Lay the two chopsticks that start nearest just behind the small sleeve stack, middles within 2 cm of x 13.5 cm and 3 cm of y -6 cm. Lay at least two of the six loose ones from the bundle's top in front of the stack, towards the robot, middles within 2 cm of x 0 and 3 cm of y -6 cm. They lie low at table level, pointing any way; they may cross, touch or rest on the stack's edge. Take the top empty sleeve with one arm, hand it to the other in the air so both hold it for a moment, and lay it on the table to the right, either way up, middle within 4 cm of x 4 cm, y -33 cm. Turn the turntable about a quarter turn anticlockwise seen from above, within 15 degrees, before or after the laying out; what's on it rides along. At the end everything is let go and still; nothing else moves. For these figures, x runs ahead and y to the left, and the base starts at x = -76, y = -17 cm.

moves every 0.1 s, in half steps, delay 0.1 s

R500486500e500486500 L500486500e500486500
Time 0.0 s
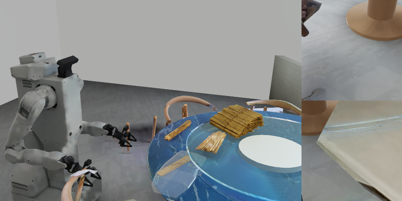C520 R420782649585538463462496408089e276768715 L471780771588536469466502406089e319768821 E500529

R498474501e498472501 L500474500e500472500
R498462501e498462501 L500462500e500462500
R498458501e498458501 L501460502e500458500
R497456499e498454501 L501458502e500456500
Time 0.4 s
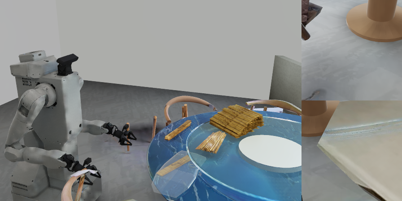C520 R420778649585538463462496408089e276764715 L471776771588535469466502406089e319765822 E500529

R497456499e498454501 L500458500e500454500
R498456501e498454501 L500458500e499454498
R498456501e498454501 L499458503e499454498
R498456501e498454501 L498458501e497454499
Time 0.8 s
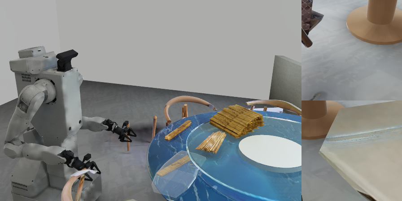C520 R420771649585538463462496408089e276757715 L471769771588535469466502406089e319758822 E500529

R498456501e500454500 L500458500e499456498
R498456501e498454501 L500458500e500456500
R500456500e500454500 L500458500e500454500
R500456500e500454500 L500456500e499454498
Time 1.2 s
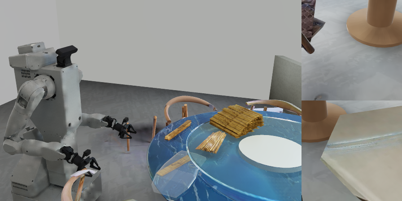C520 R420764649585538463462496408089e276750715 L471762771588535469466502406089e319751822 E500529

R499456498e500454500 L500456500e499454498
R499456498e500456500 L498458501e499456498
R500456500e500456500 L498458501e499456498
R500458500e500454500 L500458500e499456498
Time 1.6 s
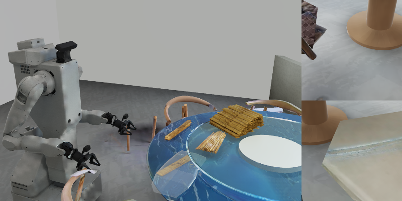C520 R420757649585538463462496408089e276743715 L471755771588535469466502406089e319744822 E500529

R500456500e500454500 L500458500e500454500
R498456501e498454501 L500458500e500454500
R498456501e498454501 L501458502e499454498
R499456498e500454500 L501458502e499456498
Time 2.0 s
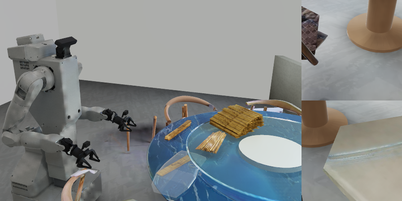C520 R420750649585538463462496408089e276736715 L471748771588535469466502406089e319737822 E500529

R499456498e500456500 L498458501e499454498
R500456500e500456500 L497458499e499454498
R500456500e500454500 L500458500e499454498
R500456500e500454500 L500458500e500454500
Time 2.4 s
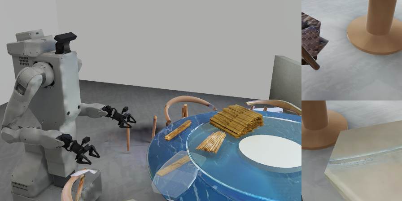C520 R420743649585538463462496408089e276729715 L471741771588535469466502406089e319730822 E500529

R500456500e500454500 L500458500e500454500
R498458501e500456500 L500458500e499456498
R498458501e498456501 L500458500e499456498
R499456498e500456500 L498460501e499454498
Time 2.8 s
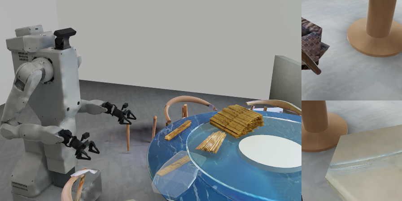C520 R420736649585538463462496408089e276722715 L471734771588535469466502406089e319723822 E500529

R499454498e500454500 L498458501e499454498
R500456500e500454500 L500458500e499454498
R500456500e500454500 L501458502e499454498
R500456500e500454500 L501458502e499454498
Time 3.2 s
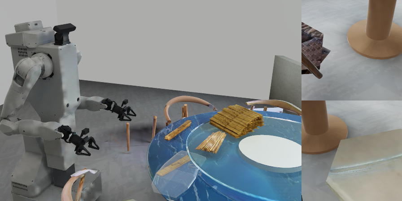C520 R420729649585538463462496408089e276715715 L471727771588535469466502406089e319716822 E500529

R500456500e500454500 L498458501e499454498
R500456500e500456500 L500458500e499456498
R500456500e500456500 L500458500e500456500
R500454500e500454500 L500458500e500456500
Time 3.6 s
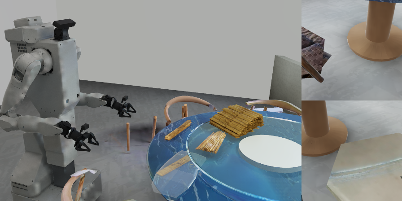C520 R420722649585538463462496408089e276708715 L471720771588535469466502406089e319709822 E500529

R500454500e500454500 L498458501e499454498
R500454500e500454500 L498458501e499454498
R498456501e498454501 L500458500e499454498
R497456499e498454501 L500458500e499456498
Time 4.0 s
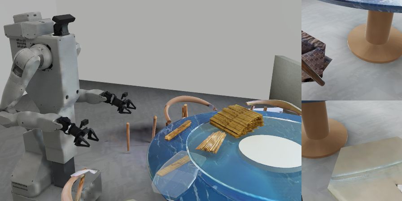C520 R420715649585538463462496408089e276701715 L471713771588535469466502406089e319702822 E500529

R500456500e500456500 L500458500e499456498
R500454500e500456500 L500460500e499454498
R500454500e500454500 L499458498e499454498
R500456500e500454500 L498456501e500454500
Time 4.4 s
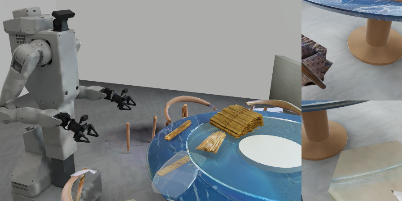C520 R420708649585538463462496408089e276694715 L471706771588535469466502406089e319695822 E500529

R500456500e500456500 L498458501e498454501
R500456500e500456500 L500458500e500454500
R500454500e500454500 L500458500e499456498
R500454500e500454500 L500458500e499454498
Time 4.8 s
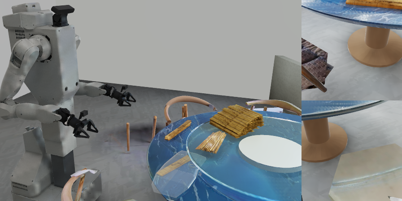C520 R420701649585538463462496408089e276687715 L471699771588535469466502406089e319688822 E500529

R500454500e500454500 L500458500e500454500
R500454500e500454500 L500456500e500454500
R500454500e500456500 L500456500e499456498
R500456500e500456500 L500458500e499456498
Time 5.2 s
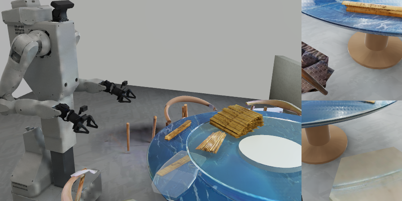C520 R420694649585538463462496408089e276680715 L471692771588535469466502406089e319681822 E500529

R500456500e500456500 L498458501e499454498
R500454500e500454500 L498458501e500454500
R500454500e500454500 L500458500e500454500
R500454500e500454500 L500458500e500454500
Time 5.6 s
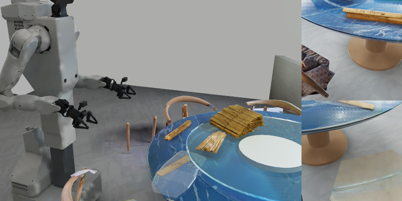C520 R420687649585538463462496408089e276673715 L471685771588535469466502406089e319674822 E500529

R500468500e500466500 L500468500e499466498
R500482500e500482500 L500482500e499480498
R500492500e500492500 L500496500e500492500
R500494500e500494500 Le500494500
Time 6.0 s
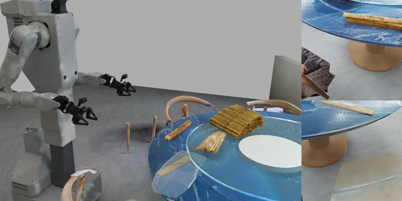C520 R420682649585538463462496408089e276669715 L471681771588535469466502406089e319669821 E500529

Re500496500 Le499494498
Re500496500 Le499494498
hold
hold
hold
hold
L500496500
L500496500
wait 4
L500496500
hold
hold
B505500501
B510499501
B514499500
B518499500
B519499500
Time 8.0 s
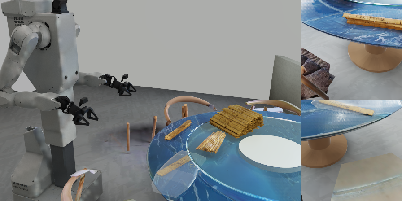C520 R422682648585538463462496408089e278669714 L473681771588536469466502406089e321669821 E500529

B519498500
B519498500
B519498500
B519498500
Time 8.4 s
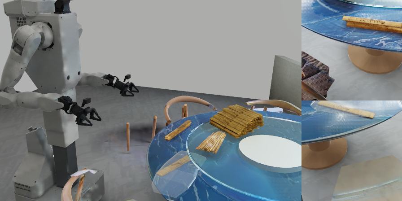C520 R427682646585538463462496408089e282669712 L477681769588536469466502406089e326669819 E500529

B519497500
B519497500
B519497500
B519497500
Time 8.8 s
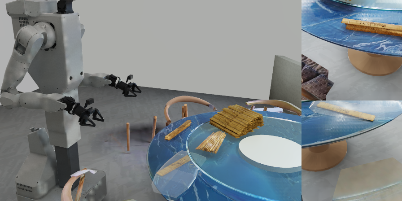C520 R431682644585538463462496408089e287669710 L481681767588536469466502406089e330669817 E500529

B519498500
B520498500
B520498500
B520497500
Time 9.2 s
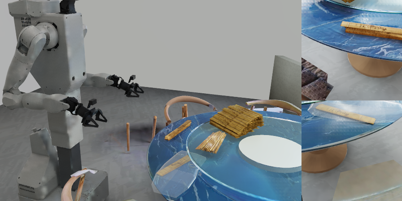C520 R436682642585538463462496408089e291669708 L486681765588536469466502406089e335669815 E500529

B519497500
B519497500
B519497500
B519498500
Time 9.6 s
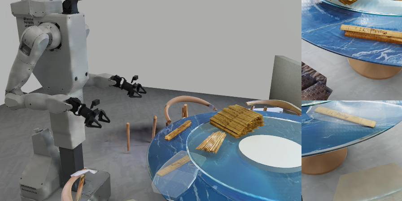C520 R440682640585538463462496408089e296669706 L490681762588536469466502406089e339669813 E500529

B519498500
B519498500
B519497500
B519497500
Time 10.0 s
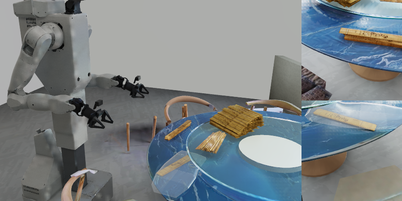C520 R445682638585538463462496408089e300669704 L495681760588536469466502406089e344669811 E500529

B519497500
B519497500
B520498500
B520498500
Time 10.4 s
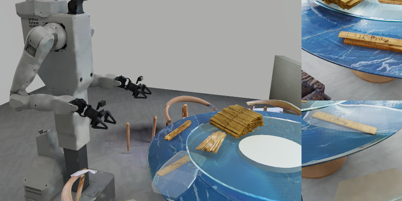C520 R449682636585538463462496408089e305669702 L499681758588536469466502406089e348669808 E500529

B520498500
B519497500
B519497500
B519497500
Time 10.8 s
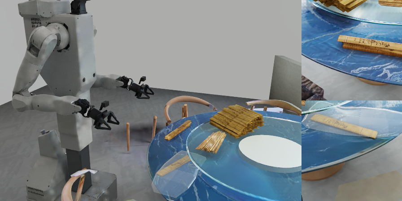C520 R454682634585538463462496408089e309669700 L504681756588536469466502406089e353669806 E500529

B519497500
B519498500
B519498500
B519498500
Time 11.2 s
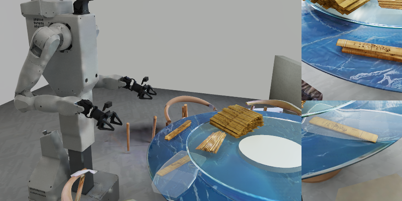C520 R458682632585538463462496408089e314669698 L508681754588536469466502406089e357669804 E500529

B519497500
B519497500
B519497500
B519497500
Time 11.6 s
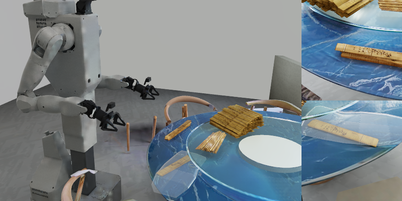C520 R463682630585538463462496408089e318669696 L513681752588536469466502406089e361669802 E500529

B519498500
B520498500
B520498500
B520497500
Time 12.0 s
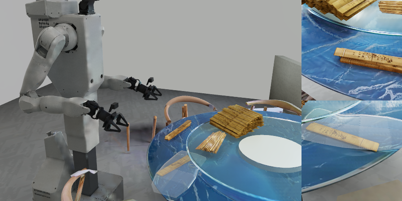C520 R467682627585538463462496408089e323669694 L517681750588536469466502406089e366669800 E500529

B519497500
B519497500
B519497500
B519498500
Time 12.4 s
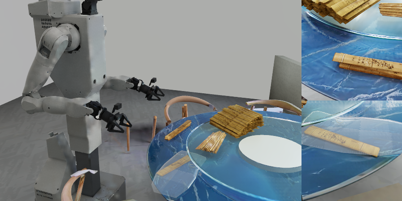C520 R472682625585538463462496408089e327669691 L522681748588536469466502406089e371669798 E500529

B519498500
B519498500
B519497500
B519497500
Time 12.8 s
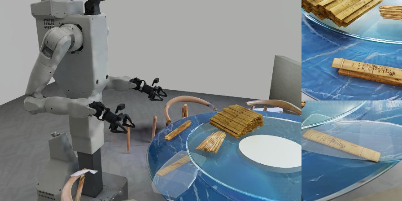C520 R476682623585538463462496408089e332669689 L526681746588536469466502406089e375669796 E500529

B519497500
B519497500
B519498500
B520498500
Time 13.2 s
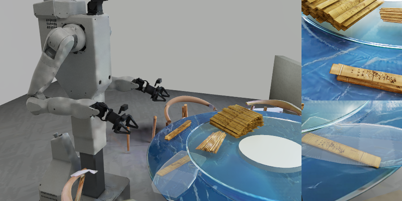C520 R481682621585538463462496408089e336669687 L531681744588536469466502406089e379669794 E500529

B520498500
B520497500
B519497500
B519497500
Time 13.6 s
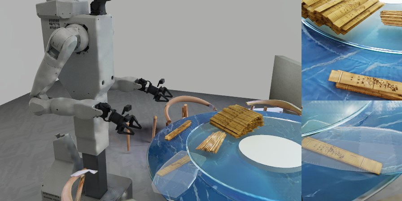C520 R485682619585538463462496408089e341669685 L535681741588536469466502406089e384669792 E500529

B519497500
B519498500
B519498500
B519498500
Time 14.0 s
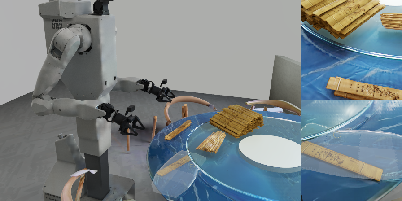C520 R490682617585538463462496408089e345669683 L540681739588536469466502406089e388669789 E500529

B519497500
B519497500
B519497500
B519497501
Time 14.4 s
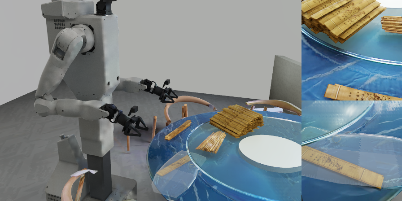C520 R494682615585538463462496408089e350669681 L544681737588536469466502406089e393669787 E500529

B519497500
B519498500
B520498500
B520498500
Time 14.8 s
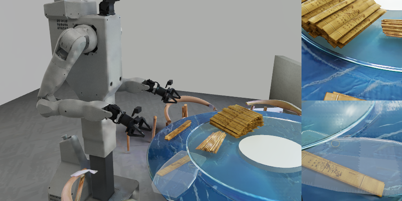C520 R499682613585538463462496408089e354669679 L549681735588536469466502406089e397669785 E500529

B520497500
B519497500
B519497500
B519497500
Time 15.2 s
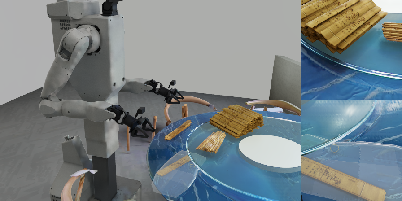C520 R503682611585538463462496408089e359669677 L553681733588536469466502406089e402669783 E500529

B519498500
B519498500
B519498500
B519497500
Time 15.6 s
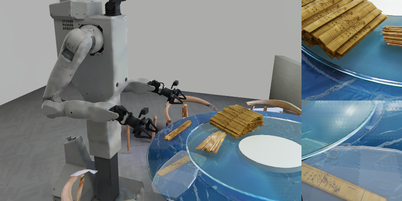C520 R508682608585538463462496408089e363669675 L558681731588536469466502406089e406669781 E500529

B519497500
B519497500
B520497500
B520498500
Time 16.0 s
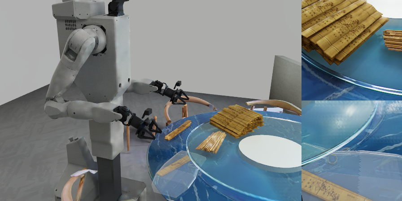C520 R512682606585538463462496408089e368669672 L562681729588536469466502406089e411669779 E500529

B520498500
B519498500
B519497500
B519497500
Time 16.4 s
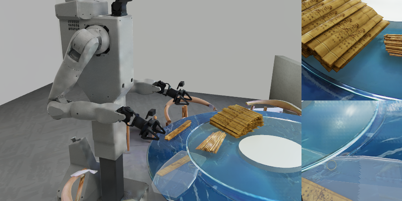C520 R517682604585538463462496408089e372669670 L567681727588536469466502406089e415669777 E500529

B519497500
B519497500
B519498500
B519498500
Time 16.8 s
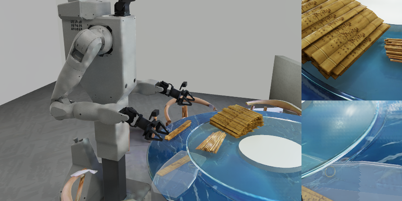C520 R521682602585538463462496408089e377669668 L571681725588536469466502406089e420669775 E500529

B519498500
B519497500
B519497500
B519497500
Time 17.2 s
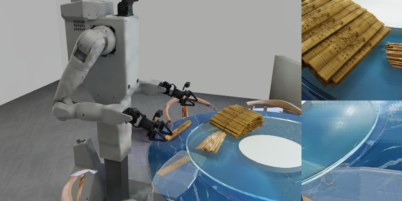C520 R525682600585538463462496408089e381669666 L576681723588536469466502406089e424669773 E500529

B520497500
B520498500
B515498500
B509498500
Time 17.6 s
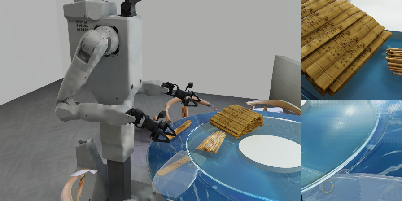C520 R530682598585538463462496408089e385669664 L580681720588536469466502406089e428669771 E500529

hold
hold
hold
hold
E500671
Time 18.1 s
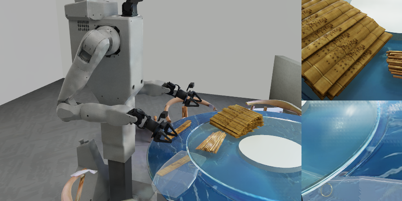C520 R531682597585538463462496408089e387669663 L581681720588536469466502406089e430669770 E500533

E499671
E500625
E500551
E500508
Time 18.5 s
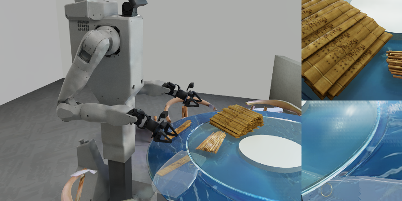C520 R531682597585538463462496408089e387669663 L581681720588536469466502406089e430669770 E500562

hold
hold
L500498496503504501495
L501498491507506502495
L503494481514514503492
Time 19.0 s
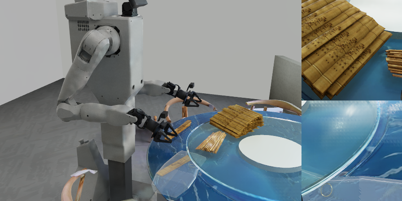C520 R531682597585538463462496408089e387669663 L581681720588537468465503406086e431670771 E500563

L504494471519522503493
L508490460525530503492
L511488457531534503493
L513486452534538504492
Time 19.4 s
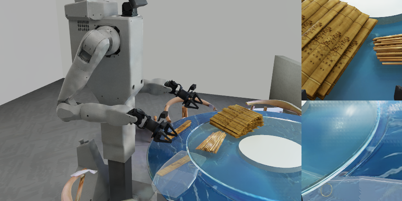C520 R531682597585538463462496408089e387669663 L581683712579546460450514415074e440670780 E500563

L516486453536538505493
L515488451538540504492e642486578
L516486448538542504492e655476572
L516488448541544505492e672466566
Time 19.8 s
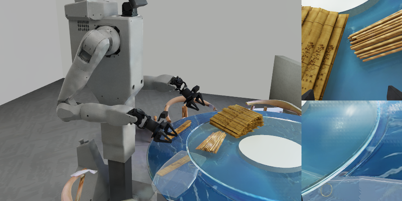C520 R531682597585538463462496408089e387669663 L581682702566559453429527435061e461670793 E500563

L520488447543546505493e686456558
L523486448545548504492e663474509
L524488446547550505493e642490468
L526488440548550507492e640492445
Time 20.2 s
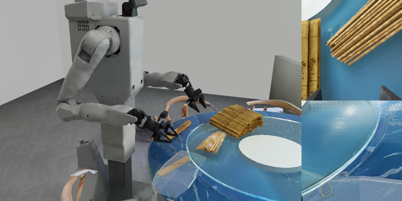C520 R531682597585538463462496408089e387669663 L582682693550572452414535462049e485666799 E500563

L521486432549550509493e658476449
L521486432550552508492e677456452
L522484431555556509492e691442449
L527484431559560509492e699430437
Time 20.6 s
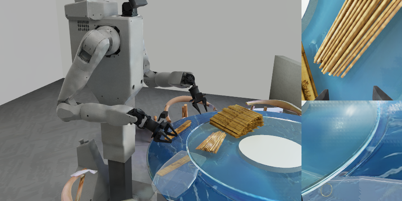C520 R531682597585538463462496408089e387669663 L582683683536583457407535489036e502665793 E500563

L529484426564564509493e702422419
L530484422568568510493e704416401
L531484419573572510500e704406386
L533482425572570508500e694404381
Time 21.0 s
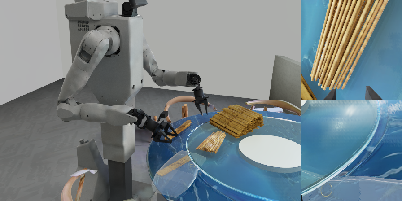C520 R531682597585538463462496408089e387669663 L582683675525590464406531514025e518660787 E500563

L535480430572568508500e685400380
L532478440565560507500e663402391
L532476451558552505500e645406404
L534474465548540501500e618418422
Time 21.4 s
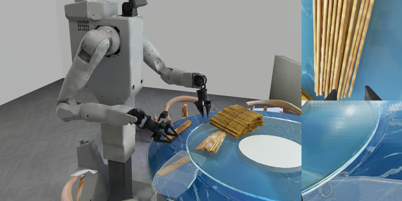C520 R531682597585538463462496408089e387669663 L582684668515596476410523537024e532654779 E500563

L532474477536530499500e591432441
L529474486525518499500e563448458
L525478492514510497500e537468475
L517482493
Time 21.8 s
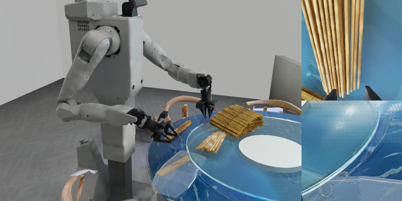C520 R531682597585538463462496408089e387669663 L585682665511599492416514553024e544647771 E500563

hold
hold
hold
hold
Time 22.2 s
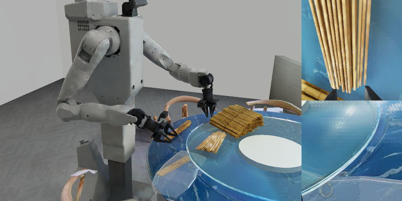C520 R531682597585538463462496408089e387669663 L587681664512599492417515554024e545646770 E500563

hold
L498506501
L498514501
L493532498
L491546499e493502505
L484568498e487508505
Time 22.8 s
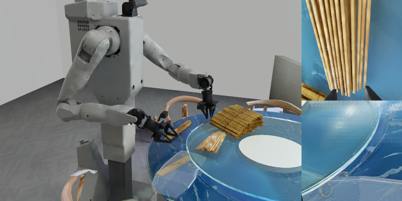C520 R531682597585538463462496408089e387669663 L586685664513599492417516554024e544647770 E500563

L482578498
L487584499501500502500
L481586497
L481572495
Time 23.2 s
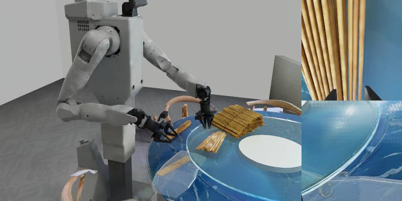C520 R531682597585538463462496408089e387669663 L584701664513599492417515554024e540651770 E500563

L481560495
L490536495
L494522496
L499506496
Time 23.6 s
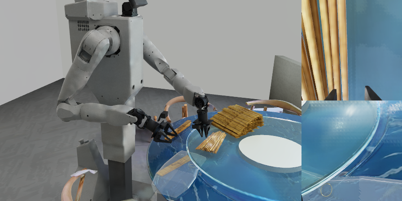C520 R531682597585538463462496408089e387669663 L581713664512599493418514555024e535655769 E500563

hold
L502496499
L501494497
L501494497
L502494499
L502496499
L502496499
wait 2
L499500498
L501502497
L501506497
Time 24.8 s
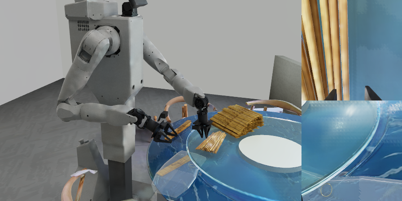C520 R531682597585538463462496408089e387669663 L581714663512599493418514555024e535655768 E500563

L503508497
L502510499
L500512500
L498512501e483510494
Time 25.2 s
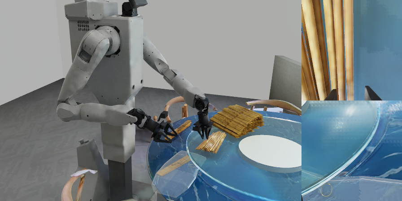C520 R531682597585538463462496408089e387669663 L582716663513599493418515555024e535656767 E500563

L497510499e483512494
L493508498
L492506501
L494502502
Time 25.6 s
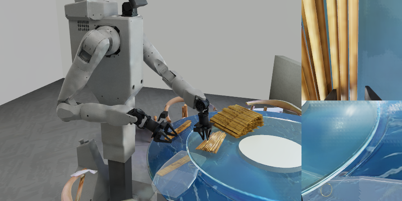C520 R531682597585538463462496408089e387669663 L583717662513599492417515554024e533657766 E500563

L493502503
L491502506
L490502506
L487504510504502505500
L483502511506502509500e494502496
L484500508508502514500e500498489
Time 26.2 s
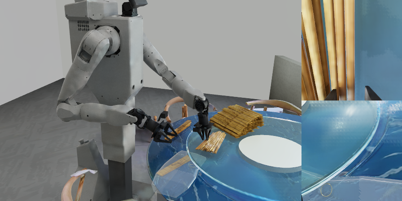C520 R531682597585538463462496408089e387669663 L582717663512599493418514555024e533657766 E500563

L488502507510500515500
L493500503510500513500
L493500503509500512500
L494500502505500507500
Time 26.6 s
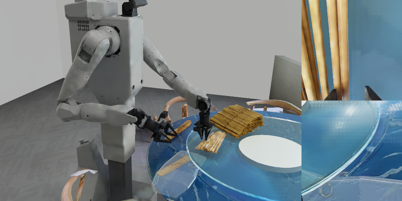C520 R531682597585538463462496408089e387669663 L581717664503600499417504556024e534657764 E500563

L494500502
L494498502
L494496502
L496490501e516484509
L500484500e521480509
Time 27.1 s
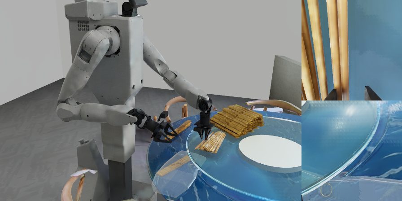C520 R531682597585538463462496408089e387669663 L580717664501600500417501556024e535656763 E500563

L506482500
L513482501
L509488501
L508490499
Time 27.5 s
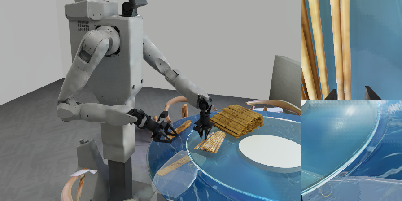C520 R531682597585538463462496408089e387669663 L580715663500600500417500556024e538654762 E500563

L504492499e512486504
L503494501e510486505
L503494503
L504496505
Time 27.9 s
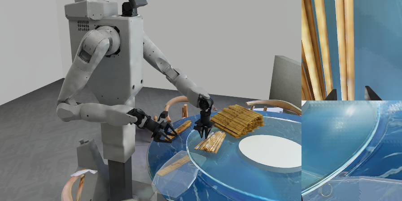C520 R531682597585538463462496408089e387669663 L580714662500600500418500557024e539653762 E500563

L501498504
L501496504
L501496502
hold
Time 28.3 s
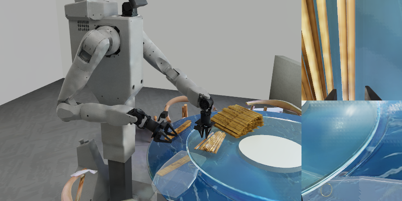C520 R531682597585538463462496408089e387669663 L581714662500600500417500556024e539653762 E500563

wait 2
L500498500
L500500500
L498504501
L498508501
L496512501
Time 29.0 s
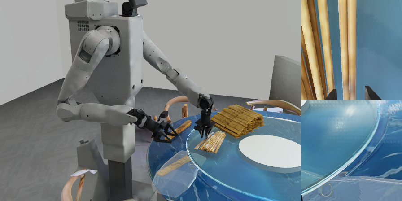C520 R531682597585538463462496408089e387669663 L581714663501600500417500556024e539653763 E500563

L496512501e503494503
L498510501e506492504
L500506500
L507500502
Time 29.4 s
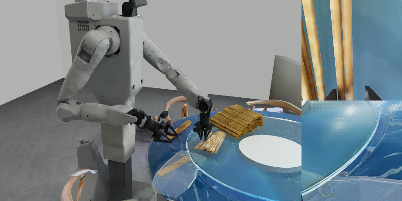C520 R531682597585538463462496408089e387669663 L579717663500600500417500556024e539653763 E500563

L504498500
L502498499499500498495
L502498499499500498495
L500498500500500500492
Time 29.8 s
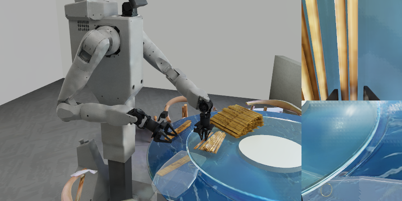C520 R531682597585538463462496408089e387669663 L580718663501600500417500556020e539653763 E500563

L500496500500500500492
L500496500500500500493
L500498500500500500495
L500498500500500500495
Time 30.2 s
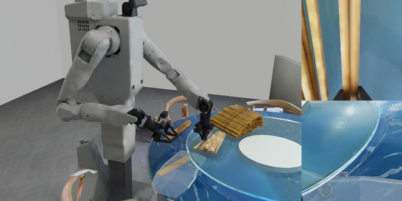C520 R531682597585538463462496408089e387669663 L580718663501600500417501556012e539653763 E500563

L500496500500500500495
L500496500500500500506
hold
hold
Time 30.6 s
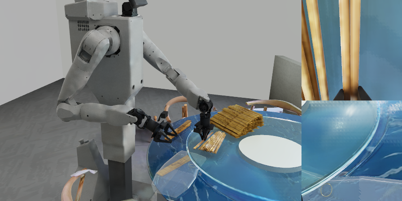C520 R531682597585538463462496408089e387669663 L580718663501600500417501556012e539653763 E500563

hold
L500492500
L500486500
L498478505
L495470510
L487468527
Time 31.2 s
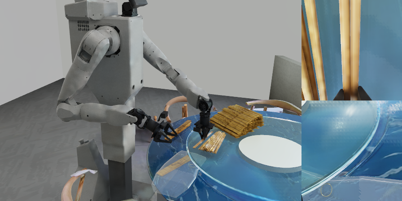C520 R531682597585538463462496408089e387669663 L580716664500600500417500556012e539652765 E500563

L478472543
L462482568
L448498587
L438508599
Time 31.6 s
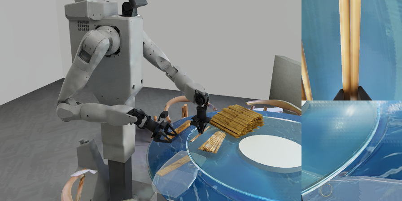C520 R531682597585538463462496408089e387669663 L575710672502600499417502556012e538650775 E500563

L434514605503498501500e464482606
L438524595
L449528584
L462538562
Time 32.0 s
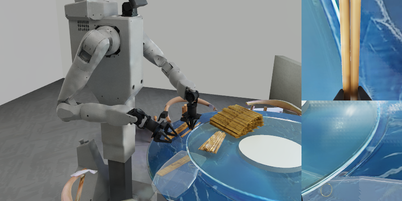C520 R531682597585538463462496408089e387669663 L564713691502600500417502555012e532648793 E500563

L464544546501498502500
L477542524
L486538514e467520502
L491528506e470520495
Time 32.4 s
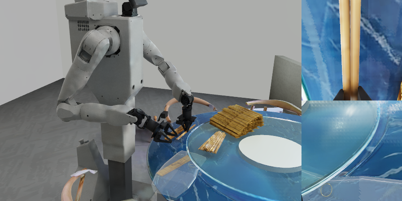C520 R531682597585538463462496408089e387669663 L558722698502600500416501555012e525649800 E500563

L491522499
L486514497
L496504495
L499500496501500502514
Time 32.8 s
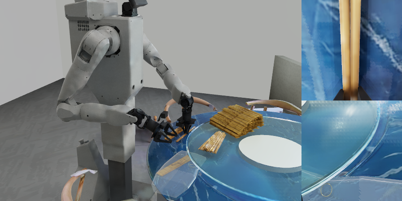C520 R531682597585538463462496408089e387669663 L558725699502600500416501554012e522652800 E500563

L499500496500500500513e492504497
L499498496498500501507e490504497
L495498498
L496498500
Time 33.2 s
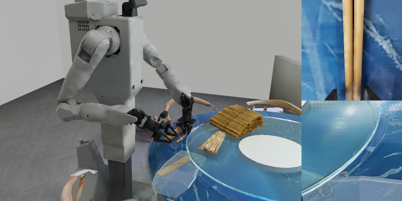C520 R531682597585538463462496408089e387669663 L559725699501600500416501554024e521652799 E500563

L500496500
hold
hold
hold
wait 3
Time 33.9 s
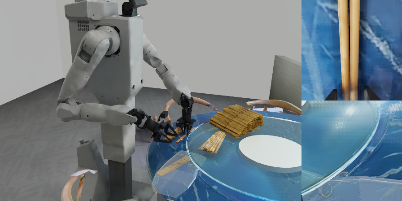C520 R531682597585538463462496408089e387669663 L558726699501600500416501554024e521652799 E500563

hold
L500494500
L500490500
L501478502
L503464503
L506450515494500502511
L514442531491500504511e490476540
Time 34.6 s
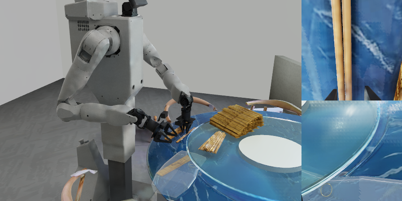C520 R531682597585538463462496408089e387669663 L556722698499600499416500555026e521651801 E500563

L516440556488502507513e480466564
L502446570485502512508
L496454588483502517511
L506456598479502517508
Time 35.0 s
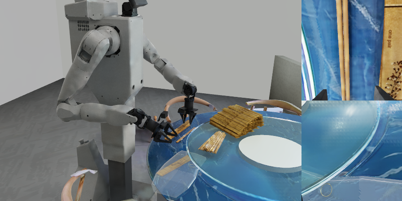C520 R531682597585538463462496408089e387669663 L560709707492599487417501556042e518644812 E500563

L512460601480502514506
L505466601482502515500
L501474584484502515500
L501480568487502511500
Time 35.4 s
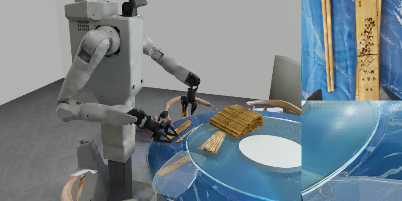C520 R531682597585538463462496408089e387669663 L562700724482594471418502557049e513631828 E500563

L501488547492500507500
L500492532
L500496515
L500496504
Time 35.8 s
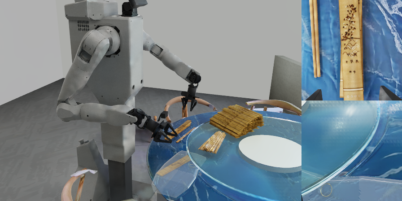C520 R531682597585538463462496408089e387669663 L562698732477591466418500558049e512622835 E500563

L502496499
L502496499
L502496499
L502494499
L502496499
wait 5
L500496500
L500502500
L500510500
L500524500498498501500
L497538499
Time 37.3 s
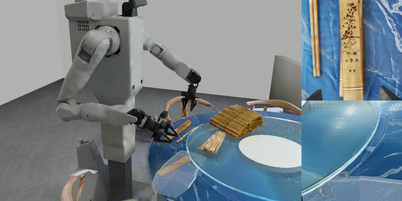C520 R531682597585538463462496408089e387669663 L563699732477591466418501557049e511623835 E500563

L495554498501498502500
L492562497501496502500
L493556494
L494550496
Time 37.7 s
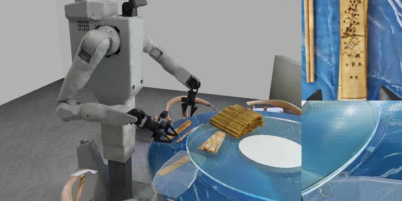C520 R531682597585538463462496408089e387669663 L562709732477591465416501555049e510628832 E500563

L497540497
L499530496500498500500
L499520496
L497514497
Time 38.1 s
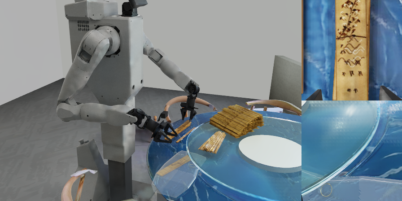C520 R531682597585538463462496408089e387669663 L562717731477591464416500554049e508632830 E500563

L499508498
L497506499
L500502500500500500495
L500500500500500500495
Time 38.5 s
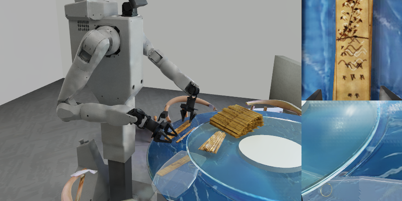C520 R531682597585538463462496408089e387669663 L561719731478591464416500554049e508634829 E500563

L500500500500502500492
L500498500500502500492
L498498501502500499492
L500498500502500499492
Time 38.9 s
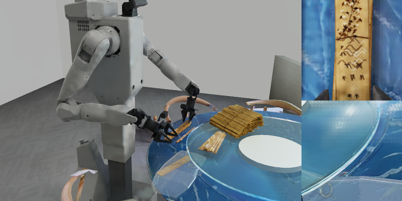C520 R531682597585538463462496408089e387669663 L561719731477591464416500554037e508634829 E500563

L500498500500500500492
L500498500500500500492
L500496500500500500492
L500496500500500500495
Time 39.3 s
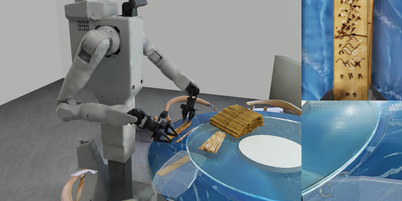C520 R531682597585538463462496408089e387669663 L562719731478591465416500554030e508634829 E500563

L500496500500500500495
L500496500500500500506
hold
hold
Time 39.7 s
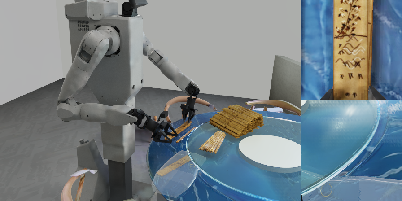C520 R531682597585538463462496408089e387669663 L562719731478591465416500554030e508634829 E500563

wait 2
R500498504499496503500 L500492500
R499500509500492504500 L500488500
R497500520497484508494 L500478500
R495502530494476511494 L497472499
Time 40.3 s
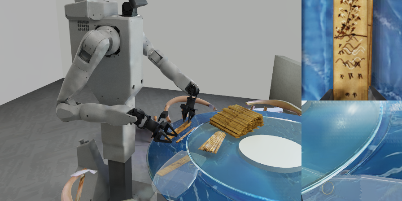C520 R531682598585539466465495406088e386668661 L561719731478591465416500554030e508634829 E500563

R492506544491466516494 L495464493
R489508549491462521500 L490462487500498500500
R491506553490458523495 L482466475500496500500
R491506553490456523500 L476470466500494500500
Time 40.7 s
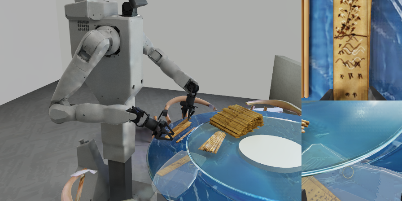C520 R530684608586549485489488401080e380666647 L560712728478591465415501553030e508632830 E500563

R489508554490454523495 L466478457500492500500
R491506555487452522500e500470369 L461484451498492501500
R492504557487450522494e513468364 L458486443498492501500
R491504559488448524500e529466360 L460488443498492501500
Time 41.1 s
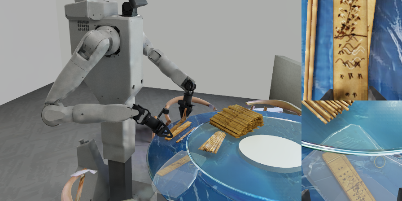C520 R528687620579561506520484403074e377661626 L555708721481591464412500548030e507634829 E500563

R490504557486448525495e543464358 L460486443498492501500
R492504557486446525500e559464359 L463484444498492501500
R492504557487446527495e573464364 L462486442498492501500
R493504552484446526500e588464373 L464486441499492498500
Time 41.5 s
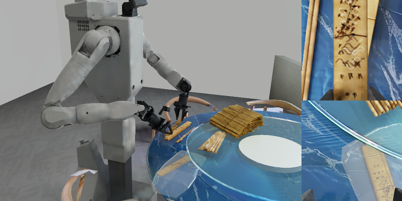C520 R526690633563573526552485416067e384657605 L547707710482591463409499542030e505640825 E500563

R496502549484446526495e599468386 L467484442499492498500
R494504552484446526500e611470399 L468482446497492499500
R495504553485444527500e621474410 L476484456497492499500
R493504559485440527500e632476420 L477488464
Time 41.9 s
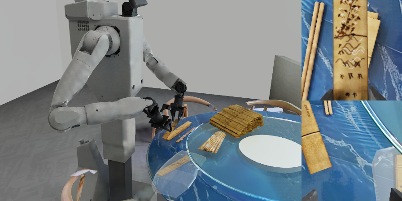C520 R524691642544582537575489434062e397653589 L540705700485591462407500536030e504646820 E500563

R493504554485444527500e630480432 L484490476500498500500
R494504550485446527500e626484444 L493490481e485516484
R498502537487454522500e609488460 L498492490e485512489
R500500528489464517500e590490471 L497496493
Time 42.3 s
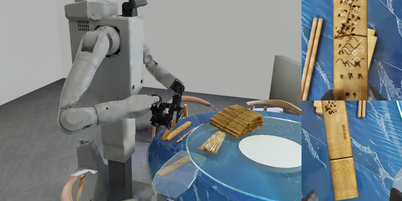C520 R522693651526587541588496453062e410652582 L538704696486591461406501535030e503649817 E500563

R506496515491476510500e563492480 L491500499
R511492502494488502500e537494490 L496498501
R511492496
R503496497
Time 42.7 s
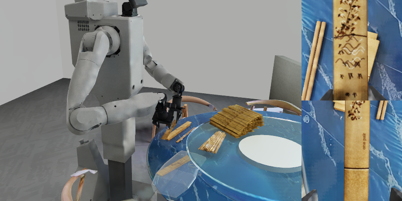C520 R522693653515590540594500466062e420651579 L538704695486591461406501535030e501651816 E500563

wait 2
R499504503
R500508504
R502520510
R507528517
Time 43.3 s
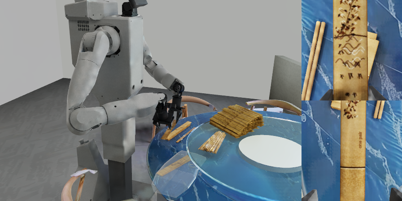C520 R522694653515591540594499465062e420652580 L538704695486591461406501535030e501651816 E500563

R506536521e499526535
R507538523e496530540
R502538523
R503532518
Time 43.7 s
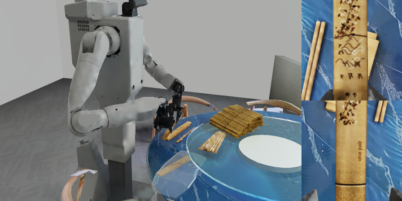C520 R524702657516591540594499465062e420656585 L538704695486591461406501535030e501651816 E500563

R503522512
R502516506
R502508506e492512523
R501506504e492512523
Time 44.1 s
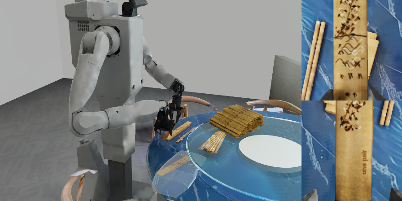C520 R525707658515591539594499466062e419659588 L538704695486591461406501535030e501651816 E500563

R497502508503502501495
R496500506501500502495
R496498501501500502492
R502496499500500500492
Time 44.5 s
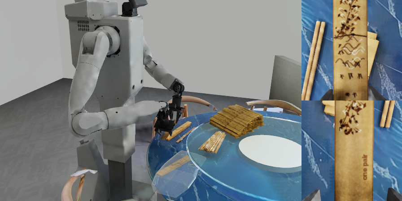C520 R525708659516590540594499465056e418660590 L538704695486591461406501535030e501651816 E500563

R500496500500500500492
R500496500500500500492
R500496500500500500492
R500496500500500500492
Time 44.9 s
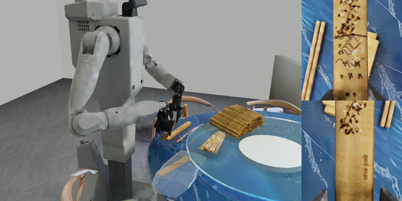C520 R525708659515590540594499465043e418660590 L538704695486591461406501535030e501651816 E500563

R500496500500500500492
R500496500500500500492
R500498500500500500492
R500498500500500500492
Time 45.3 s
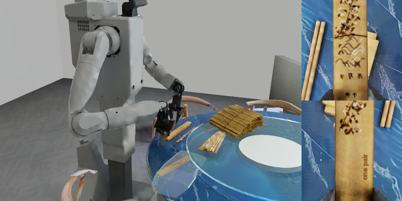C520 R525708659515590540594499465031e418660590 L538704695486591461406501535030e501651816 E500563

R500496500500500500492
R500496500500500500495
R500496500500500500495
R500498500500500500506
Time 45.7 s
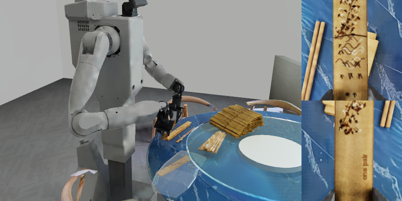C520 R525708659515590540594499465030e418660590 L538704695486591461406501535030e501651816 E500563

hold
hold
hold
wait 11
L500498500500498500520
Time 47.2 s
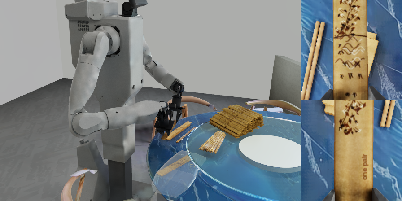C520 R525708659515590540594499465030e418660590 L538704695486591461406501535030e501651816 E500563

L500498500498498501520
L497498499498500501512
hold
L502496499
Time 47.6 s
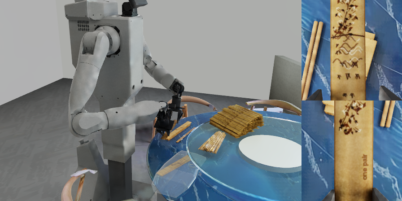C520 R525708659515590540594499465031e418660590 L537704695486591461406500534049e501651816 E500563

hold
R496498491 L500490500
R491500482 L500482500
R480506460500496500500 L502468499
R469512443499494503500 L501460502
R458520420499494503500 L504464500
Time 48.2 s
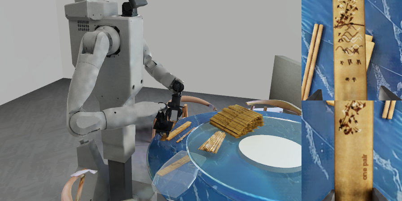C520 R522708655515590541594499467031e415658588 L536701695486591460406500535049e501650816 E500563

R452524405498492501500e440452463 L504474500e497500497
R448534400498494501500e439452466 L501486502e491506495
R444540412500494504500 L500494500
R452542433500496504500 L492498497
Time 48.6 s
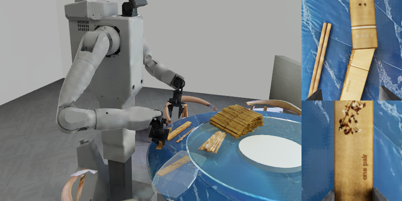C520 R515713636513590541596498472031e406650581 L538696696487591460406501534049e502650817 E500563

R464542441 L496498500
R478538459
R483534472 Le488508492
R490522487 Le486510491
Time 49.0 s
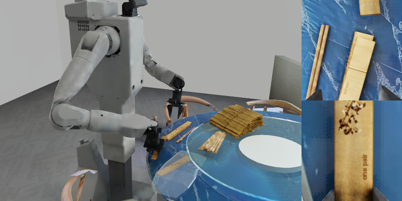C520 R509721626512591541596500473031e401645578 L538696696486591460406501535049e501650816 E500563

R494516496 L497498497
R498508501
R501504502 L503496501
R501500502500498500519
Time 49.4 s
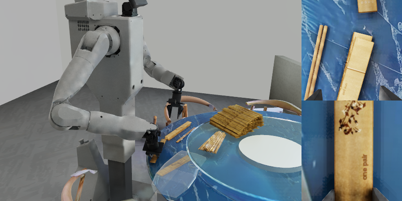C520 R508724624511591541596500473031e400645578 L537696695486591460406500534049e500652815 E500563

R501500502500498500519 Le491504495
R501498502500500500513 Le491504495
hold
hold
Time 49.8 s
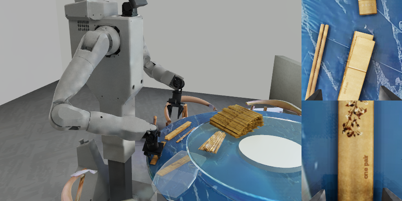C520 R508725625511591541596500474048e400645578 L538696695486591460406501534049e499652815 E500563

hold
hold
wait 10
R500492500 L506498493502500499500
R500488500 L511500485
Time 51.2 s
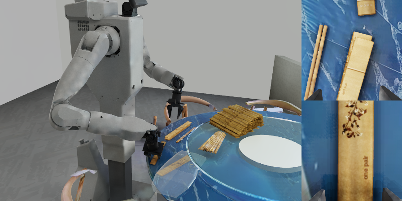C520 R508725625511591541596500474048e400645578 L537696695486591461406500535049e499653814 E500563

R504472499 L527498466505500496495
R507458497 L541500456509502494495
R513440490 L560498434510504494493e557530415
R517430489 L574496421510502492500e563530398
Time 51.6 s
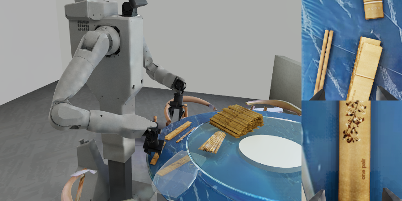C520 R509720625511590541596501474048e400644577 L541699690486593466407499537043e505656807 E500563

R517430489 L581498406510502492495
R516438492 L576498404512504493500
R510456494 L586500402515504490495e587502376
R507470497 L598498393517504489500e591494364
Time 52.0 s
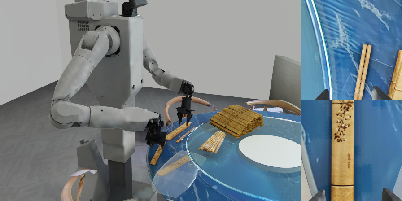C520 R512708624511591541596500474048e402641573 L553700676489596474408500539037e517660789 E500563

R502484499 L598496382517506489495e591486355
R500492500 L596496379517506489500e588476352
R499494498 L601498379517506489500e585466349
R499494498 L603498378517506489500e579458345
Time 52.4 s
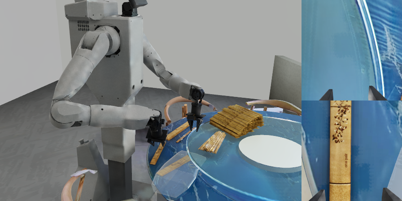C520 R513706623511591541597500474048e403641573 L567703660493599484409500542031e530659768 E500563

R499494498 L598498382517506489500e567454347
R497496499 L591498387517506489500e555450350
R499496498 L572502405514506492500e538456371
R500496500 L554504425510504494500e522462397
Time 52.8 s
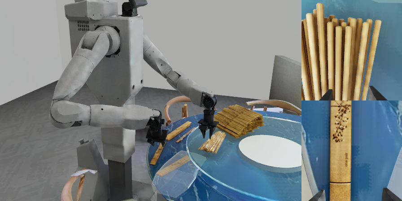C520 R512705623511591541596500474048e403641572 L583706642498600496411500545031e540653744 E500563

L534508455505502496500
L519516477
L509516496
L504512500
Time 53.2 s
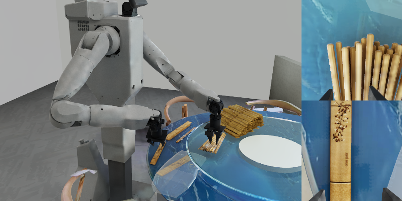C520 R512705623511591541596500474048e403640572 L589708632500600499412501547031e542649731 E500563

hold
hold
hold
hold
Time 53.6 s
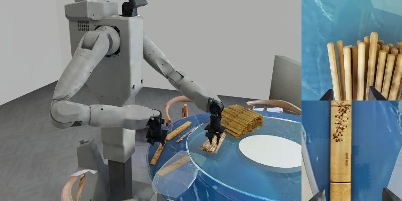C520 R512705623511591541596500474048e403640572 L589709633501600500411501547031e542649731 E500563

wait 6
L500496500
hold
L500496500
L500498500
L500498500
L499504503
L499508503
L499510503
L499512503
L498510501
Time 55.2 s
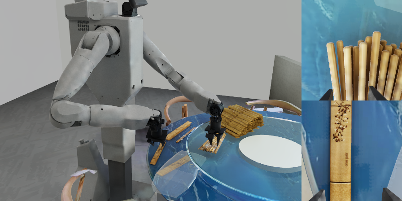C520 R512705623511591541596500474048e403640572 L590711634501600500411501547031e541650731 E500563

L496510500
L497508497
L497506497
L497504499
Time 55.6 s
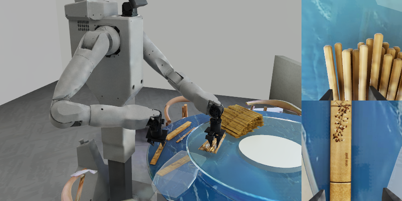C520 R512705623511591541596500474048e403640572 L590714634501600500412501547031e540650730 E500563

L497504499
L497504499
L497504499
L496502500502500499495
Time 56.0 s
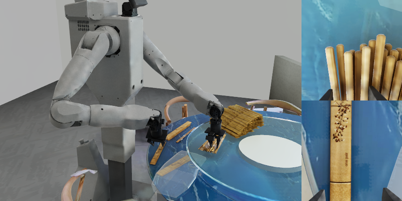C520 R512705623511591541596500474048e403640572 L590714634501600500411501547031e540650730 E500563

L496500500502500499495
L497498499500500500492
L499496498500500500492
L497498499500500500492
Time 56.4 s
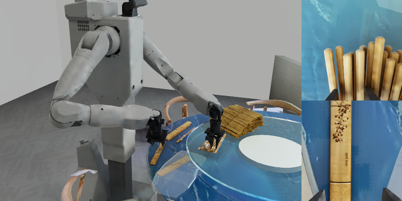C520 R512705623511591541596500474048e403640572 L590715634501600500412501547021e540650730 E500563

L497498499500500500492
L498498501500500500493
L500496500500500500495
L500496500500500500495
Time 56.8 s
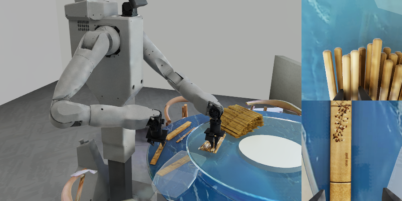C520 R512705623511591541596500474048e403640572 L589715633501600500412501547012e540650730 E500563

L500496500500500500495
L500496500500500500506
L503496501
hold
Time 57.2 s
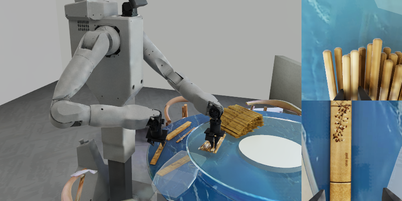C520 R512705623511591541596500474048e403640572 L589715633501600500412501547012e540650730 E500563

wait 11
L500494500
L500488500
L496478501
L494470502
L488466513
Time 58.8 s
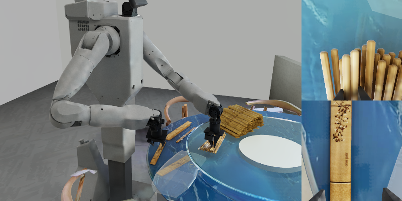C520 R512705623511591541596500474048e403640572 L588713633500600500412500547012e540650731 E500563

L478468526
L457478543
L442490555
L422506569
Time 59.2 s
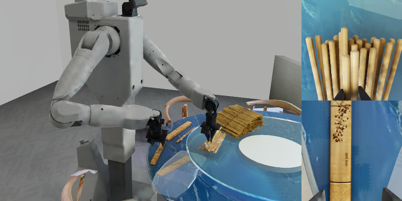C520 R512705623511591541596500474048e403640572 L582706637501600499412502547012e541651739 E500563

L414514577
L411514580503502501500
L411512580
L414508577
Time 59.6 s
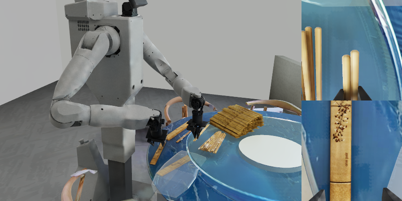C520 R512705623511591541596500474048e403640572 L565708651501600500412501547012e537655756 E500563

L412508577
L412508577500502500500
L410510578
L404512578
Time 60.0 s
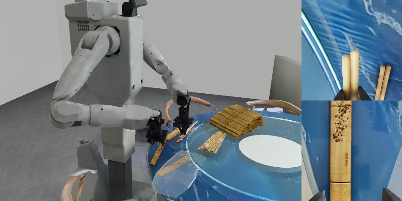C520 R512705623511591541596500474048e403640572 L548709665502600499413502548012e530658772 E500563

L400512578
L391514579e399524576
L388516582501502504500e396518579
L398526579e399510576
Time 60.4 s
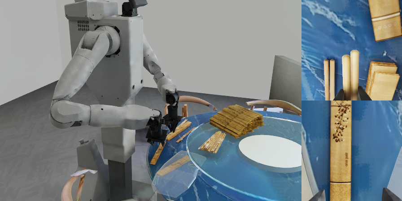C520 R512705623511591541596500474048e403640572 L533711677502600499413502549012e515663784 E500563

L406534573e400506569
L426544557e406506552
L443548542e415508535
L465546525
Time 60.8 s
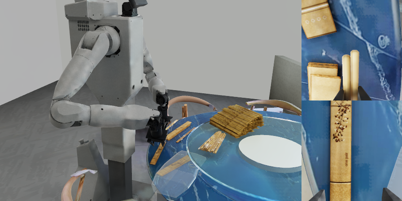C520 R512705623511591541596500474048e403640572 L519717688501600500413501549012e499665794 E500563

L479540512
L496524501e450512492
L500512500e445514487
L488508496
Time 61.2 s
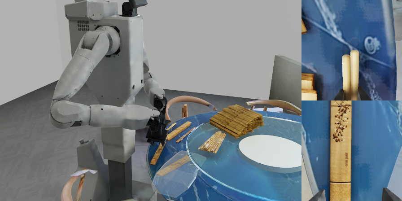C520 R512705623511591541596500474048e403640572 L519724691503600500413502549012e490667796 E500563

L478508498
L494502500501502502514e476504492
L502496499500500500513e480504493
L495498498498500501508
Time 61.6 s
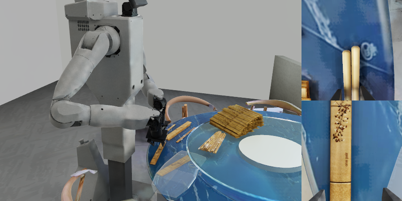C520 R512705623511591541596500474048e403640572 L517725691502600500413501549020e485669794 E500563

L490498497
L496498500
hold
hold
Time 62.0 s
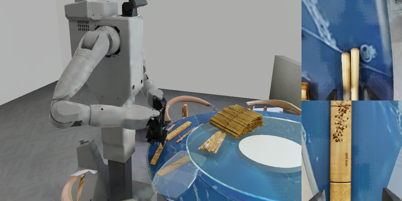C520 R512705623511591541596500474048e403640572 L516726690501600500413501550024e483669794 E500563

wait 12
L501492502
L501488502
L503474507495498504500e474498504
L507460512490498506500e464496512
R506496509500500500495 L505450530486498508500
R513496516500500500495 L497444542485500512500
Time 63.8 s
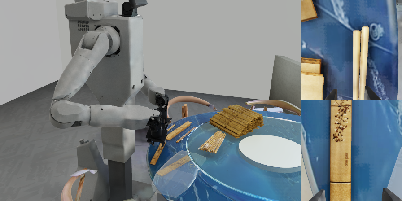C520 R512705623511591541596500474048e403641573 L519720692499600495413502548024e480668797 E500563

R532494533499500498492 L512442575487498510500
R545494549501500497492 L529444590487498505500
R566490569501500497492 L521452603491500506500
R578490579501500497492 L514460608494500507500
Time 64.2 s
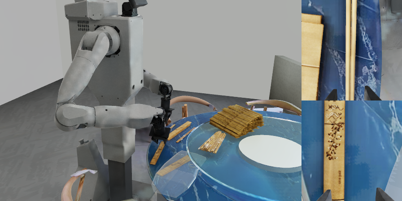C520 R518705630511591540596500474036e409646576 L523708705493598483412502547024e476660810 E500563

R590486587501500497492 L515460610494500507500
R593484588501500497492 L517460609494498507500
R593486590500500496492 L515458610494498507500e484402592
R593488590500500496492 L515458614494500507500e479396588
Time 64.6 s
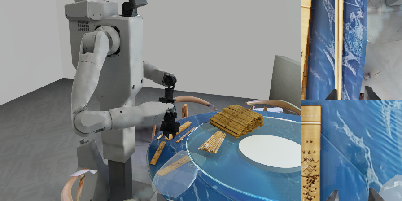C520 R533705647510591540597501474024e426657586 L529700725490597477411502545024e472647826 E500563

R590492592501500497492 L517454620494500507500e468400577
R590494592501500497492 L522450622494500507500e451412562
R588496592501500497493e590530583 L519454613492498507500e442430544
R586498593502500499495e587526590 L516456606492498507500e439446530
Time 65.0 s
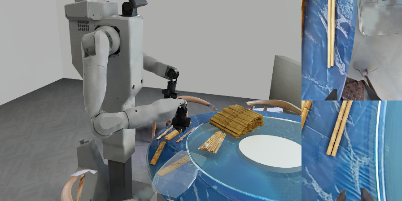C520 R549705665511591540597500474012e445664598 L533693741488596473411502545024e468634837 E500563

R586502599502502499495 L507468583494498507500e446468515
R587504601502500499495 L501482558498498505500e456486502
R591498602 L491498521
R594496596 L491500499
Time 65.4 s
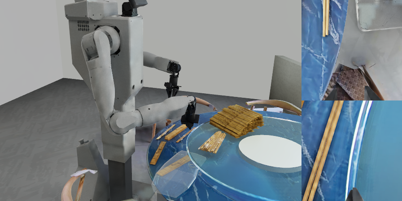C520 R564708683510591541597501474000e461668614 L536687755487595470410501544024e460629840 E500563

R584500588e573496598
R573506583e560494599
R554516573 Le492512490
R540526557 Le491512488
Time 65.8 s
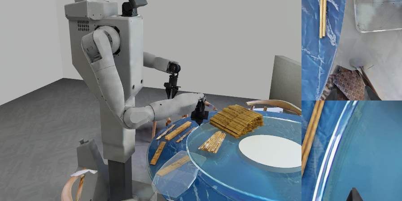C520 R580709699511591541596500473000e475668631 L535688755486594470410500544024e459630839 E500563

R527526530500502500500 L501496497
R515530511
R505526502
R502524499
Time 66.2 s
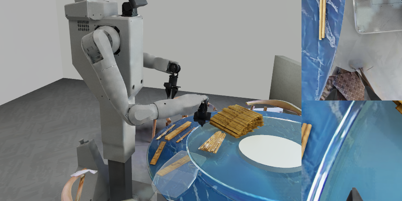C520 R585715705511591541596500473000e479667639 L535688754485594469410500544024e458631838 E500563

R500522500
R499520503
R497518503
R498520501
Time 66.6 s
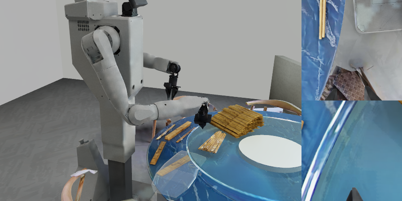C520 R586717705512590541596500473000e479667640 L535688754486594470410500544024e458631838 E500563

R496520500
R491520495
R491520493
R490520491
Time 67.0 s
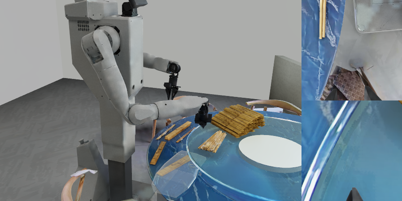C520 R587717706513590542596498473000e479667641 L535688754486594470410500544024e458631838 E500563

R490520491
R490520491
R488520492
R490518491
R490518491
R490518491
R490518491
R490518491
R490518491
R490518491
R490518491
R487518490
R487518488
R482518481497504503500
R480518476497506503500
R474518467497506503500
R471518464497508503500
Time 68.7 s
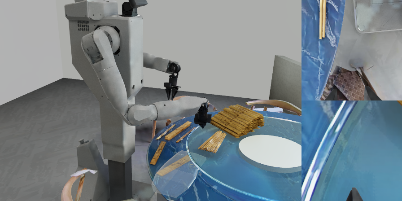C520 R586717705515589542596498472000e477668640 L535687754486594470410500544024e458631838 E500563

R468518457497510503500
R467520453497510503500
R464520446497512503500
R460518443497514503500
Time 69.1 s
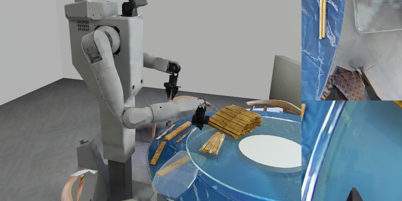C520 R582717698516589542594498467000e471670636 L535687754486594470410500544024e458631838 E500563

R457520433497516503500e438516484
R457520429497516503500e433516488
R455522423497518503500
R455520417497518503500
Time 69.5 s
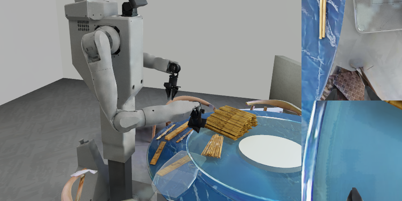C520 R576717687520589541590499457000e461673633 L535687754486594470410500544024e458631838 E500563

R456520410497520503500
R457520407497520503500
R461522406497522503500e433508494
R465522404499522503500e437508503
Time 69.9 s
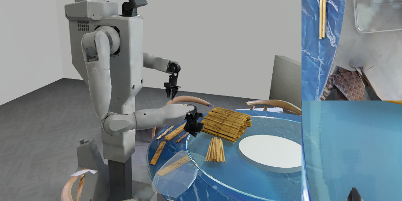C520 R570717671525588539584499446000e450675627 L535687754486594470410500544024e458631838 E500563

R466522408498520501500
R471520408496520501500
R475520409496520501500
R477520408499520503500e464502506
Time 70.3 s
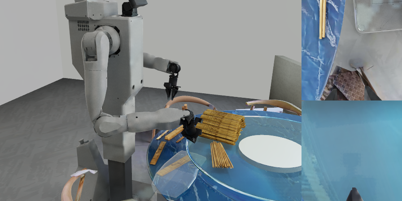C520 R566717653532588536576499435000e441676626 L535687754486594470410500544024e458631838 E500563

R481522409499520503500e468502512
R483522412499522503500
R487522411498520501500
R490520414501520502500
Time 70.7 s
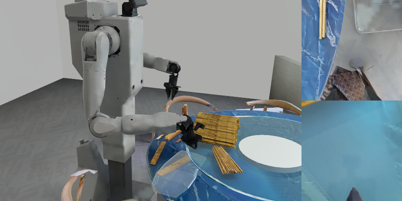C520 R566717635538587532566499425000e437676627 L535687754486594470410500544024e458631838 E500563

R494520414501520502500
R497520415501520502500e503500512
R499522416501520502500e510500515
R502522418501520502500
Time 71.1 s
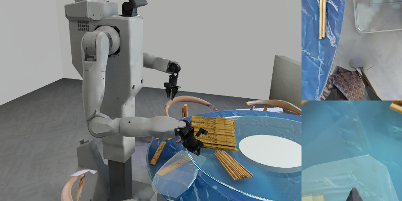C520 R567717617545585528556498417000e437676626 L535687754486594470410500544024e458631838 E500563

R507520418501520502500
R511520418501520504500
R514522420501520504500
R517520418501520502500e539494506
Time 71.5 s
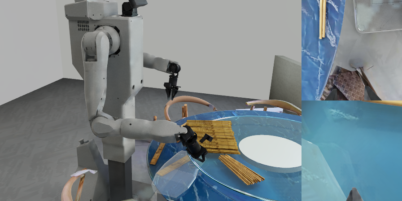C520 R571717600550583524544499410000e443676626 L535687754486594470410500544024e458631838 E500563

R522520418500522500500e544492508
R524522420500522500500
R529522420500522500500
R532520423503522501500
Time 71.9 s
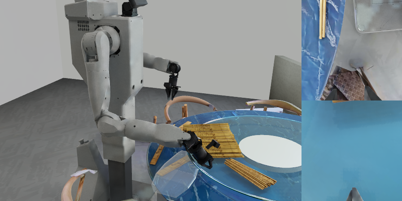C520 R578717584556581518532499405000e452674625 L535687754486594470410500544024e458631838 E500563

R534522427501522502500
R535522430501520502500
R538520432502520499500
R540520433502520499500
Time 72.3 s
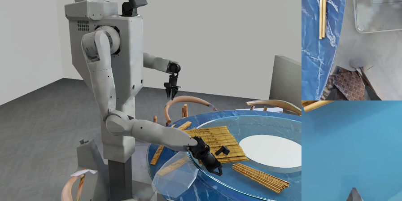C520 R588717569561579511519499402000e463670622 L535687754486594470410500544024e458631838 E500563

R542520436500522500500
R543520440500520500500
R540520448502518499500
R539520457503516501500
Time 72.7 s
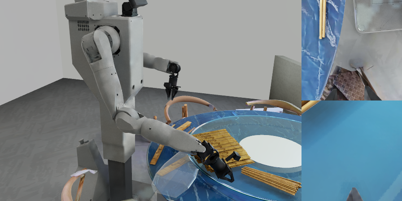C520 R599717556566575503506499400000e477664620 L535687754486594470410500544024e458631838 E500563

R533520463503516501500
R530518467501516502500
R526516473501514502500
R524514478501510504500
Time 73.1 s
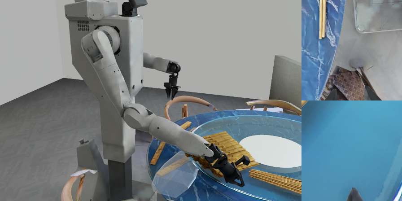C520 R608717548568573496496499400000e487657617 L535687754486594470410500544024e458631838 E500563

R519514482503508503500
R516512485503508501500
R509512490503508501500
R506510493501506502500
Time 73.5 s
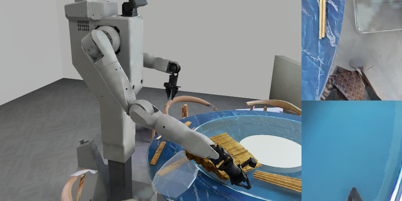C520 R613717543569572493490500400000e494651614 L535687754486594470410500544024e458631838 E500563

R502510495
R499510496
R496504501
R493498503
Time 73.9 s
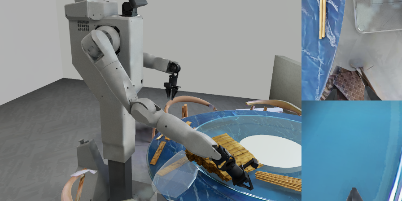C520 R615717542569572492489499401000e496649613 L535687754486594470410500544024e458631838 E500563

R493484503
R496470501
R500468500
R504470500
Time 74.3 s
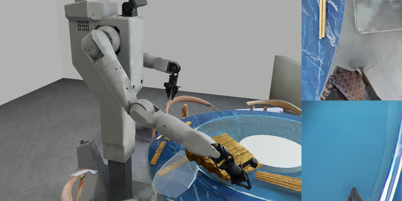C520 R613715542567574491487500401000e495650614 L535687754486594470410500544024e458631838 E500563

R505482502
R503492503
R502496506
R501496504
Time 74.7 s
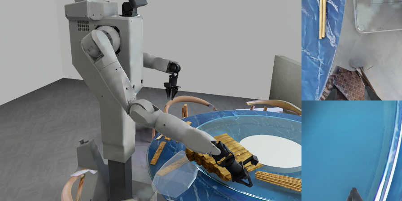C520 R613712541568573491487499401000e494650614 L535687754486594470410500544024e458631838 E500563

R501496504
R503494503
R503494501
R503494501
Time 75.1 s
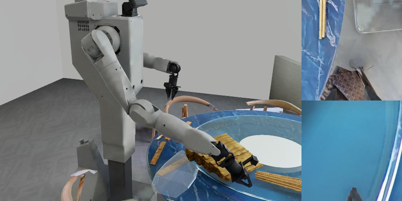C520 R613713542567573491487500401000e494651615 L535687754486594470410500544024e458631838 E500563

R502494499
R502494499
R502496499
hold
R496488500500502500522
R490480497500502500522
R483460494500500500537
R473450491500500500525
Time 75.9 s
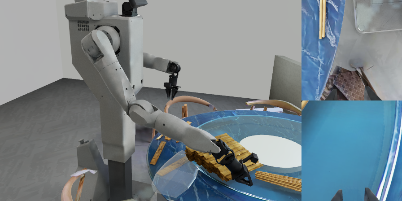C520 R613709542568573491487500401024e493652615 L535687754486594470410500544024e458631838 E500563

R463432489500500500529
R454420481498502501518
R457424478498502501510
R463436482
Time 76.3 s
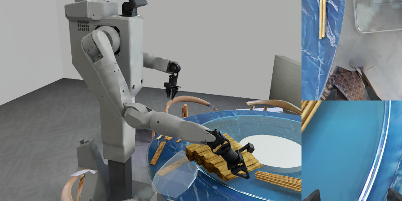C520 R606695541567573492487501401058e487656615 L535687754486594470410500544024e458631838 E500563

R474458489
R482476492
R490490495
R495498498e503498507
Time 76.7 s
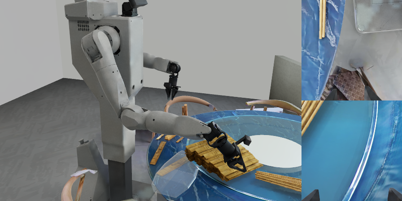C520 R602687539567573491487500401059e483658614 L535687754486594470410500544024e458631838 E500563

Re504498509
hold
hold
hold
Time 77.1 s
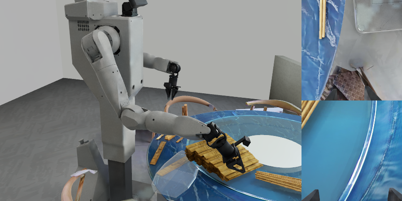C520 R601688538567574491487500401059e483658614 L535687754486594470410500544024e458631838 E500563

hold
hold
hold
hold
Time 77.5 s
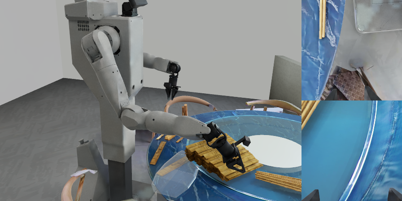C520 R601688538567574491487500401059e483658614 L535687754486594470410500544024e458631838 E500563

hold
hold
hold
hold
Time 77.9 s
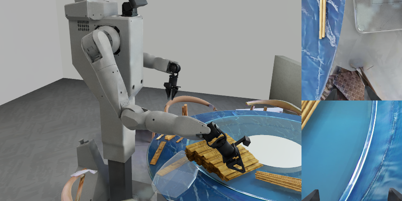C520 R601688538567574491487500401059e483658614 L535687754486594470410500544024e458631838 E500563

hold
hold
hold
hold
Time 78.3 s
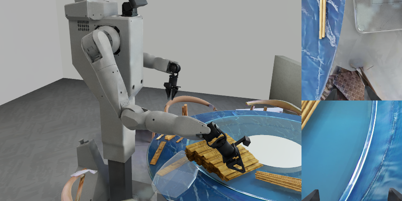C520 R601688538567574491487500401059e483658614 L535687754486594470410500544024e458631838 E500563

done
